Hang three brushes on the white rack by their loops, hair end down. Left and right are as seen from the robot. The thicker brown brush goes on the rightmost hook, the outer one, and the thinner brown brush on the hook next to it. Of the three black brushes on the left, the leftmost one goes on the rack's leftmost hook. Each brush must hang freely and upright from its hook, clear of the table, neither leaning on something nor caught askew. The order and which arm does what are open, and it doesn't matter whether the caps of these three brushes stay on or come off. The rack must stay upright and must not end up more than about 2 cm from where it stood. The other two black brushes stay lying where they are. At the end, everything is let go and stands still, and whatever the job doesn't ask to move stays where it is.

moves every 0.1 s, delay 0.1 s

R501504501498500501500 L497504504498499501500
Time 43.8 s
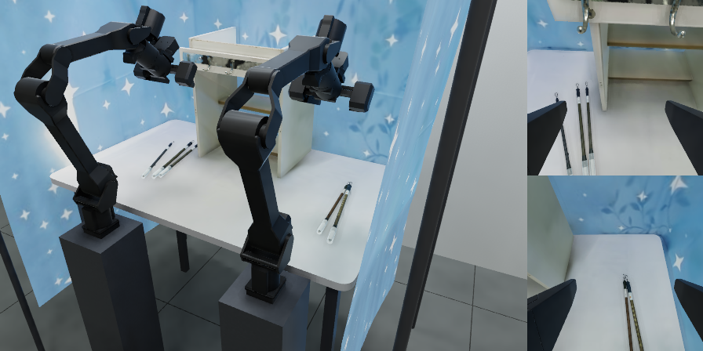C528 R546580483536564568588502452086 L443580535537564568588499452086

R503508501497499502500 L494508507496498502500
R504509501496499502500 L493510509496498502500
R504508502496499502500 L493509509496498502500
R502505502 L496506505497499501500
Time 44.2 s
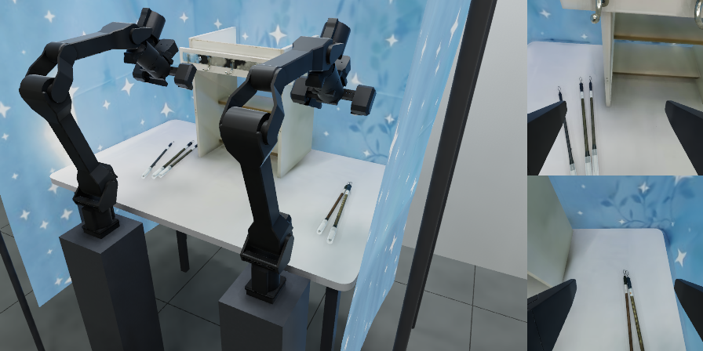C528 R547583483533568565588502453086 L440584539534568565589498455086

R502506501498499501494 L496505505498499502495
R503509501497499502494 L495508506497498502495
R503511501496499503500 L492510508496498502500
R503511502496499503500 L492510508496498502500
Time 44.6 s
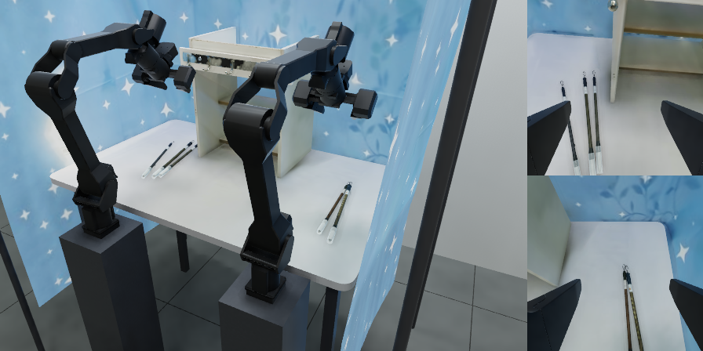C528 R548587484531572562588503453079 L438587541530572563591499458080

R504510502497499502500 L492510508497498502500
R503510502497499502500 L494510507497498502500
R503510501497499502500 L493510507496498501500
R503512501497499503478 L493510508496498501483
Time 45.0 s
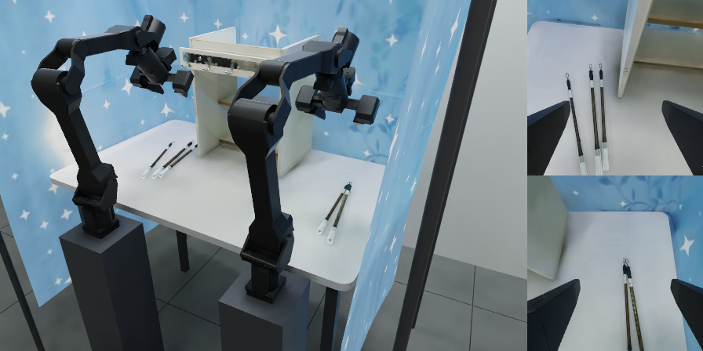C528 R549591484527576559589504454079 L435591544527576560592499460080

R503512502497498503478 L493510508497498502483
R503513502496498502490 L494511507497499502493
R503512502496499502509 L493511507497499502507
R503512501497499503500 L493511507496498501500
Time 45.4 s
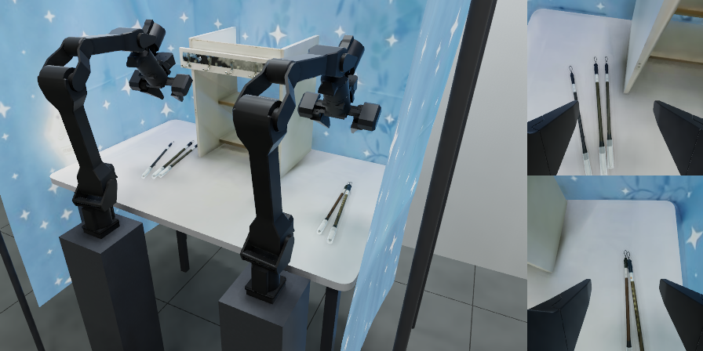C528 R550596485523580556590505456058 L432596547524579557593499463063

R503512501497499503500 L493511507496498501500
R503512502497499503500 L493510507497498501500
R503513502497499503479 L493511506497498502482
R503512502497498503479 L493511507497498502482
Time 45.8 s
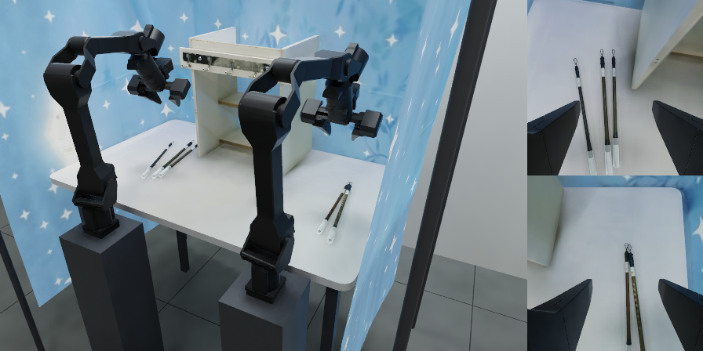C528 R551602485519583552590507457045 L429600549521582553594498466051

R502512502497498503492 L494511507497499501494
R502512502498499502508 L494511507496499501507
R503513501498499503500 L493511507496498501500
R503513502497498503500 L494510507497498501500
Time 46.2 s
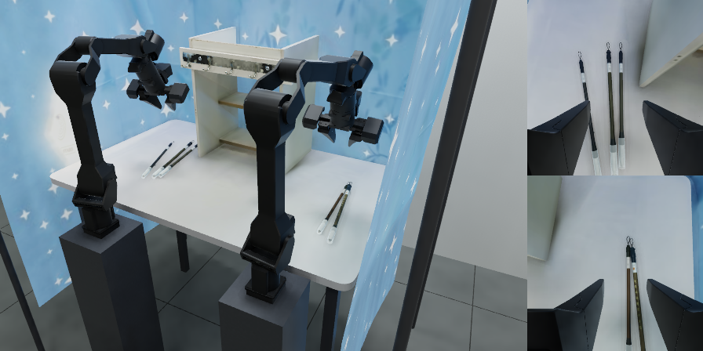C528 R552607486514585550590509458036 L427605552518585549595498468045

R503512502497498503500 L494511506497498502500
R503512502497499503481 L494511507497499502483
R503512501497499503481 L494511507497499501483
R503512502498499503492 L494512507496498501495
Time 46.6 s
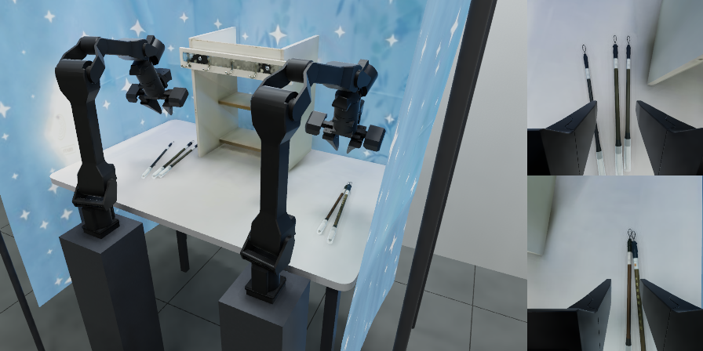C528 R553612486509588546591512460009 L424610555516588546595499470021

R503512502498499503507 L495512507496498501507
R503512502498499503500 L495511507497498501500
R504512502497498503500 L494511507497498501500
R503512502497498503500 L494511507497498501500
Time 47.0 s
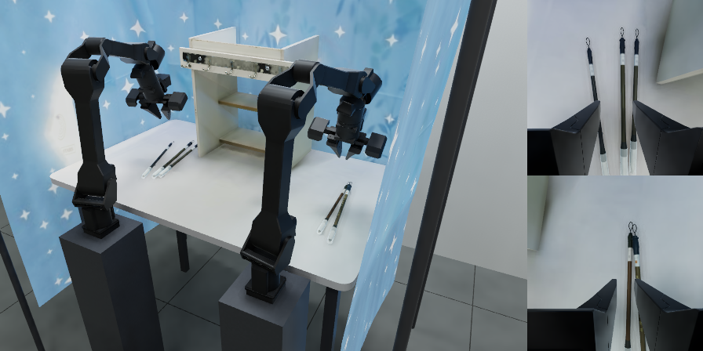C528 R554617487504590543591514461015 L422615557514590541596498472028

R504512502498499503500 L495511507497499501494
R503512502498499504500 L496512507496499501494
R503511502498499504500 L496512508496498501500
R504511502498499504500 L495512508496498501500
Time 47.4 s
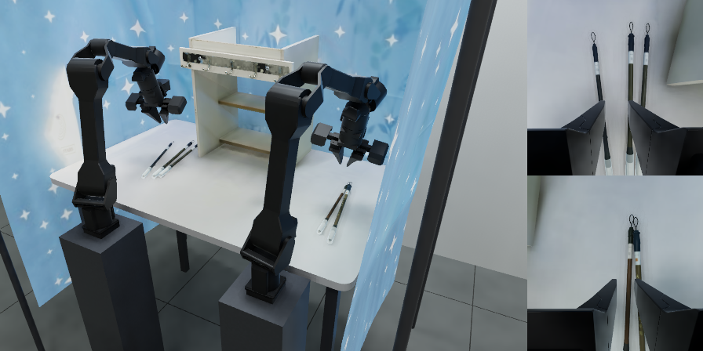C528 R555622487499592540591518462015 L420620560512592537597498474022

R504511502498499503500 L495512507497498501500
R504512502497498503500 L495511508497498501500
R504512502497498503500 L496512507496498501500
R504511502498499504500 L497511508496498501500
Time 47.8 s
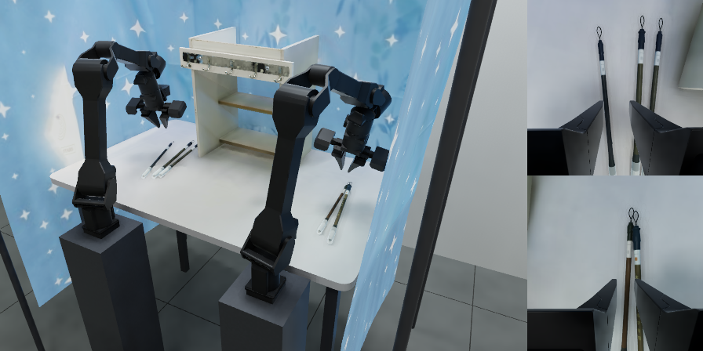C528 R556627488494593537591521463015 L419625563510594532597498477022

R504510502498499504500 L497512508496498501500
R504510503498499504500 L498511509497498501500
R504510503498499504500 L498511508497498501500
R505510502498499504500 L498512508496498501500
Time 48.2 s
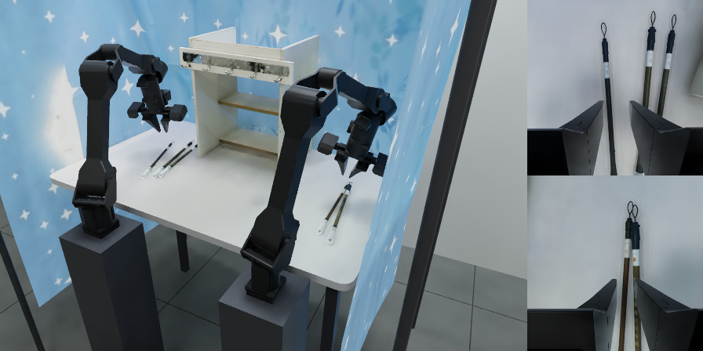C528 R558631489488593534589525463015 L418630566507596528598498480022

R505509502498499503500 L498511508496499501500
R504508502499499503500 L498510508497499501500
R503506501 L498507505
R502505502499500502500 L499506505498499500500
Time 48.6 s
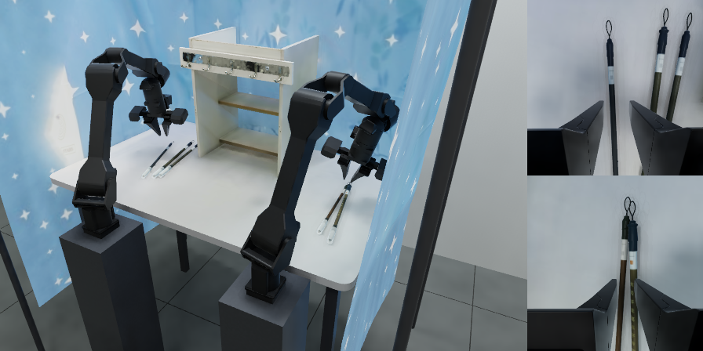C528 R559634489483593532589529464015 L417634569506597523598499482022

R504505501498500502500 L500506506497498500500
R504505501499499503500 L501506506497498500500
R503504502 L500506505
R503503501499500502500 L500505504498499501500
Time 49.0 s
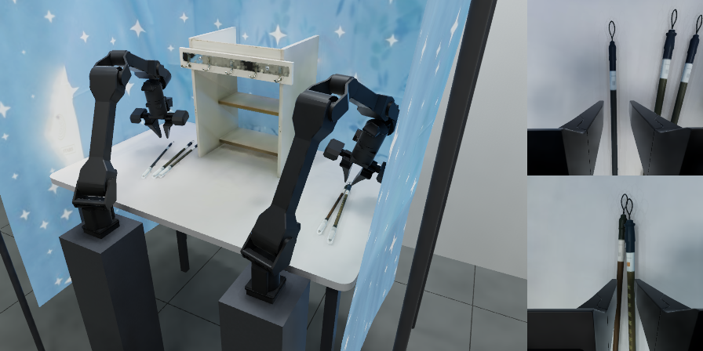C528 R560637489480593530588531464015 L417637571505598520599498484022

R502503501 L500505504
R503503501499500501500 L501504504498499500500
R502503501 L501503504
R502503501500500501500 L500503503
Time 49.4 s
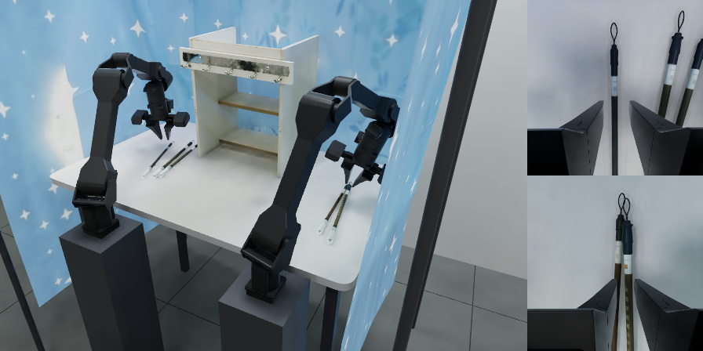C528 R561638490478593529587532463015 L417639572504598518599498485022

R502503501500499502500 L500503503499500501500
R503503501 L501503503
R502502501499500501500 L500503503499499500500
R502502501 L500503503499499500500
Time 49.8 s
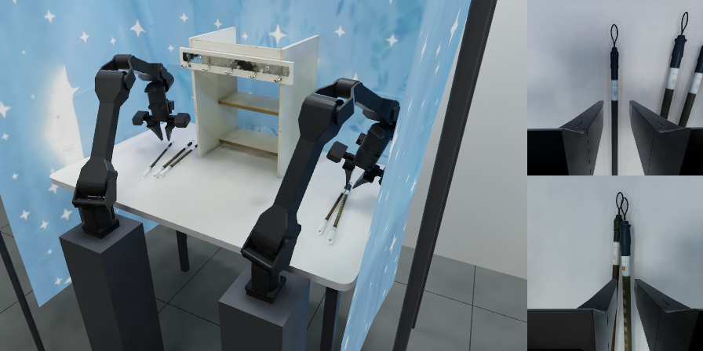C528 R562639490476593528587534464015 L417640574504599517599499486022

R502502501499500501500 L501503504498499500500
R502502501 L501503504
R502502501500500501500 L500503503
R502503501500500502500 L500503503499500500500
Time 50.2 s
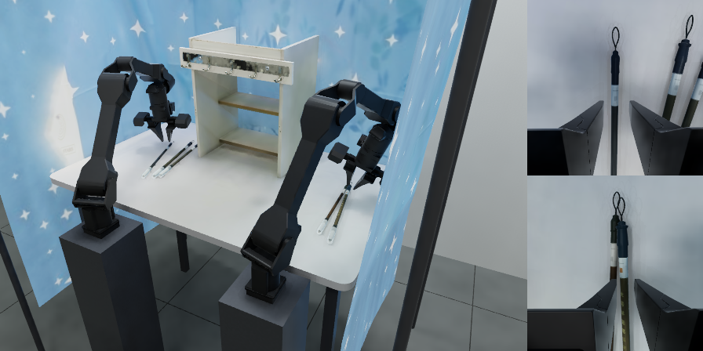C528 R562640490475593527586535463015 L417642575503599515599498487022

R502502501 L500502503
L500501501
hold
hold
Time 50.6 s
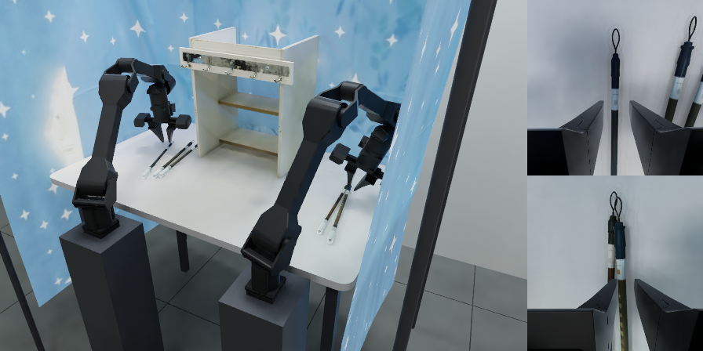C528 R563641490473592527586536463015 L417642575503599514599498487022

hold
R499502501499498500500 L500502499
R498504502 L499504498
R498506502500498500500 L499505498
R498505502500498500500 L499504499500500501500
R498504501 L500503499
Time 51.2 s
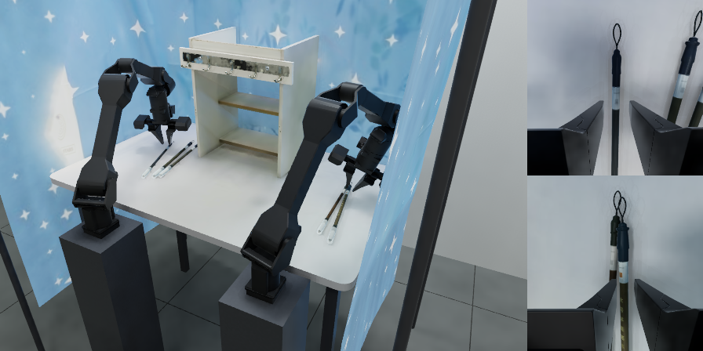C528 R562643491472593526587536465015 L417644574503599514599499487022

R499503500 L500503500
R499504500 L500504500
R499505500 L500505500
R499505501 L500505500
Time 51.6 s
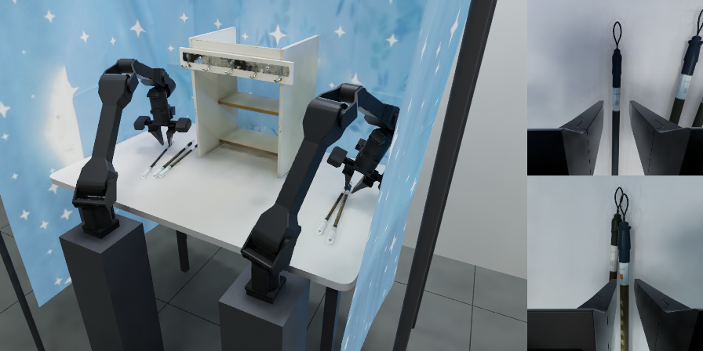C528 R561644491472593526587536466015 L417645574503599514599499487022

R499504501 L500504500
R499504500 L500504500
R499505500 L500505500
R499505501 L500505500
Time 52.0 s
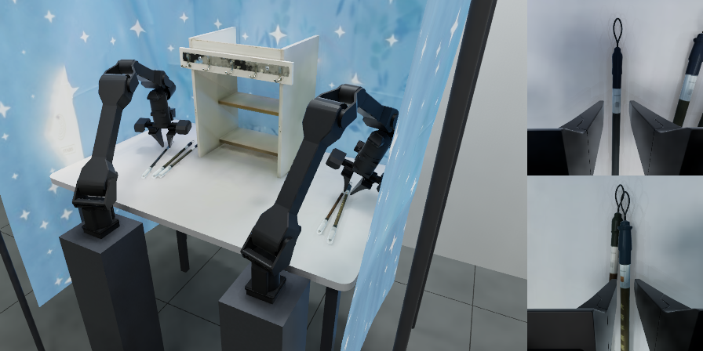C528 R561645491472593526587536466015 L417647574503599514599499487022

R498505500 L500504500
R498504500 L500504500
R499503500 L500503500
hold
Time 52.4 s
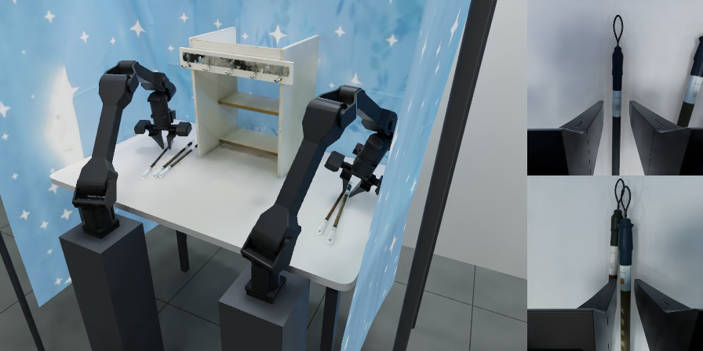C528 R560647491472593526587536466015 L417649574503599514599499487022

hold
hold
hold
R500500500500500500485 L500499500500500500478
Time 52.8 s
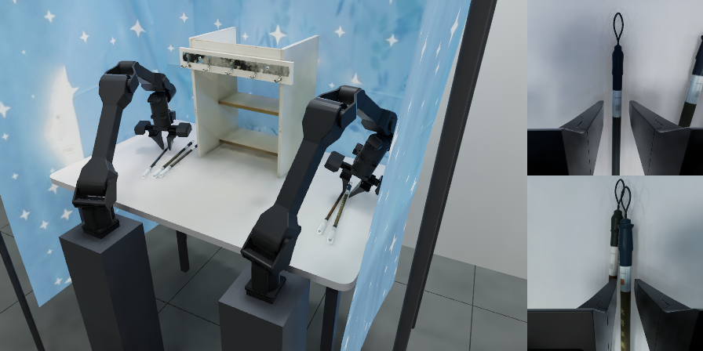C528 R560647491472593526587536466015 L417649574503599513599499487022

R500500500500500500485 L500499500500500500478
R500500500500500500491 L500500500500500500492
R500500500500500500492 L500499500500500500493
R500500500500500500492 L500500500500500500493
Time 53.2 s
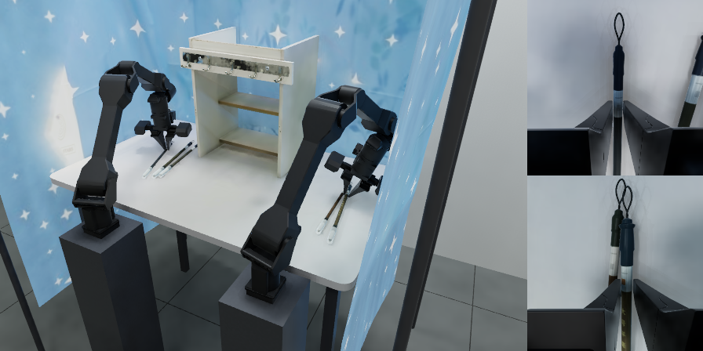C528 R560647491472593526587536466009 L417649574503599513599499487007

L500500501500500500493
R499494500 L500495499501500500493
R497488500502500499492 L500489499502500499493
R497485500503500499492 L499486498503500499493
R497485500503500499492 L499486498503500500493
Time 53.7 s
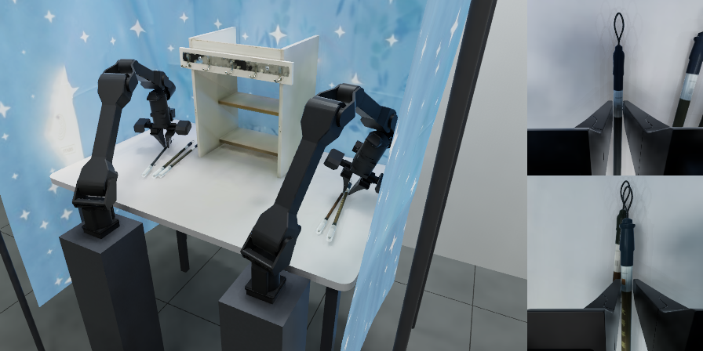C528 R559643492473592528588535467009 L417645574503599516599499487007

R496487500503499499492 L499487497503500500493
R495487500503500499492 L499486497504500500493
R494486500503502498492 L500486496504500499493
R494486500503502498492 L500486496504501499493
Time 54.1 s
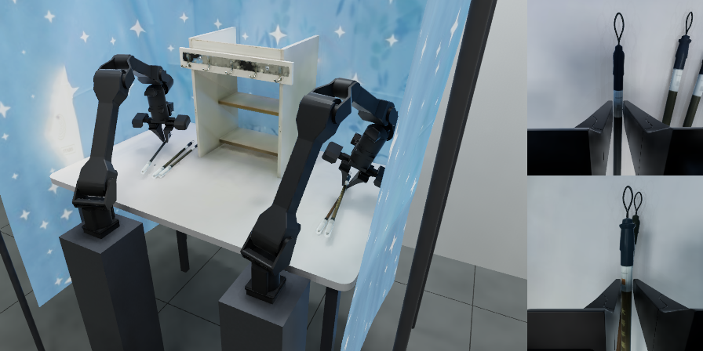C528 R557638492475591532588535468009 L417640573504598521599499487007

R493486500504502498492 L500486496504501499493
R494486500504502498492 L499486496505500500493
R494486501504502498492 L500485496505500500493
R494486501504502498492 L500485497504501499493
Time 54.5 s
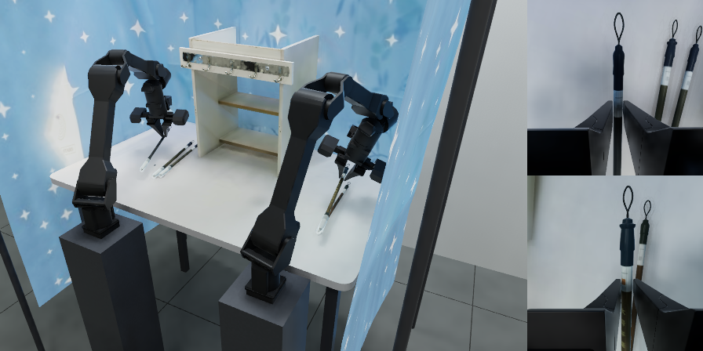C528 R555632492479591537588534467009 L417634571505596527599499486007

R494489500503502499492 L500488497504501499493
R494489500503501499492 L500489496504500500493
R493488500504500498492 L500488495505500500493
R492487500505500497492 L501487495505501499493
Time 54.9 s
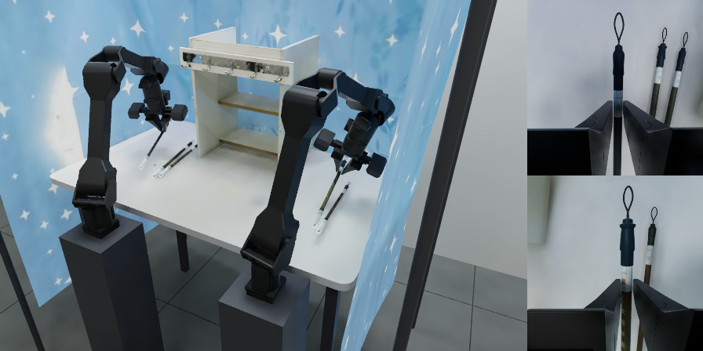C528 R552628492481589542588534467009 L417629570506594533599499485007

R493486500505500497492 L500488495505501499493
R493487499504500497492 L500489495505501499493
R493487499504500497492 L500488495505501499493
R492487500505500497492 L500487495505501499493
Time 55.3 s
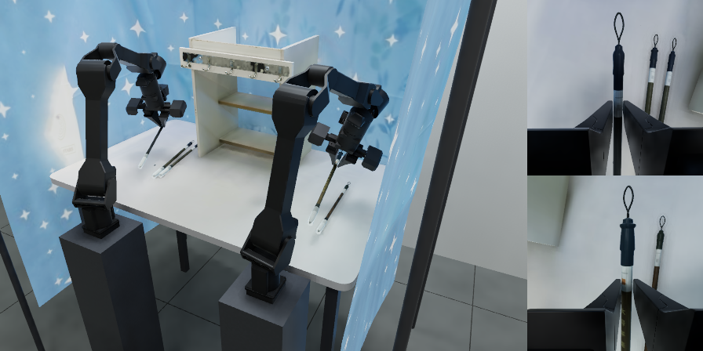C528 R549622492485587547590532470008 L417624568507592539599499484007

R495490500504501498492 L500491496504500500493
R494490500504500497492 L501491495505501500493
R492489499504499497492 L501489494506501499493
R492488499505498496492 L501487494506501499493
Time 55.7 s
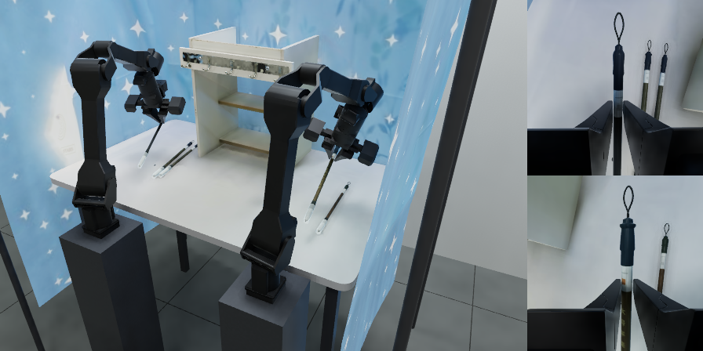C528 R547618492488584552591530472008 L417619566509588546599499483007

R492487499505498496492 L502487493506501499493
R492487500506498496492 L502488493506501499493
R492488499505499497492 L501488493506501499493
R495492499503499498492 L500492496504501499493
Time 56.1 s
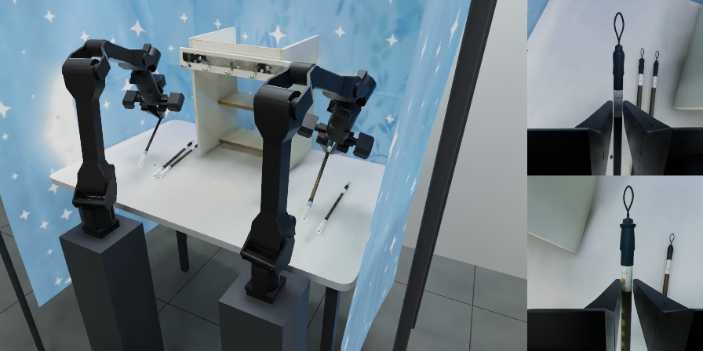C528 R544613492491581558593527476008 L418614564511584553598499482007

R494491500504499497492 L501492495505502499493
R492490500505498496492 L502490494506502499493
R491488500506498496492 L503488492507502499493
R491489499506498496492 L502487493507501498493
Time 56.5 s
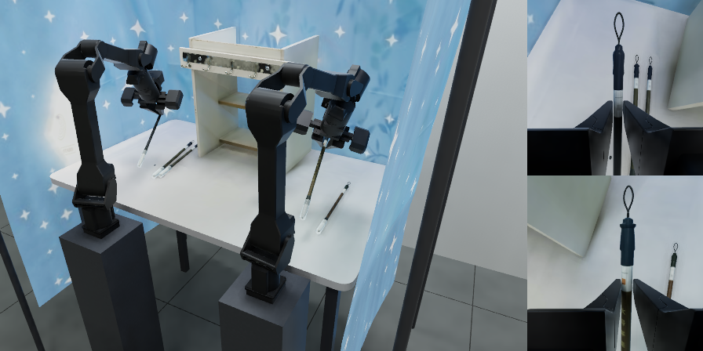C528 R540609492493577563595524480008 L419610561513579559598499480007

R491489499506498496492 L502488492507502498493
R492490500505498497492 L502491494505502499493
R492490500505498497492 L503491494506501499493
R491490500506498497492 L503490493507501499493
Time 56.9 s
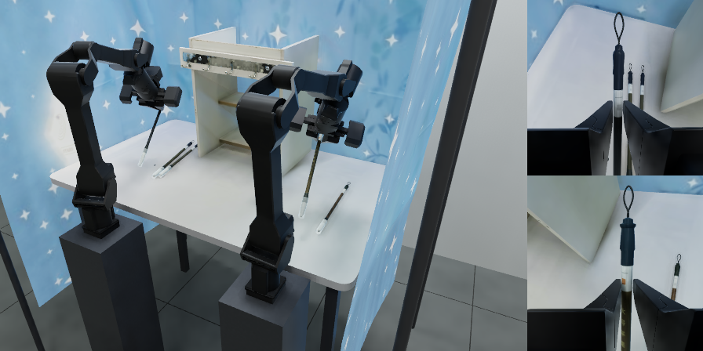C528 R537605492495573569596521484008 L420606559516574565597499477007

R490489500507497496492 L503488492507502498493
R490489501507497496492 L504488492507503498493
R490488501506497496492 L504488492508502498493
R494493500504499498492 L502493495505501499493
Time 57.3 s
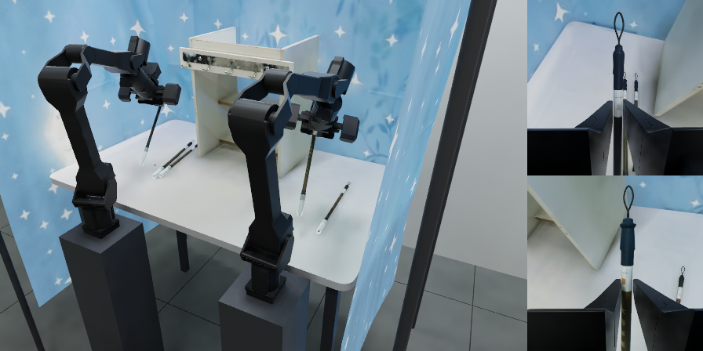C528 R533600492496566575598517490008 L421601556520566573597499475007

R494493500504499498492 L503494495505501499493
R492492501506498497492 L503491494506502498493
R489490501508497496492 L505489492508502498493
R489489502508497496492 L505488492508502498493
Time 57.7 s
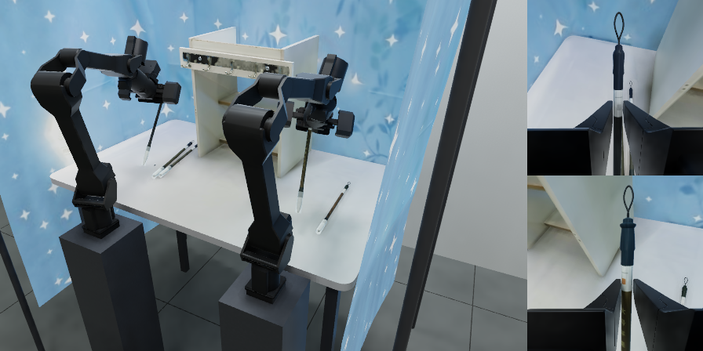C528 R530597493497560580599514494008 L423598554524559577596498472007

R491491501506498497492 L504491493507502498493
R491491502507498498492 L504492493507502498493
R490492502508497498492 L506492493508502498493
R489490503509497497492 L507490493509502497493
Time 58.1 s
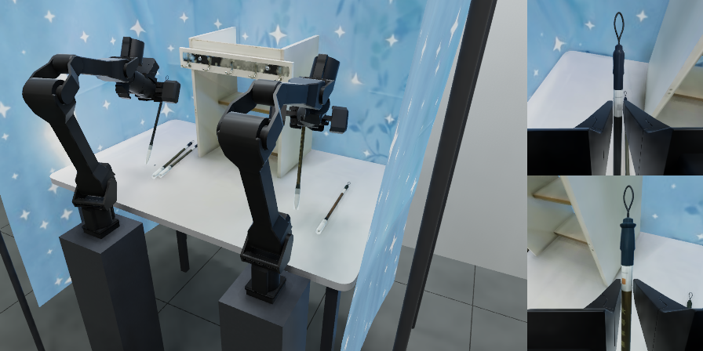C528 R526594494496551586599511498008 L425594551527550582595499469007

R488490503509497497492 L507489492509503497493
R492493502506498498492 L504493495506502498493
R492495502506499498492 L505495496506502498493
R490494504508500498492 L506493495507501498493
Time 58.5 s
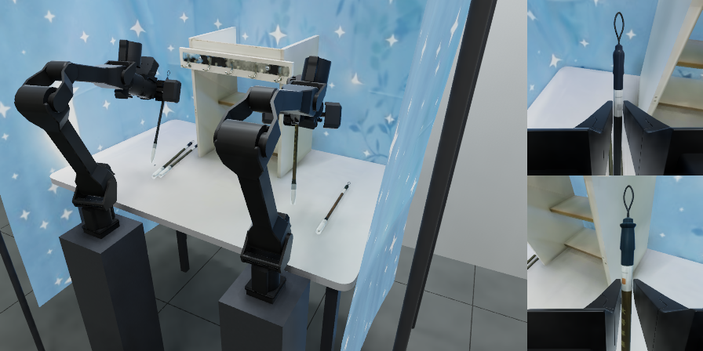C528 R522591495494543590600508503008 L427591549531540586594499467007

R488492505510499498492 L507492494509502497493
R488492505510499498492 L507493494509502497493
R492495502507500499492 L503496497506501498493
R492496504507500499492 L505495497506501497493
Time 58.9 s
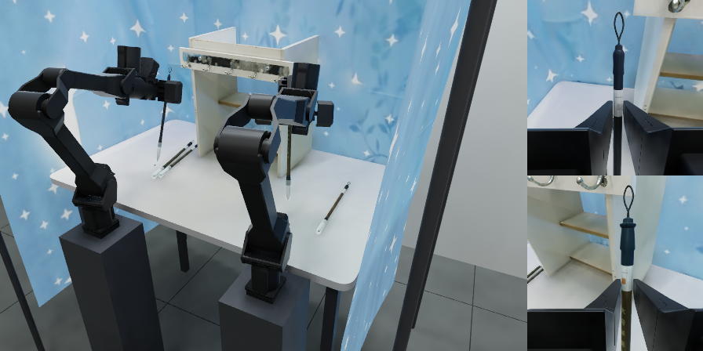C528 R517588497494531595600505505008 L430588547535529589593500464007

R491496506509500499492 L507495497508502497493
R488495507510499499492 L508494496509502496493
R490495506509500499492 L507495496509501497493
R494498504505500499492 L504497498505501498493
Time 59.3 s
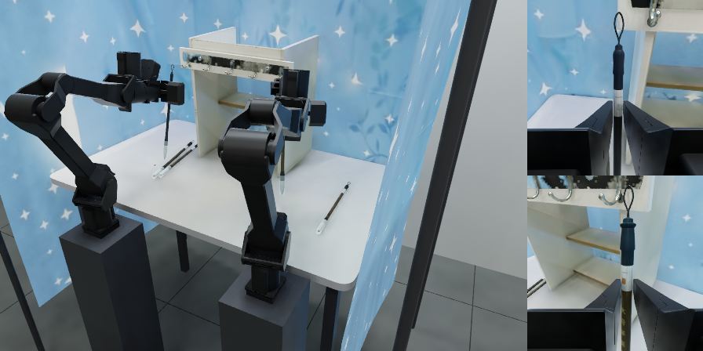C528 R513587499494519598600502506008 L433586545538517591592499462007

R495500504505500500492 L504499500505501498493
R494500505507500500492 L505499500506500498493
R493499506508500500492 L507499499506501497493
R495499506506500500492 L505499500505501498493
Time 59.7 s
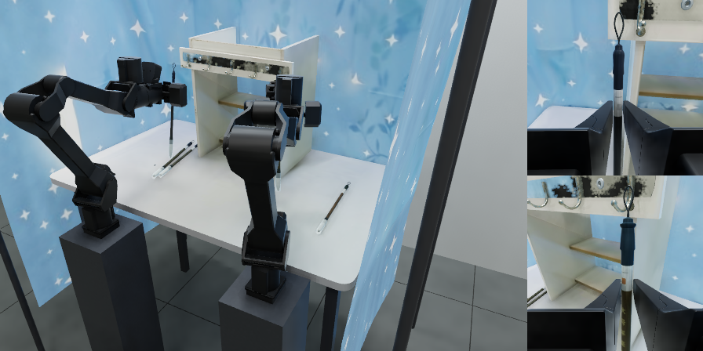C528 R511586501494511599600502506008 L435585545539509592592500461007

R495499505506499500492 L505499500505501498493
R496500505505500500492 L504499500505500498493
R496499504504500500492 L503500500503500498493
R497499504503500500492 L502501501503500499493
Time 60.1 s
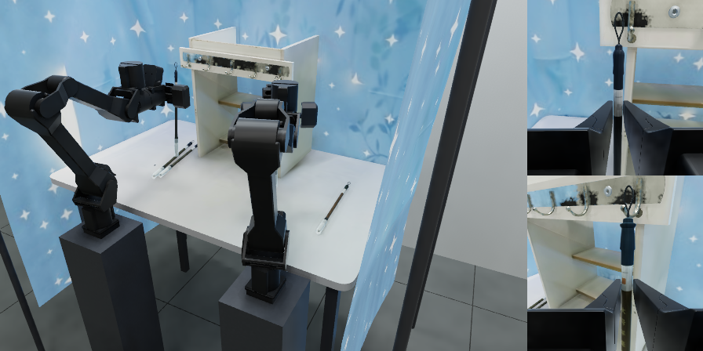C528 R509586503494504600600501506008 L437585545540502592592500460007

R498500503504500500492 L503501501503500499493
R498501503504500500492 L503501501503500499493
R498501504503500500492 L503501501503500499493
R498501504503501500492 L503501502503500499493
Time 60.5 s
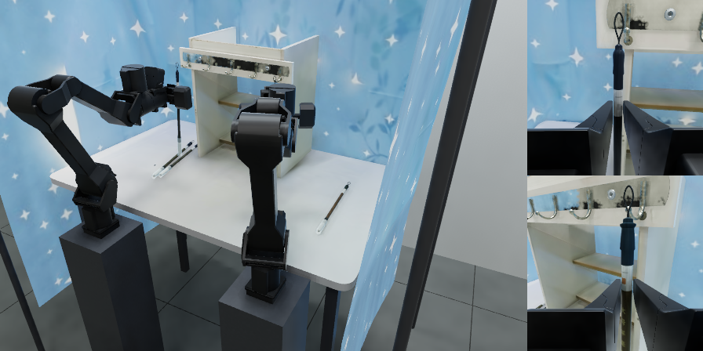C528 R508586505493499600600501507008 L438585545540497591591500460007

R498501504504501500492 L503500502503500499493
R498501504504500500492 L502500501503500498493
R498501504503500500492 L502501501503500498493
R498501503503500500492 L503502501503500499493
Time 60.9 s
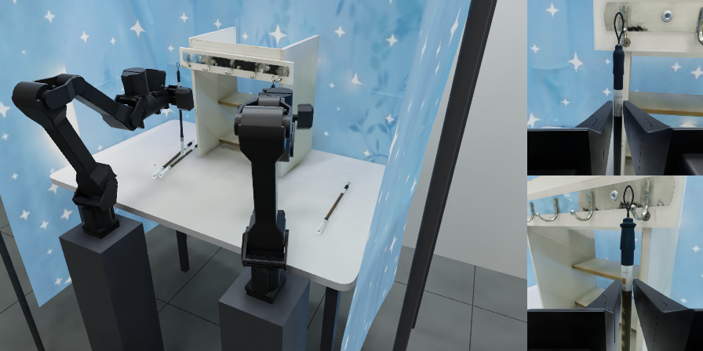C528 R507587506494494600600501506008 L439585546540492591591500459007

R498502504503500500492 L503500501503500499493
R498501504504500500492 L502500501503500499493
R499500503 L502500501503500499493
L501502501
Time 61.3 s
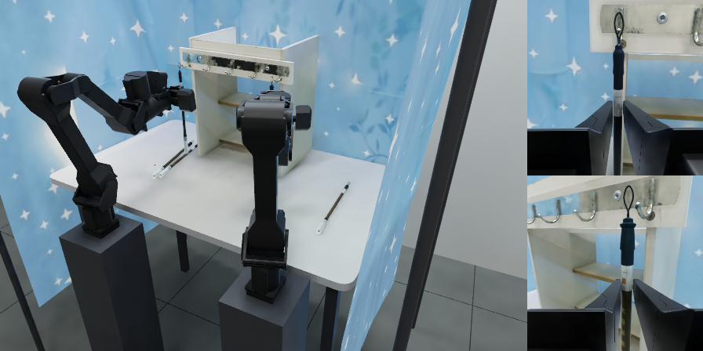C528 R506587508493489599600500507008 L440585546540488591591500459007

hold
hold
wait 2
R503502502 L501501503
R505504503 L501501505
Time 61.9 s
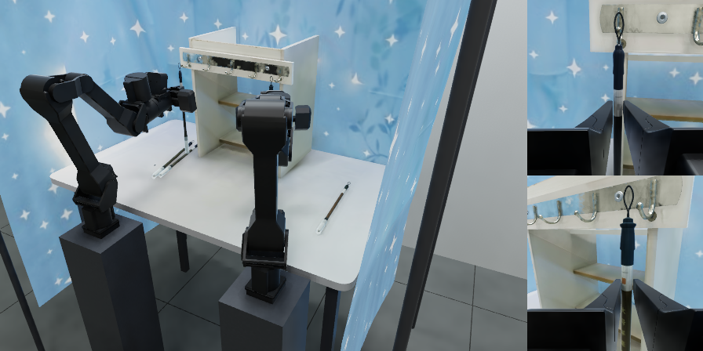C528 R507588508494490599600500506008 L441586547540488591591500459007

R504502502 L501500504
R502501502 L501499503
R502500503 L502499504
R502500505 L502499504
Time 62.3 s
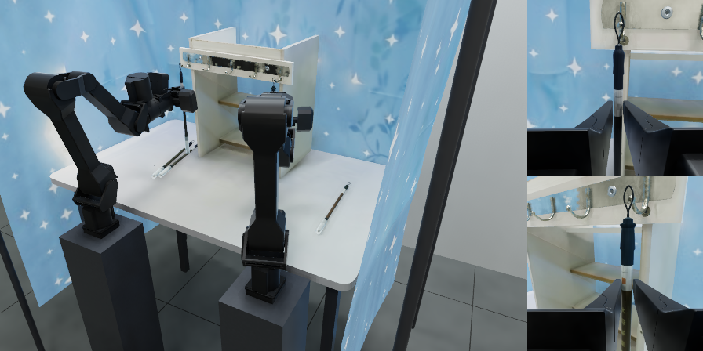C528 R508588509494490599600500506008 L441586548540488591591500460007

R503500505 L503500504
R502500503 L502499503
R501500502 L502500503
R501501503 L502501503
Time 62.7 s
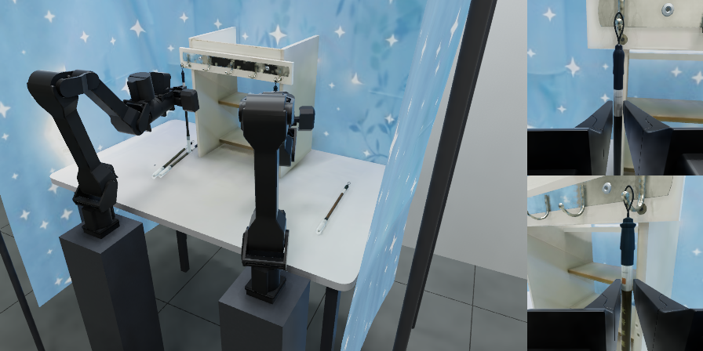C528 R509589511494490599600500506008 L442586550540488591591500459007

R501501503 L502500503
R502502503 L502501503
R502502503 L502502503
R502503503 L502502503
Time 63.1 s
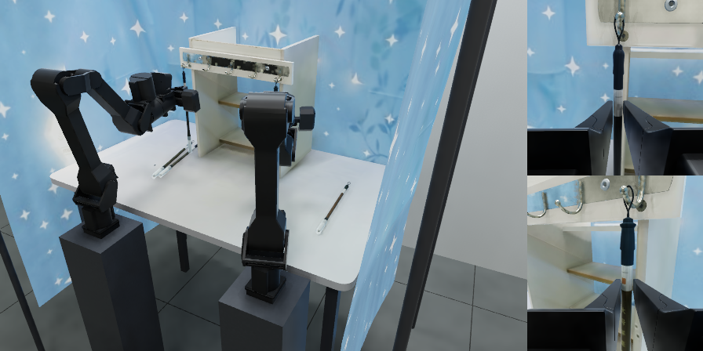C528 R510589512494490599600500506008 L442587551540488591591500459007

R501503503 L502502503
R501502502 L501501502
R501502502 L501502502
R502501503 L502502503
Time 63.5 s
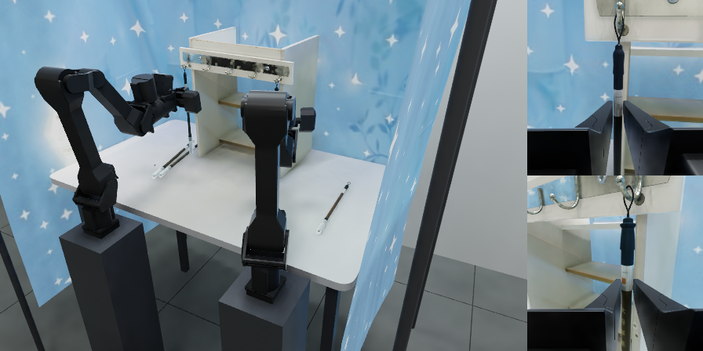C528 R510590513494490599600500506008 L443588552540488591591500459007

R502502503 L502501503
R502502503 L502501504
R501502502 L502501503
hold
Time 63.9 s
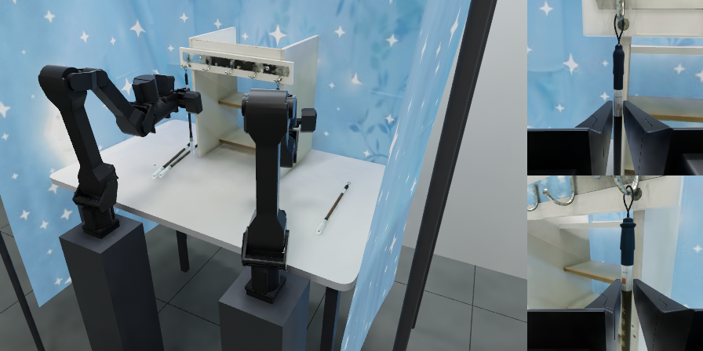C528 R511591514494490599600500506008 L444589553540488591591500459007

hold
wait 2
R500500501500500500522 L500500500500500500523
R500499500500500500522 L499500500500500500523
R501501500500500500519 L500500500500500500520
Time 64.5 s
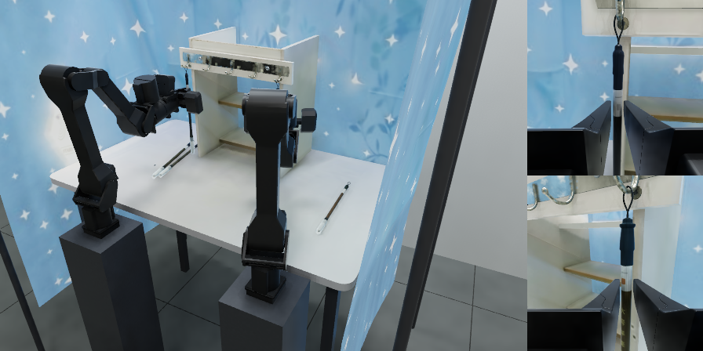C528 R511591514494490599600500506031 L444589553540488591591500459030

hold
hold
hold
hold
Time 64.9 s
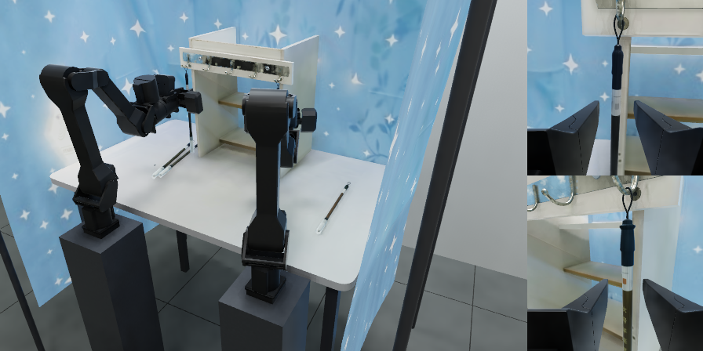C528 R511591514494489599600500506030 L444589553540488591591500459030

hold
R502502495497501500500 L498500496499500500500
R505504489494502500500 L497500493498500501500
R506505487493502500500 L496499492497500501500
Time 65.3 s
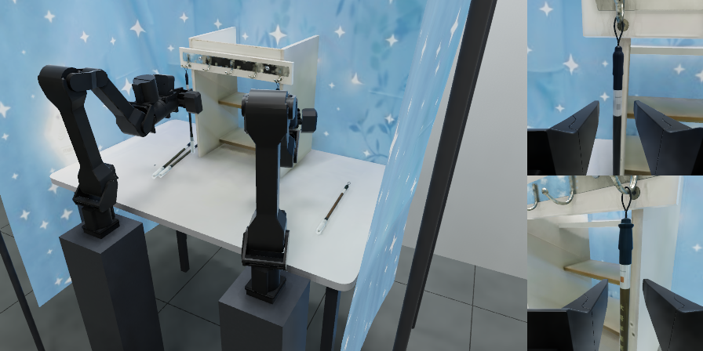C528 R512592512495493600600501505030 L443588552540489591591500459030

R507506490492502500500 L496499491497500501500
R509508492492503500500 L496498491497500501500
R509508493491503500500 L496498491497500501500
R510509493491503500500 L496498490497500501500
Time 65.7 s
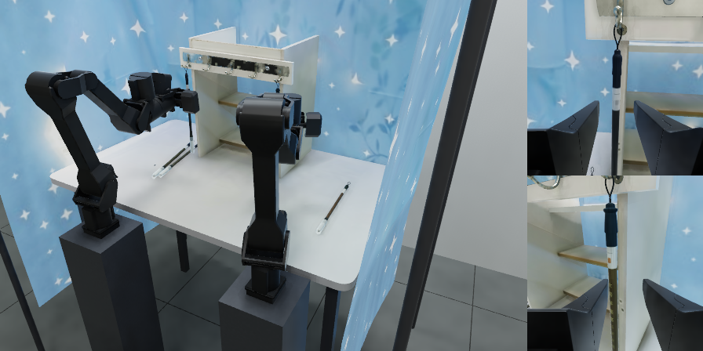C528 R515595508499505600600502501030 L442587548540493591591500459030

R507506495494502500500 L497499493
R508505496495502500500 L497497494498500501500
R510507497494502500500 L497496493
R511510496492502500500 L497495492498500501500
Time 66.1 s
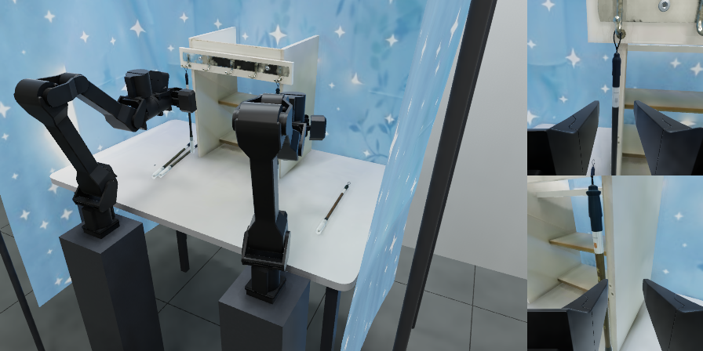C528 R519598506502515599600502498030 L440586545541497591591500459030

R510509496492502500500 L496496492497500501500
R509507497493502500500 L497496493
R509507498493502500493 L497496493498500501500
R510508498493502500493 L498494493498500501500
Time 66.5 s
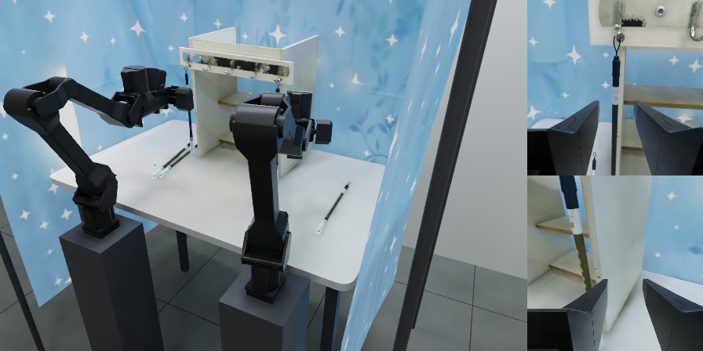C528 R522602505504525597600503495024 L439585542540500591591500460030

R511509497493502500500 L497494493
R511510497493502500500 L497494493498500501500
R510508498493502501500 L497494494
R510509498493502501500 L499496496
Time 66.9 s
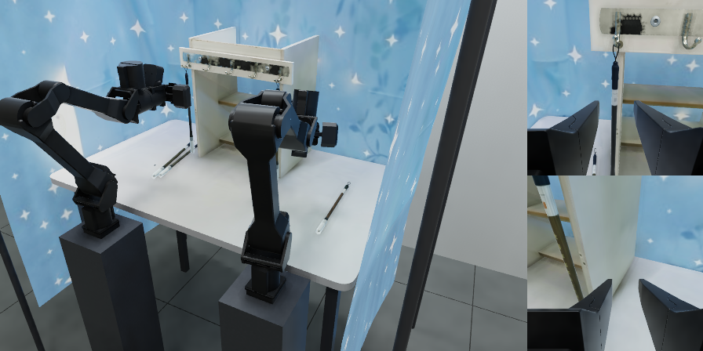C528 R527606503507535593600503491023 L438583540541503591591500459030

R511509498493501501500 L500498499
R511510498492501501500
R511510498492502501500
R510510498493502501500
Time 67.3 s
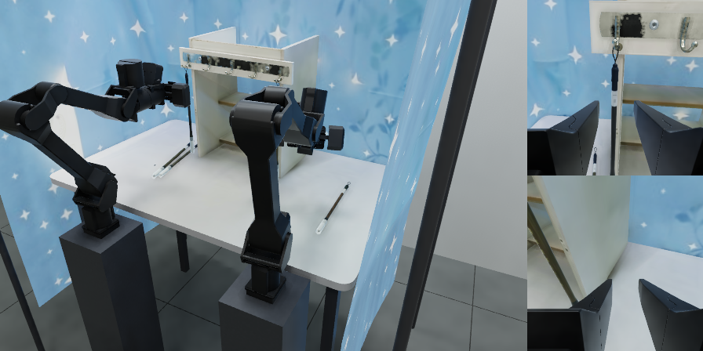C528 R531610502508545589599504489023 L438582539540503591591500459030

R511509498493502501495
R511510499492502501495
R511510499492502501500
R511511498492502502500
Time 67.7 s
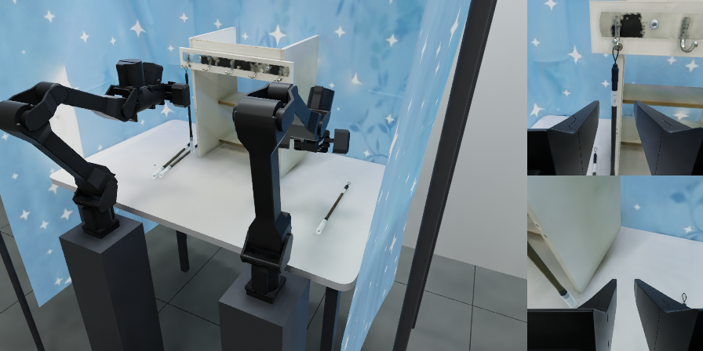C528 R535614502509554583599504486017 L438582539540503591591500460030

R510509498494502502500
R510510498493502502500
R510510499493502502500
R510510499492502502500
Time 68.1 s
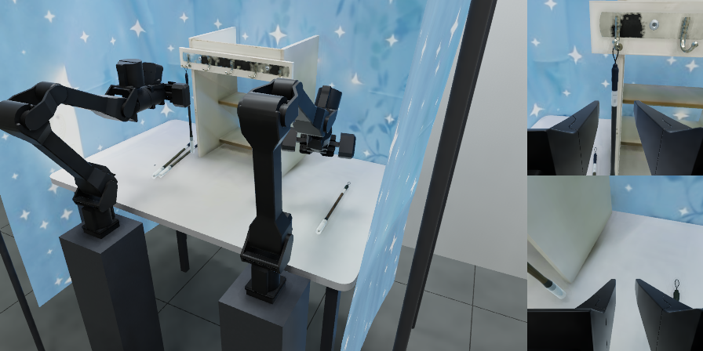C528 R539618501510563577598506482017 L438582539540503591591500460030

R511510499492502502500
R509508499494501502500
R509508498493501502500
R510509499492502502500
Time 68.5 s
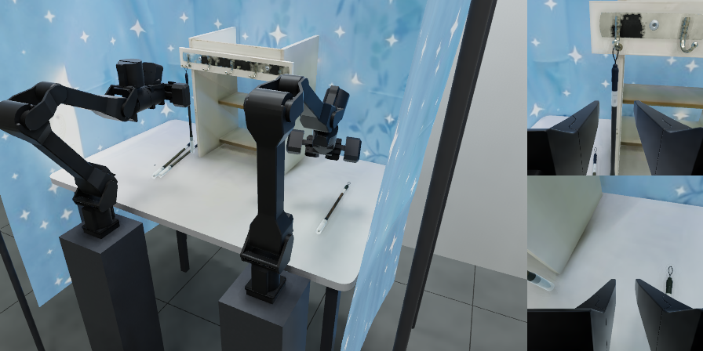C528 R543622500510570570598507480017 L438582539540503591591500460030

R511510499492502502500
R511511498492502503500
R508508498494502502500
R507508498494502502500
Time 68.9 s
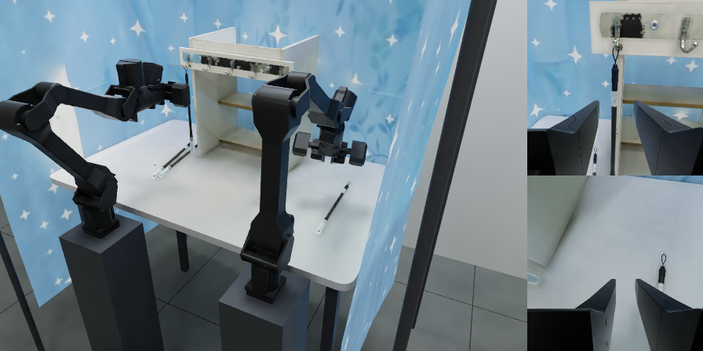C528 R547626499509578562597508476017 L438582539540503591591500460030

R509509499493502503500
R510511499492502504500
R510511498492502504500
R510510498491502504500
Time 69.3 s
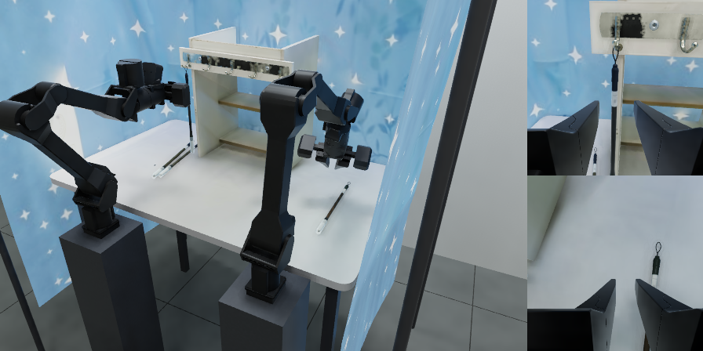C528 R550630498506585553595511472017 L438582539540503591591500460030

R509511498491503504500
R508510498492502504500
R507509499493502504500
R505506499495502503500
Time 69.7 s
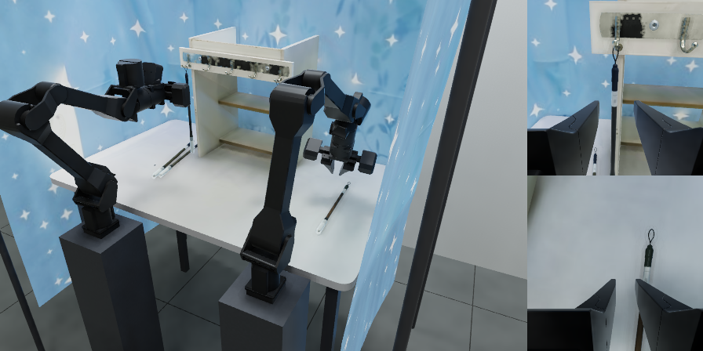C528 R553634497503590543594513468017 L438582539540503591591500460030

R505505499496502503500
R505505499495502503500
R506506498495502503500
R504506498495501503500
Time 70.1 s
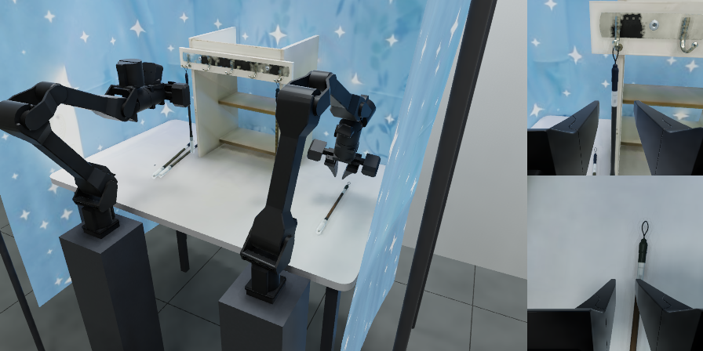C528 R555636497500593536592514464017 L438582539540503591591500460030

R504505499496501502500
R504504499496501502500
R503503500497501502500
R503502500
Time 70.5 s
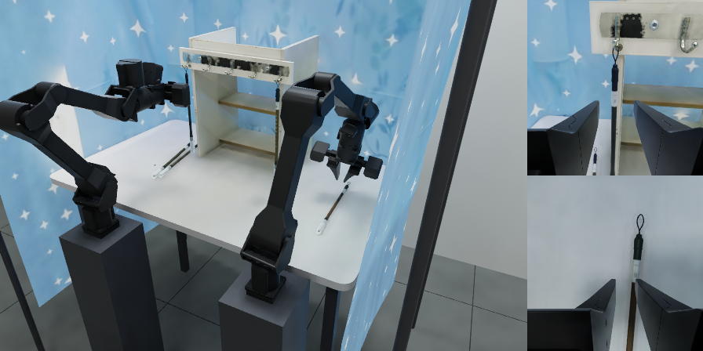C528 R556638496497595531591515462017 L438582539540503591591500460030

R502503500498501501500
R502503499497501502500
R503503499496501502500
R503504499496501502500
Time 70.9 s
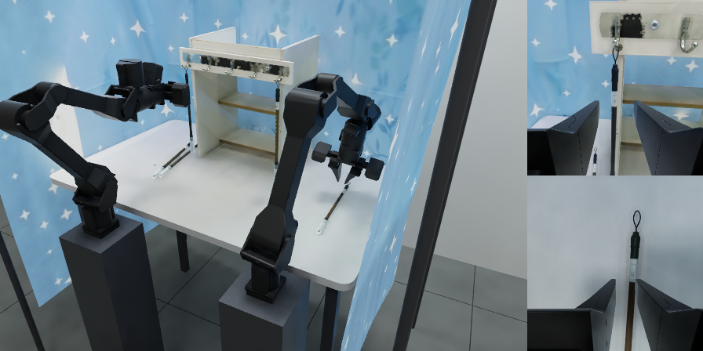C528 R557640496495596528590516460017 L438582539540503591591500460030

R503503500497501502500
R503503499497501503500
R503503499497502503500
R503503499497502502500
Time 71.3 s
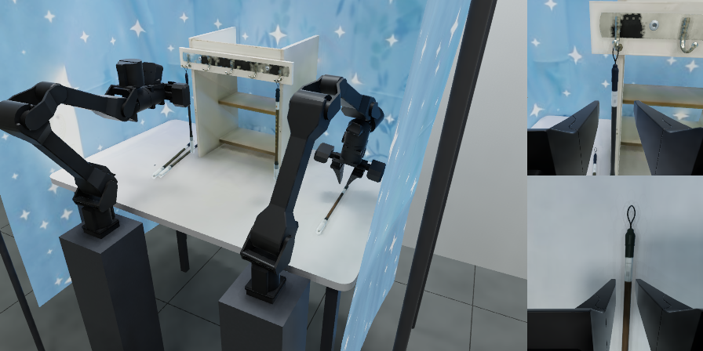C528 R558641495492597523589517458017 L438582539540503591591500460030

R503504499497501502500
R502502500
hold
hold
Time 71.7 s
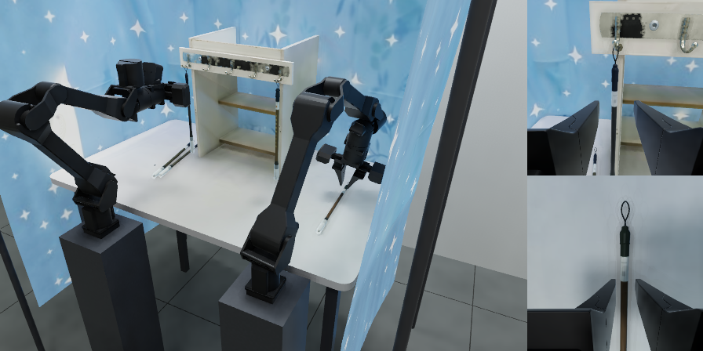C528 R559642495490597520588518456017 L438582539540503591591500460030

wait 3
R500502500501500503500
R500505500503501506500
R500506501503501507500
R500504500502501504500
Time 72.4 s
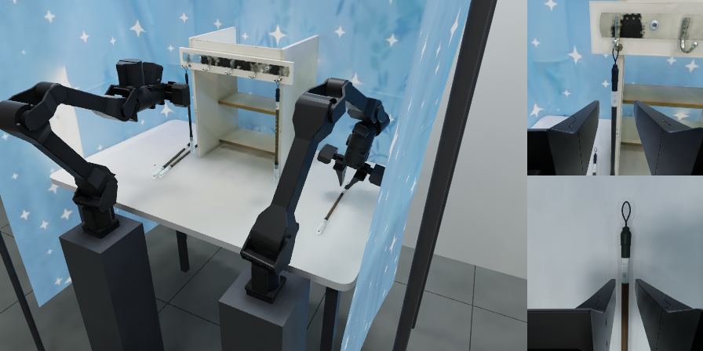C528 R559643495485596524586525456017 L438582539540503591591500460030

R500503500
R499504500
R499505500
R498505500
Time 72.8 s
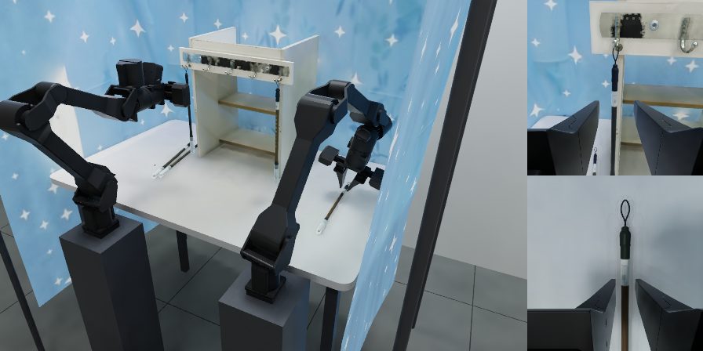C528 R559645495484596524586526456017 L438582539540503591591500460030

R499505500
R499505500
R499505501
R499505500
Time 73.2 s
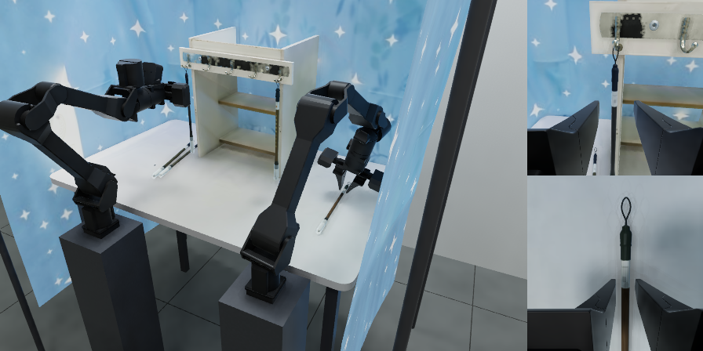C528 R558646495484596524586526456017 L438582539540503591591500460030

R499505500
R499505500
R499503500
hold
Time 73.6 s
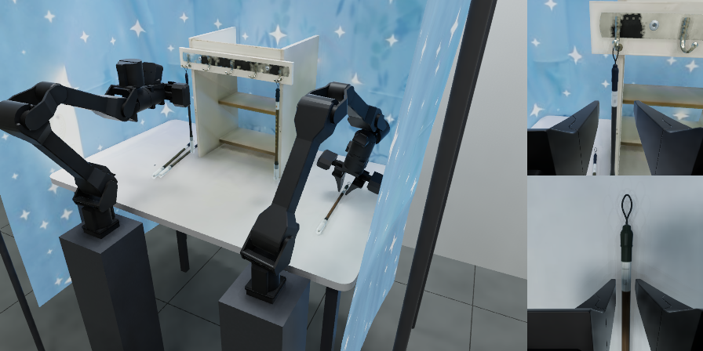C528 R558648496484596524586526456017 L438582539540503591591500460030

hold
hold
hold
R500500500500500500483
R500500500500500500483
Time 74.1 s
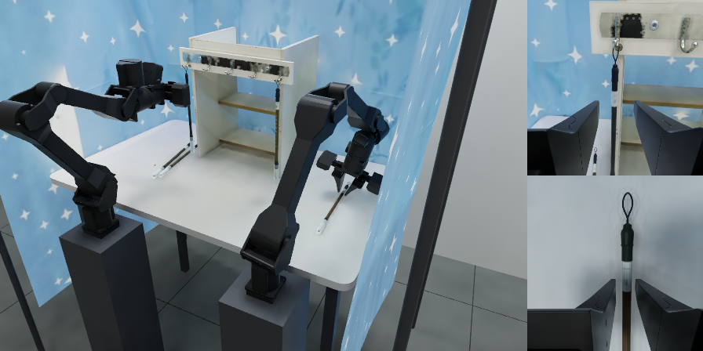C528 R558648496484596524586526456007 L438582539540503591591500460030

R500500500500500500493
R500500500500500500494
R500500500500500500494
R499494500
R499488499502500499494
R499484499503500498494
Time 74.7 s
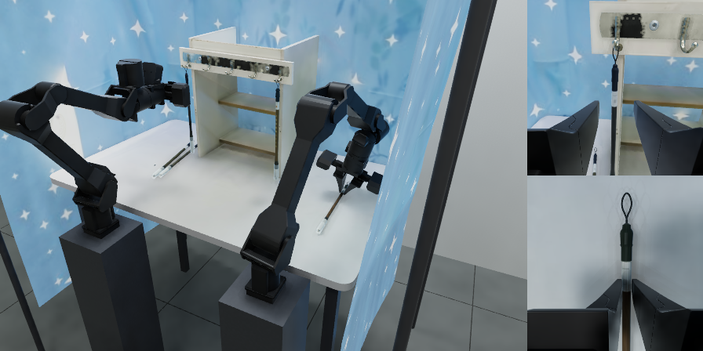C528 R557646495484596525586526456007 L438582539540503591591500460030

R498485499503500499494
R498488500503499499494
R497487499503499499494
R496486498503499498494
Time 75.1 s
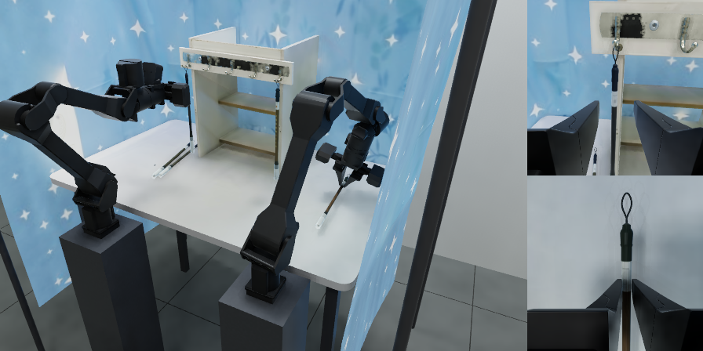C528 R557641495486595529587526458007 L438582539540503591591500460030

R496485498504500498494
R496485499504500498494
R496485500504500498494
R495486499504499498494
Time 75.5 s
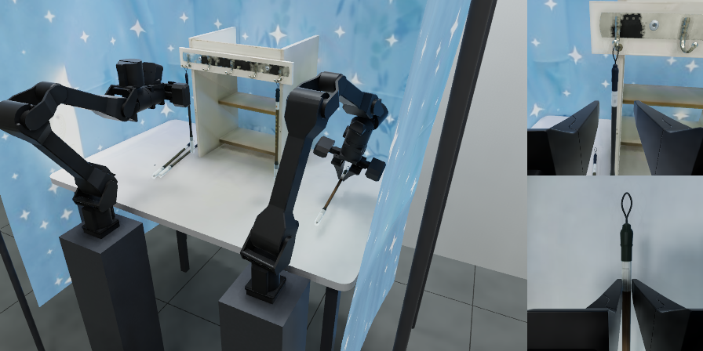C528 R555634495488594533588525459007 L438582539540503591591500460030

R496486498504499498494
R497488499503500498494
R495488499504500498494
R493487499505499497494
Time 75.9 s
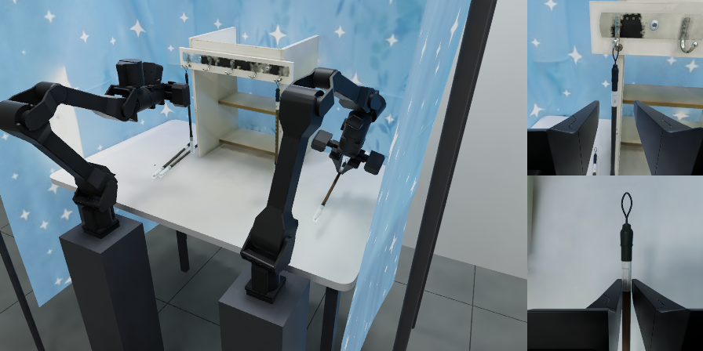C528 R554629494491592538589525461007 L438582539540503591591500460030

R493486498505499497494
R493486499505499497494
R493488498504499497494
R493487498505500497494
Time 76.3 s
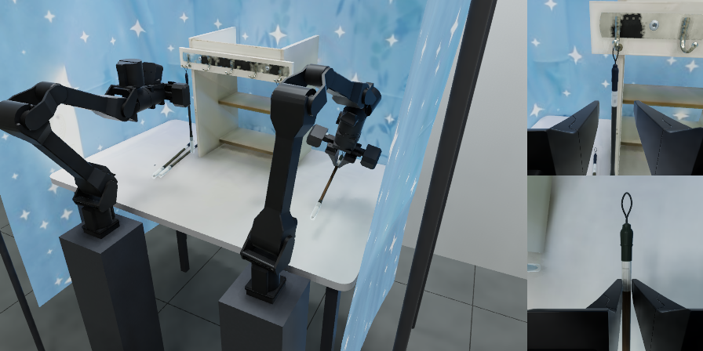C528 R551624494494590544590523464007 L438582539540503591591500460030

R492487499505500497494
R495491499503500498494
R495491499503499498494
R493490499504499498494
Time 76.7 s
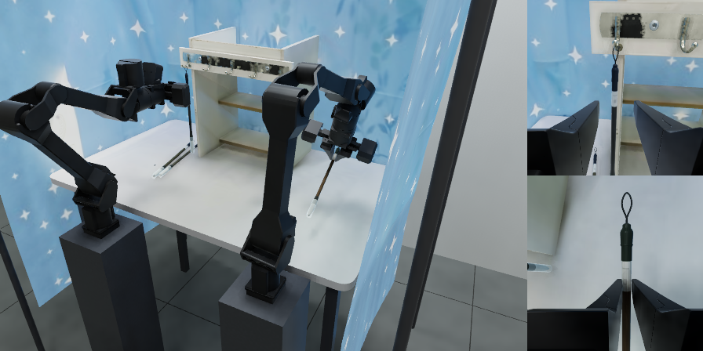C528 R548620493497587548591522465007 L438582539540503591591500460030

R491488499505499497494
R490488500506499497494
R491488499506499496494
R491488499505499496494
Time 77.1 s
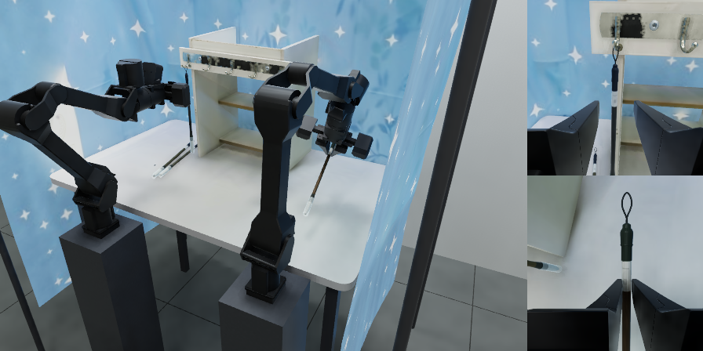C528 R545615493500584555592521468007 L438582539540503591591500460030

R492489499504499497494
R492490500504499498494
R491491500505499497494
R489490500506499497494
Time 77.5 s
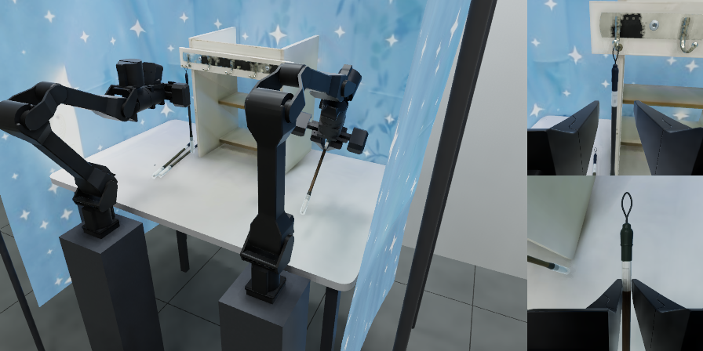C528 R541611493503580560594519471007 L438582539540503591591500460030

R489489500506499497494
R489489500505499497494
R489490500505500496494
R492492500504500497494
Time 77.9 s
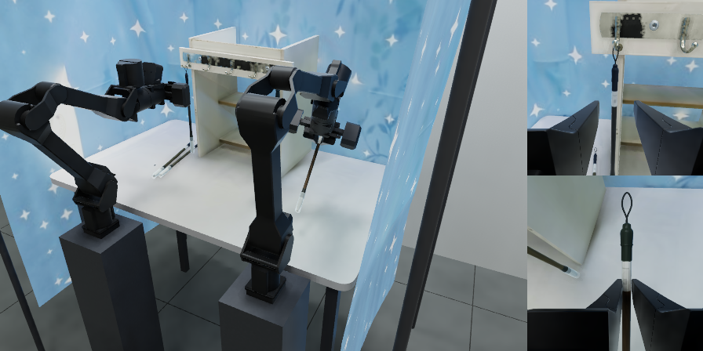C528 R537607493506575566595516473007 L438582539540503591591500460030

R492492500504499498494
R490491501505499498494
R487491501506499497494
R488490501506499496494
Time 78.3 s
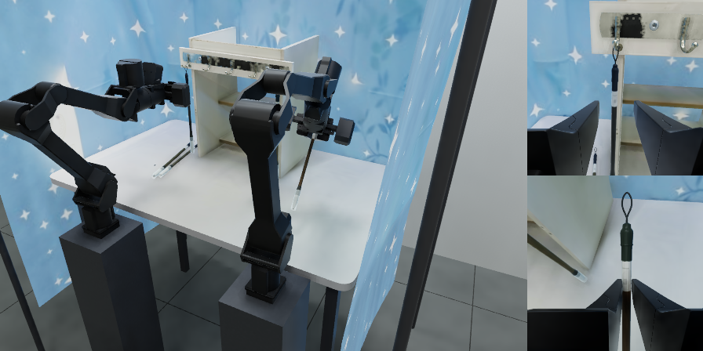C528 R532604493507570571596515475007 L438582539540503591591500460030

R489491501505499496494
R489490501505499497494
R492493501504499498494
R491493501505500498494
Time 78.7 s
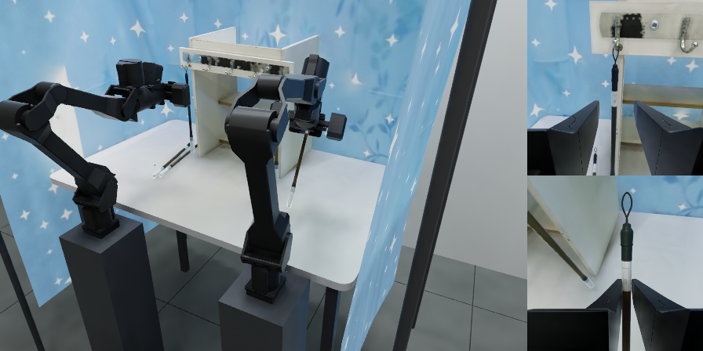C528 R528600494510565575597512477007 L438582539540503591591500460030

R489493501505500497494
R487492502506499497494
R488491502506499497494
R488491502506499497494
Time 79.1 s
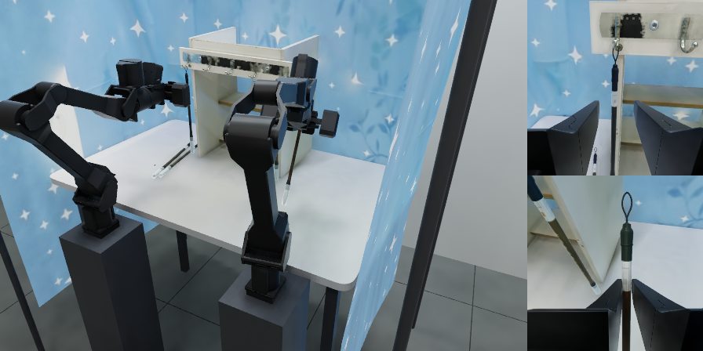C528 R524598495511559580597510479007 L438582539540503591591500460030

R488492503506499497494
R493494502504500498494
R492494502504500498494
R490493502505500498494
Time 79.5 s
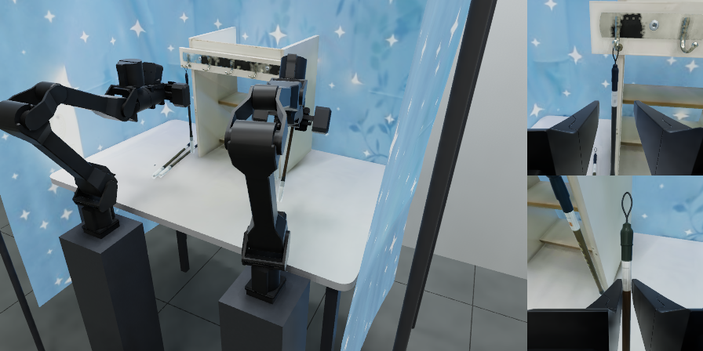C528 R520595496513554583598508480007 L438582539540503591591500460030

R487493504506499497494
R487493504507499497494
R488493504507499497494
R488493503506499498494
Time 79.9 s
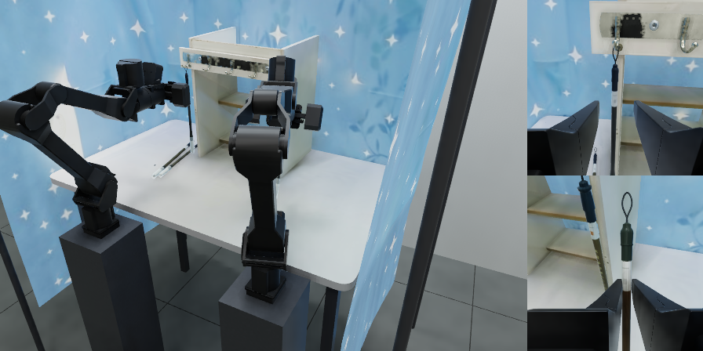C528 R515592497513545588598505482007 L438582539540503591591500460030

R488493504506500498494
R488495505506500498494
R488494505507500497494
R488494506507500497494
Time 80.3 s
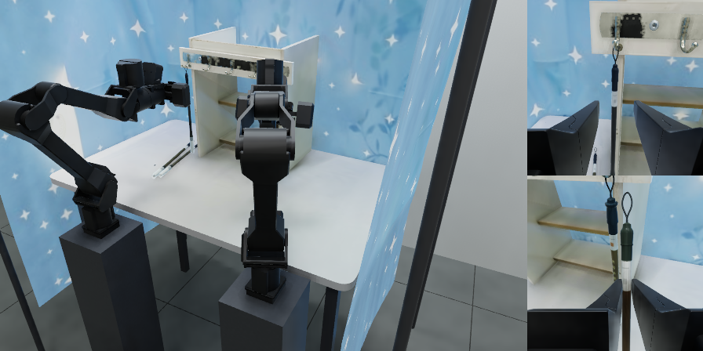C528 R510590499514537592599504483007 L438582539540503591591500460030

R487495506507500497494
R490496504506499498494
R491496505506499498494
R490496507507500498494
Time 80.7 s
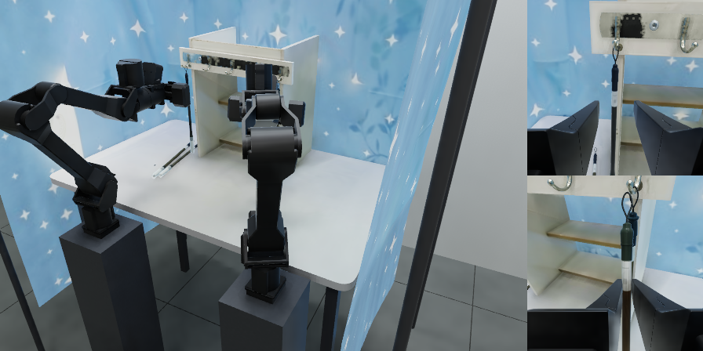C528 R505588501515528595599502484007 L438582539540503591591500460030

R487497508507500498494
R488496508507500498494
R488496508508499498494
R493497505505500499494
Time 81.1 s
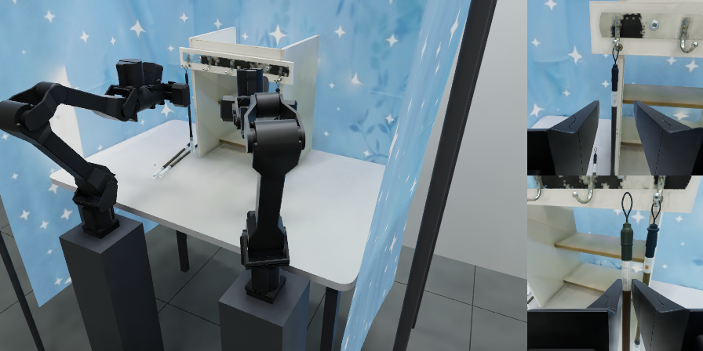C528 R500587505515518597599501485007 L438582539540503591591500460030

R494499506505500499494
R493499508506500498494
R491499509507500498494
R493498508506500498494
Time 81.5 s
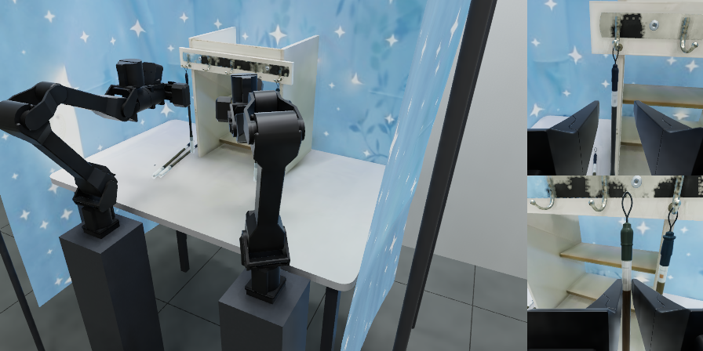C528 R497586508515509598599500485007 L438582539540503591591500460030

R494499507505500499494
R494500507505500499494
R495500505504500499494
R496499505504500499494
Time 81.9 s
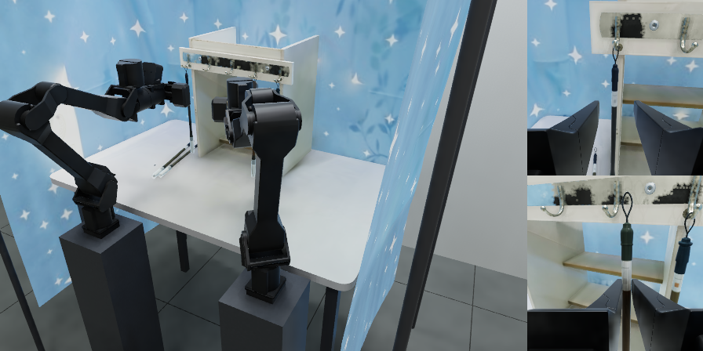C528 R495586511515502599599500485007 L438582539540503591591500460030

R497500505503500499494
R498501505503500499494
R498500505503500499494
R498500505503500499494
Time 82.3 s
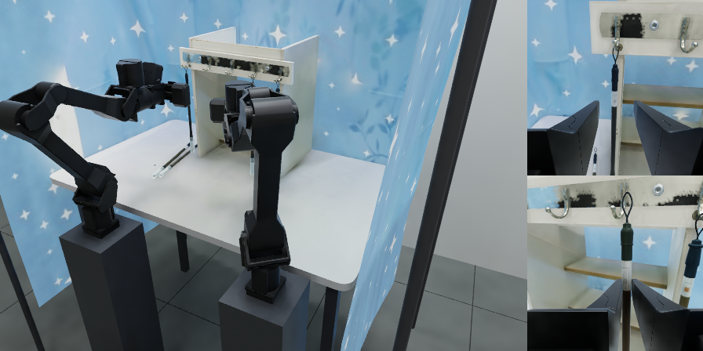C528 R494587513515498599599500485007 L438582539540503591591500460030

R498500504503500499494
R498499504503500500494
R498500504503500500494
R498500504503500499494
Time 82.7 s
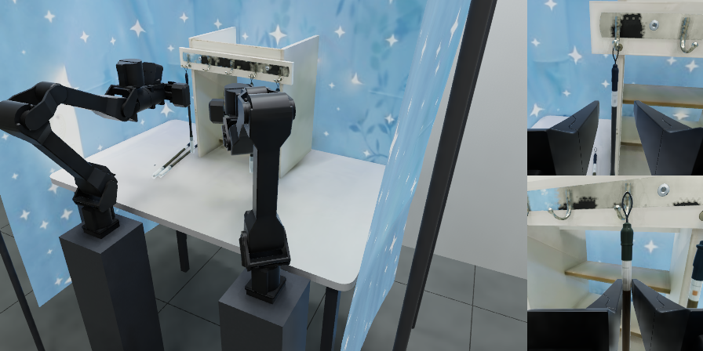C528 R493587514515494599599500485007 L438582539540503591591500460030

R498500504503500499494
R498500504
R498500504503500500494
R498499505503500499494
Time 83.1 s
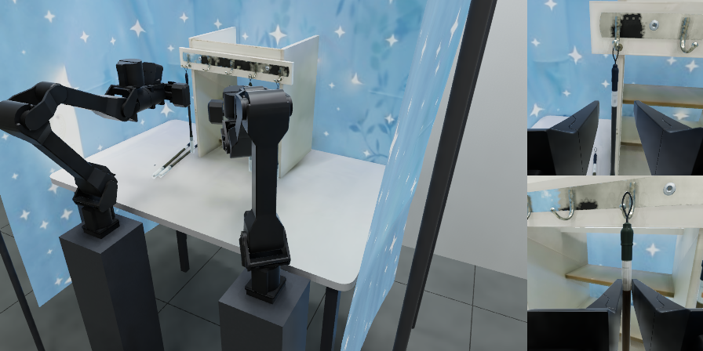C528 R492587516515491598599500485007 L438582539540503591591500460030

R498500504503500499494
R499499502
hold
hold
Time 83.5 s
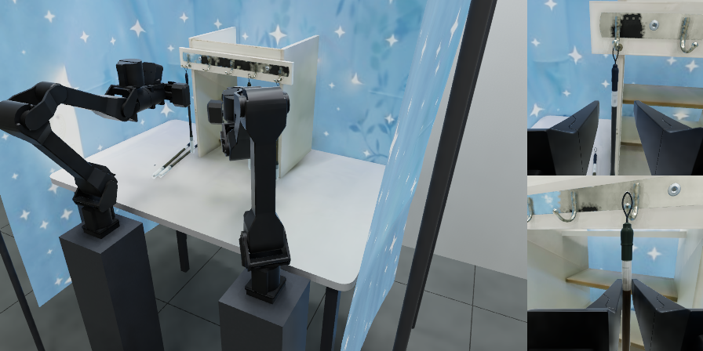C528 R492587517515488598599499485007 L438582539540503591591500460030

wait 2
R501500503
R502499506
R501499504
R501500504
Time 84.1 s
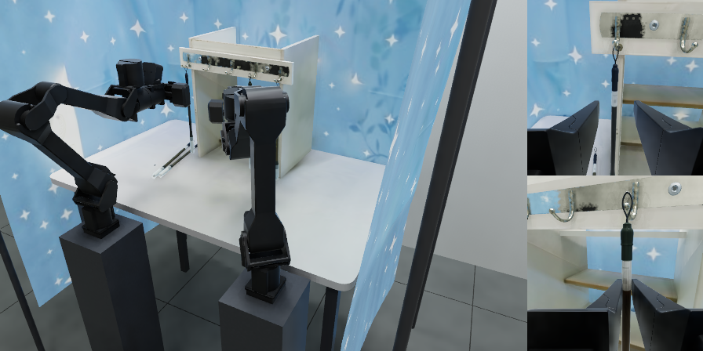C528 R492587518515488598599499485007 L438582539540503591591500460030

R501501505
R501501505
R502501504
R501501503
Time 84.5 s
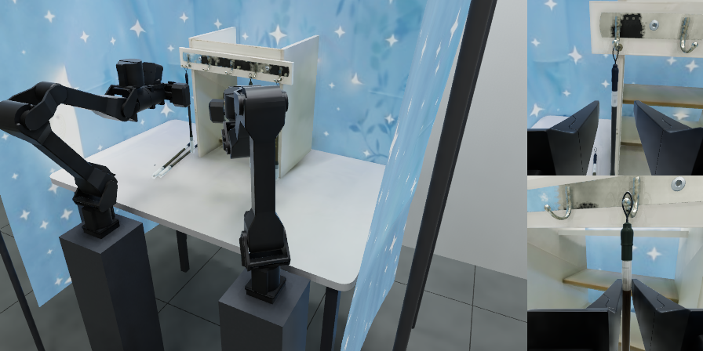C528 R493587520515488598599499485007 L438582539540503591591500460030

R502501502
R502502502
R502504503
R502503503
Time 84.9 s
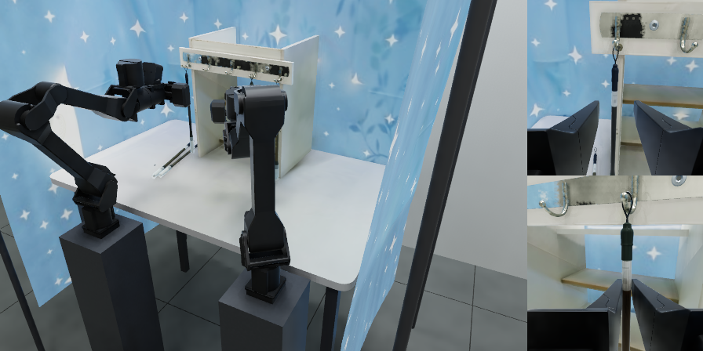C528 R493588521515488598599499485007 L438582539540503591591500460030

R501501502
R501502502
R501502503
R502502504
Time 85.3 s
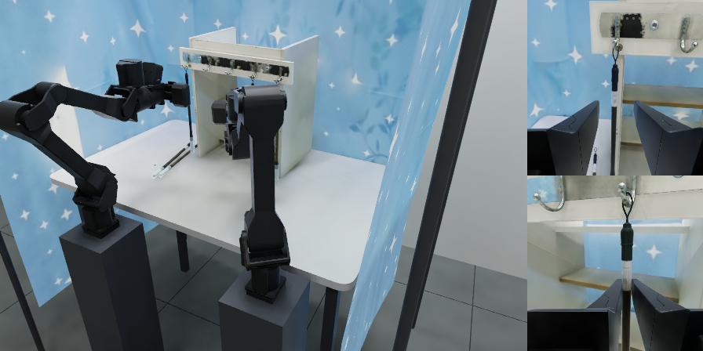C528 R494589522515488598599499485006 L438582539540503591591500460030

R502502504
R502502502
hold
hold
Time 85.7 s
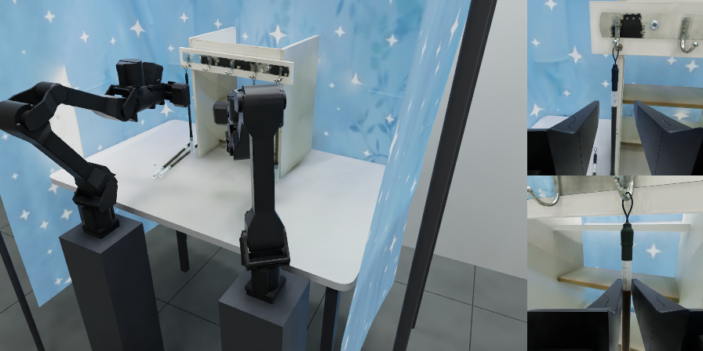C528 R495590523515488598599499485006 L438582539540503591591500460030

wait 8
R500500500500500500524
R500501500500500500524
R500500500500500500520
hold
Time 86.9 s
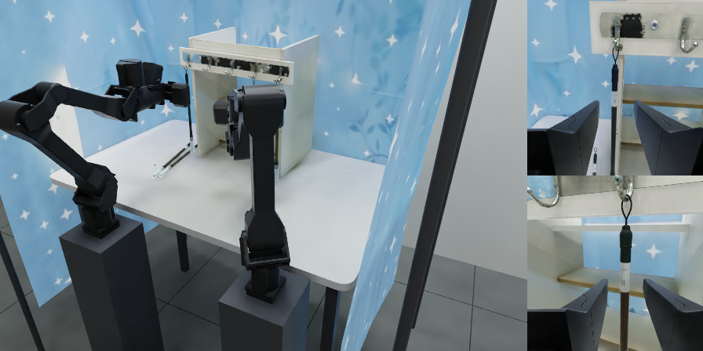C528 R495590523515488598599499485032 L438582539540503591591500460030

hold
hold
hold
hold
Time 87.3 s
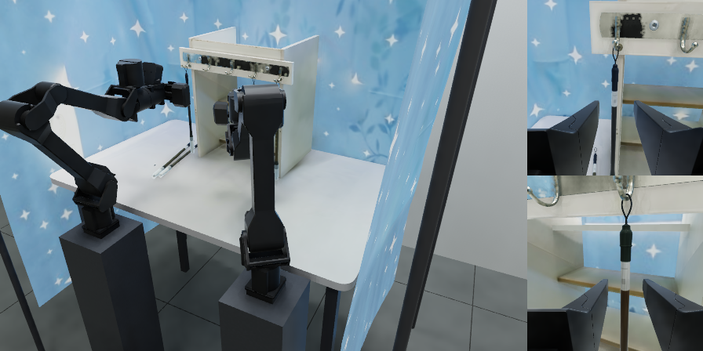C528 R495590523515488598599499485030 L438582539540503591591500460030

R499499494498500500500
R498498488496500500500
R497498486496500501500
R499499488496500501500
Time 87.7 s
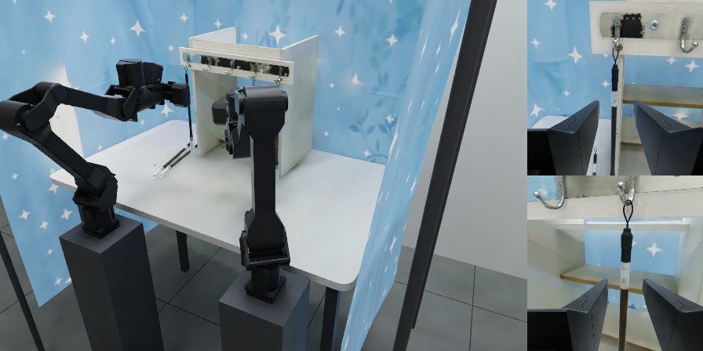C528 R494589520515492599599499485030 L438582539540503591591500460030

R499499491497500501500
R499497490497500500500
R498494488497500500500
R498493487496499501500
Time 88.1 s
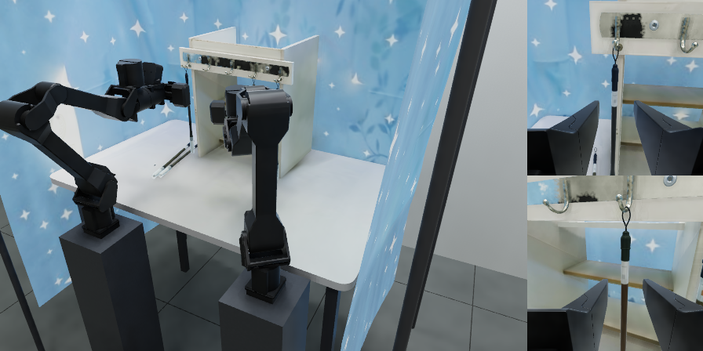C528 R493587515514496599599499485030 L438582539540503591591500460030

R498493487496499501500
R499494487496499501500
R498493487496499500500
R498493488496500500500
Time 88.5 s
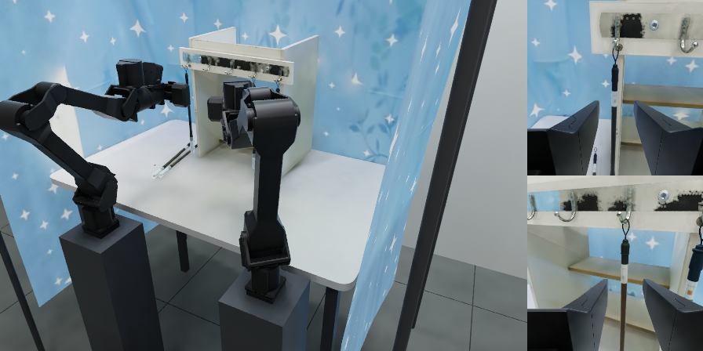C528 R492585510513502599599499487030 L438582539540503591591500460030

R500496493
R500498498
hold
hold
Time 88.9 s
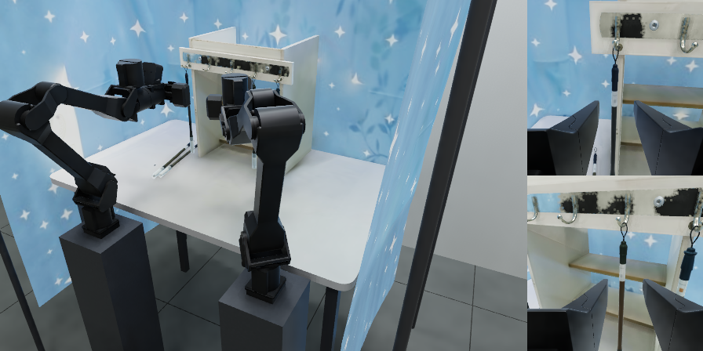C528 R492584508514504599599499486030 L438582539540503591591500460030

hold
hold
hold
hold
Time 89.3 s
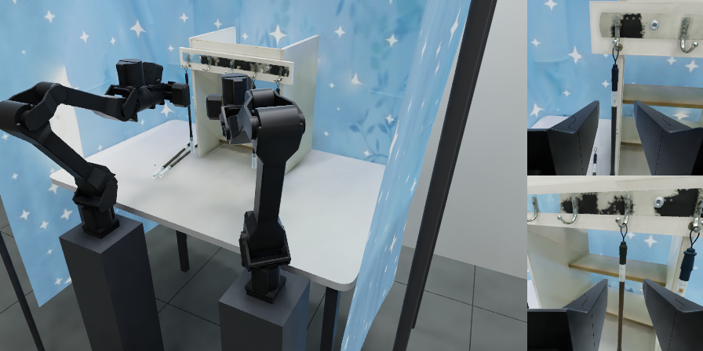C528 R492583508514504599599499486030 L438582539540503591591500460030

hold
hold
hold
hold
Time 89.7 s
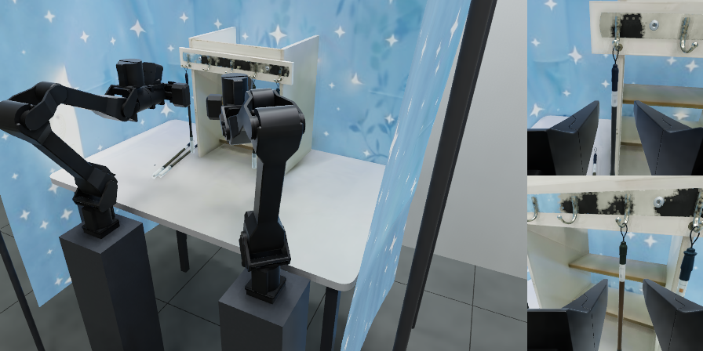C528 R492583508514504599599499486030 L438582539540503591591500460030

hold
hold
hold
hold
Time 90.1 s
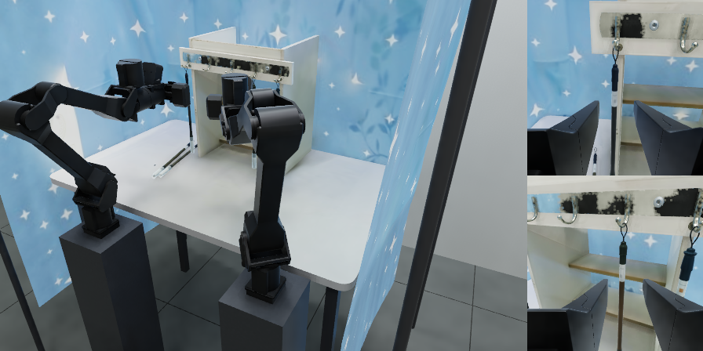C528 R492583508514504599599499486030 L438582539540503591591500460030

done
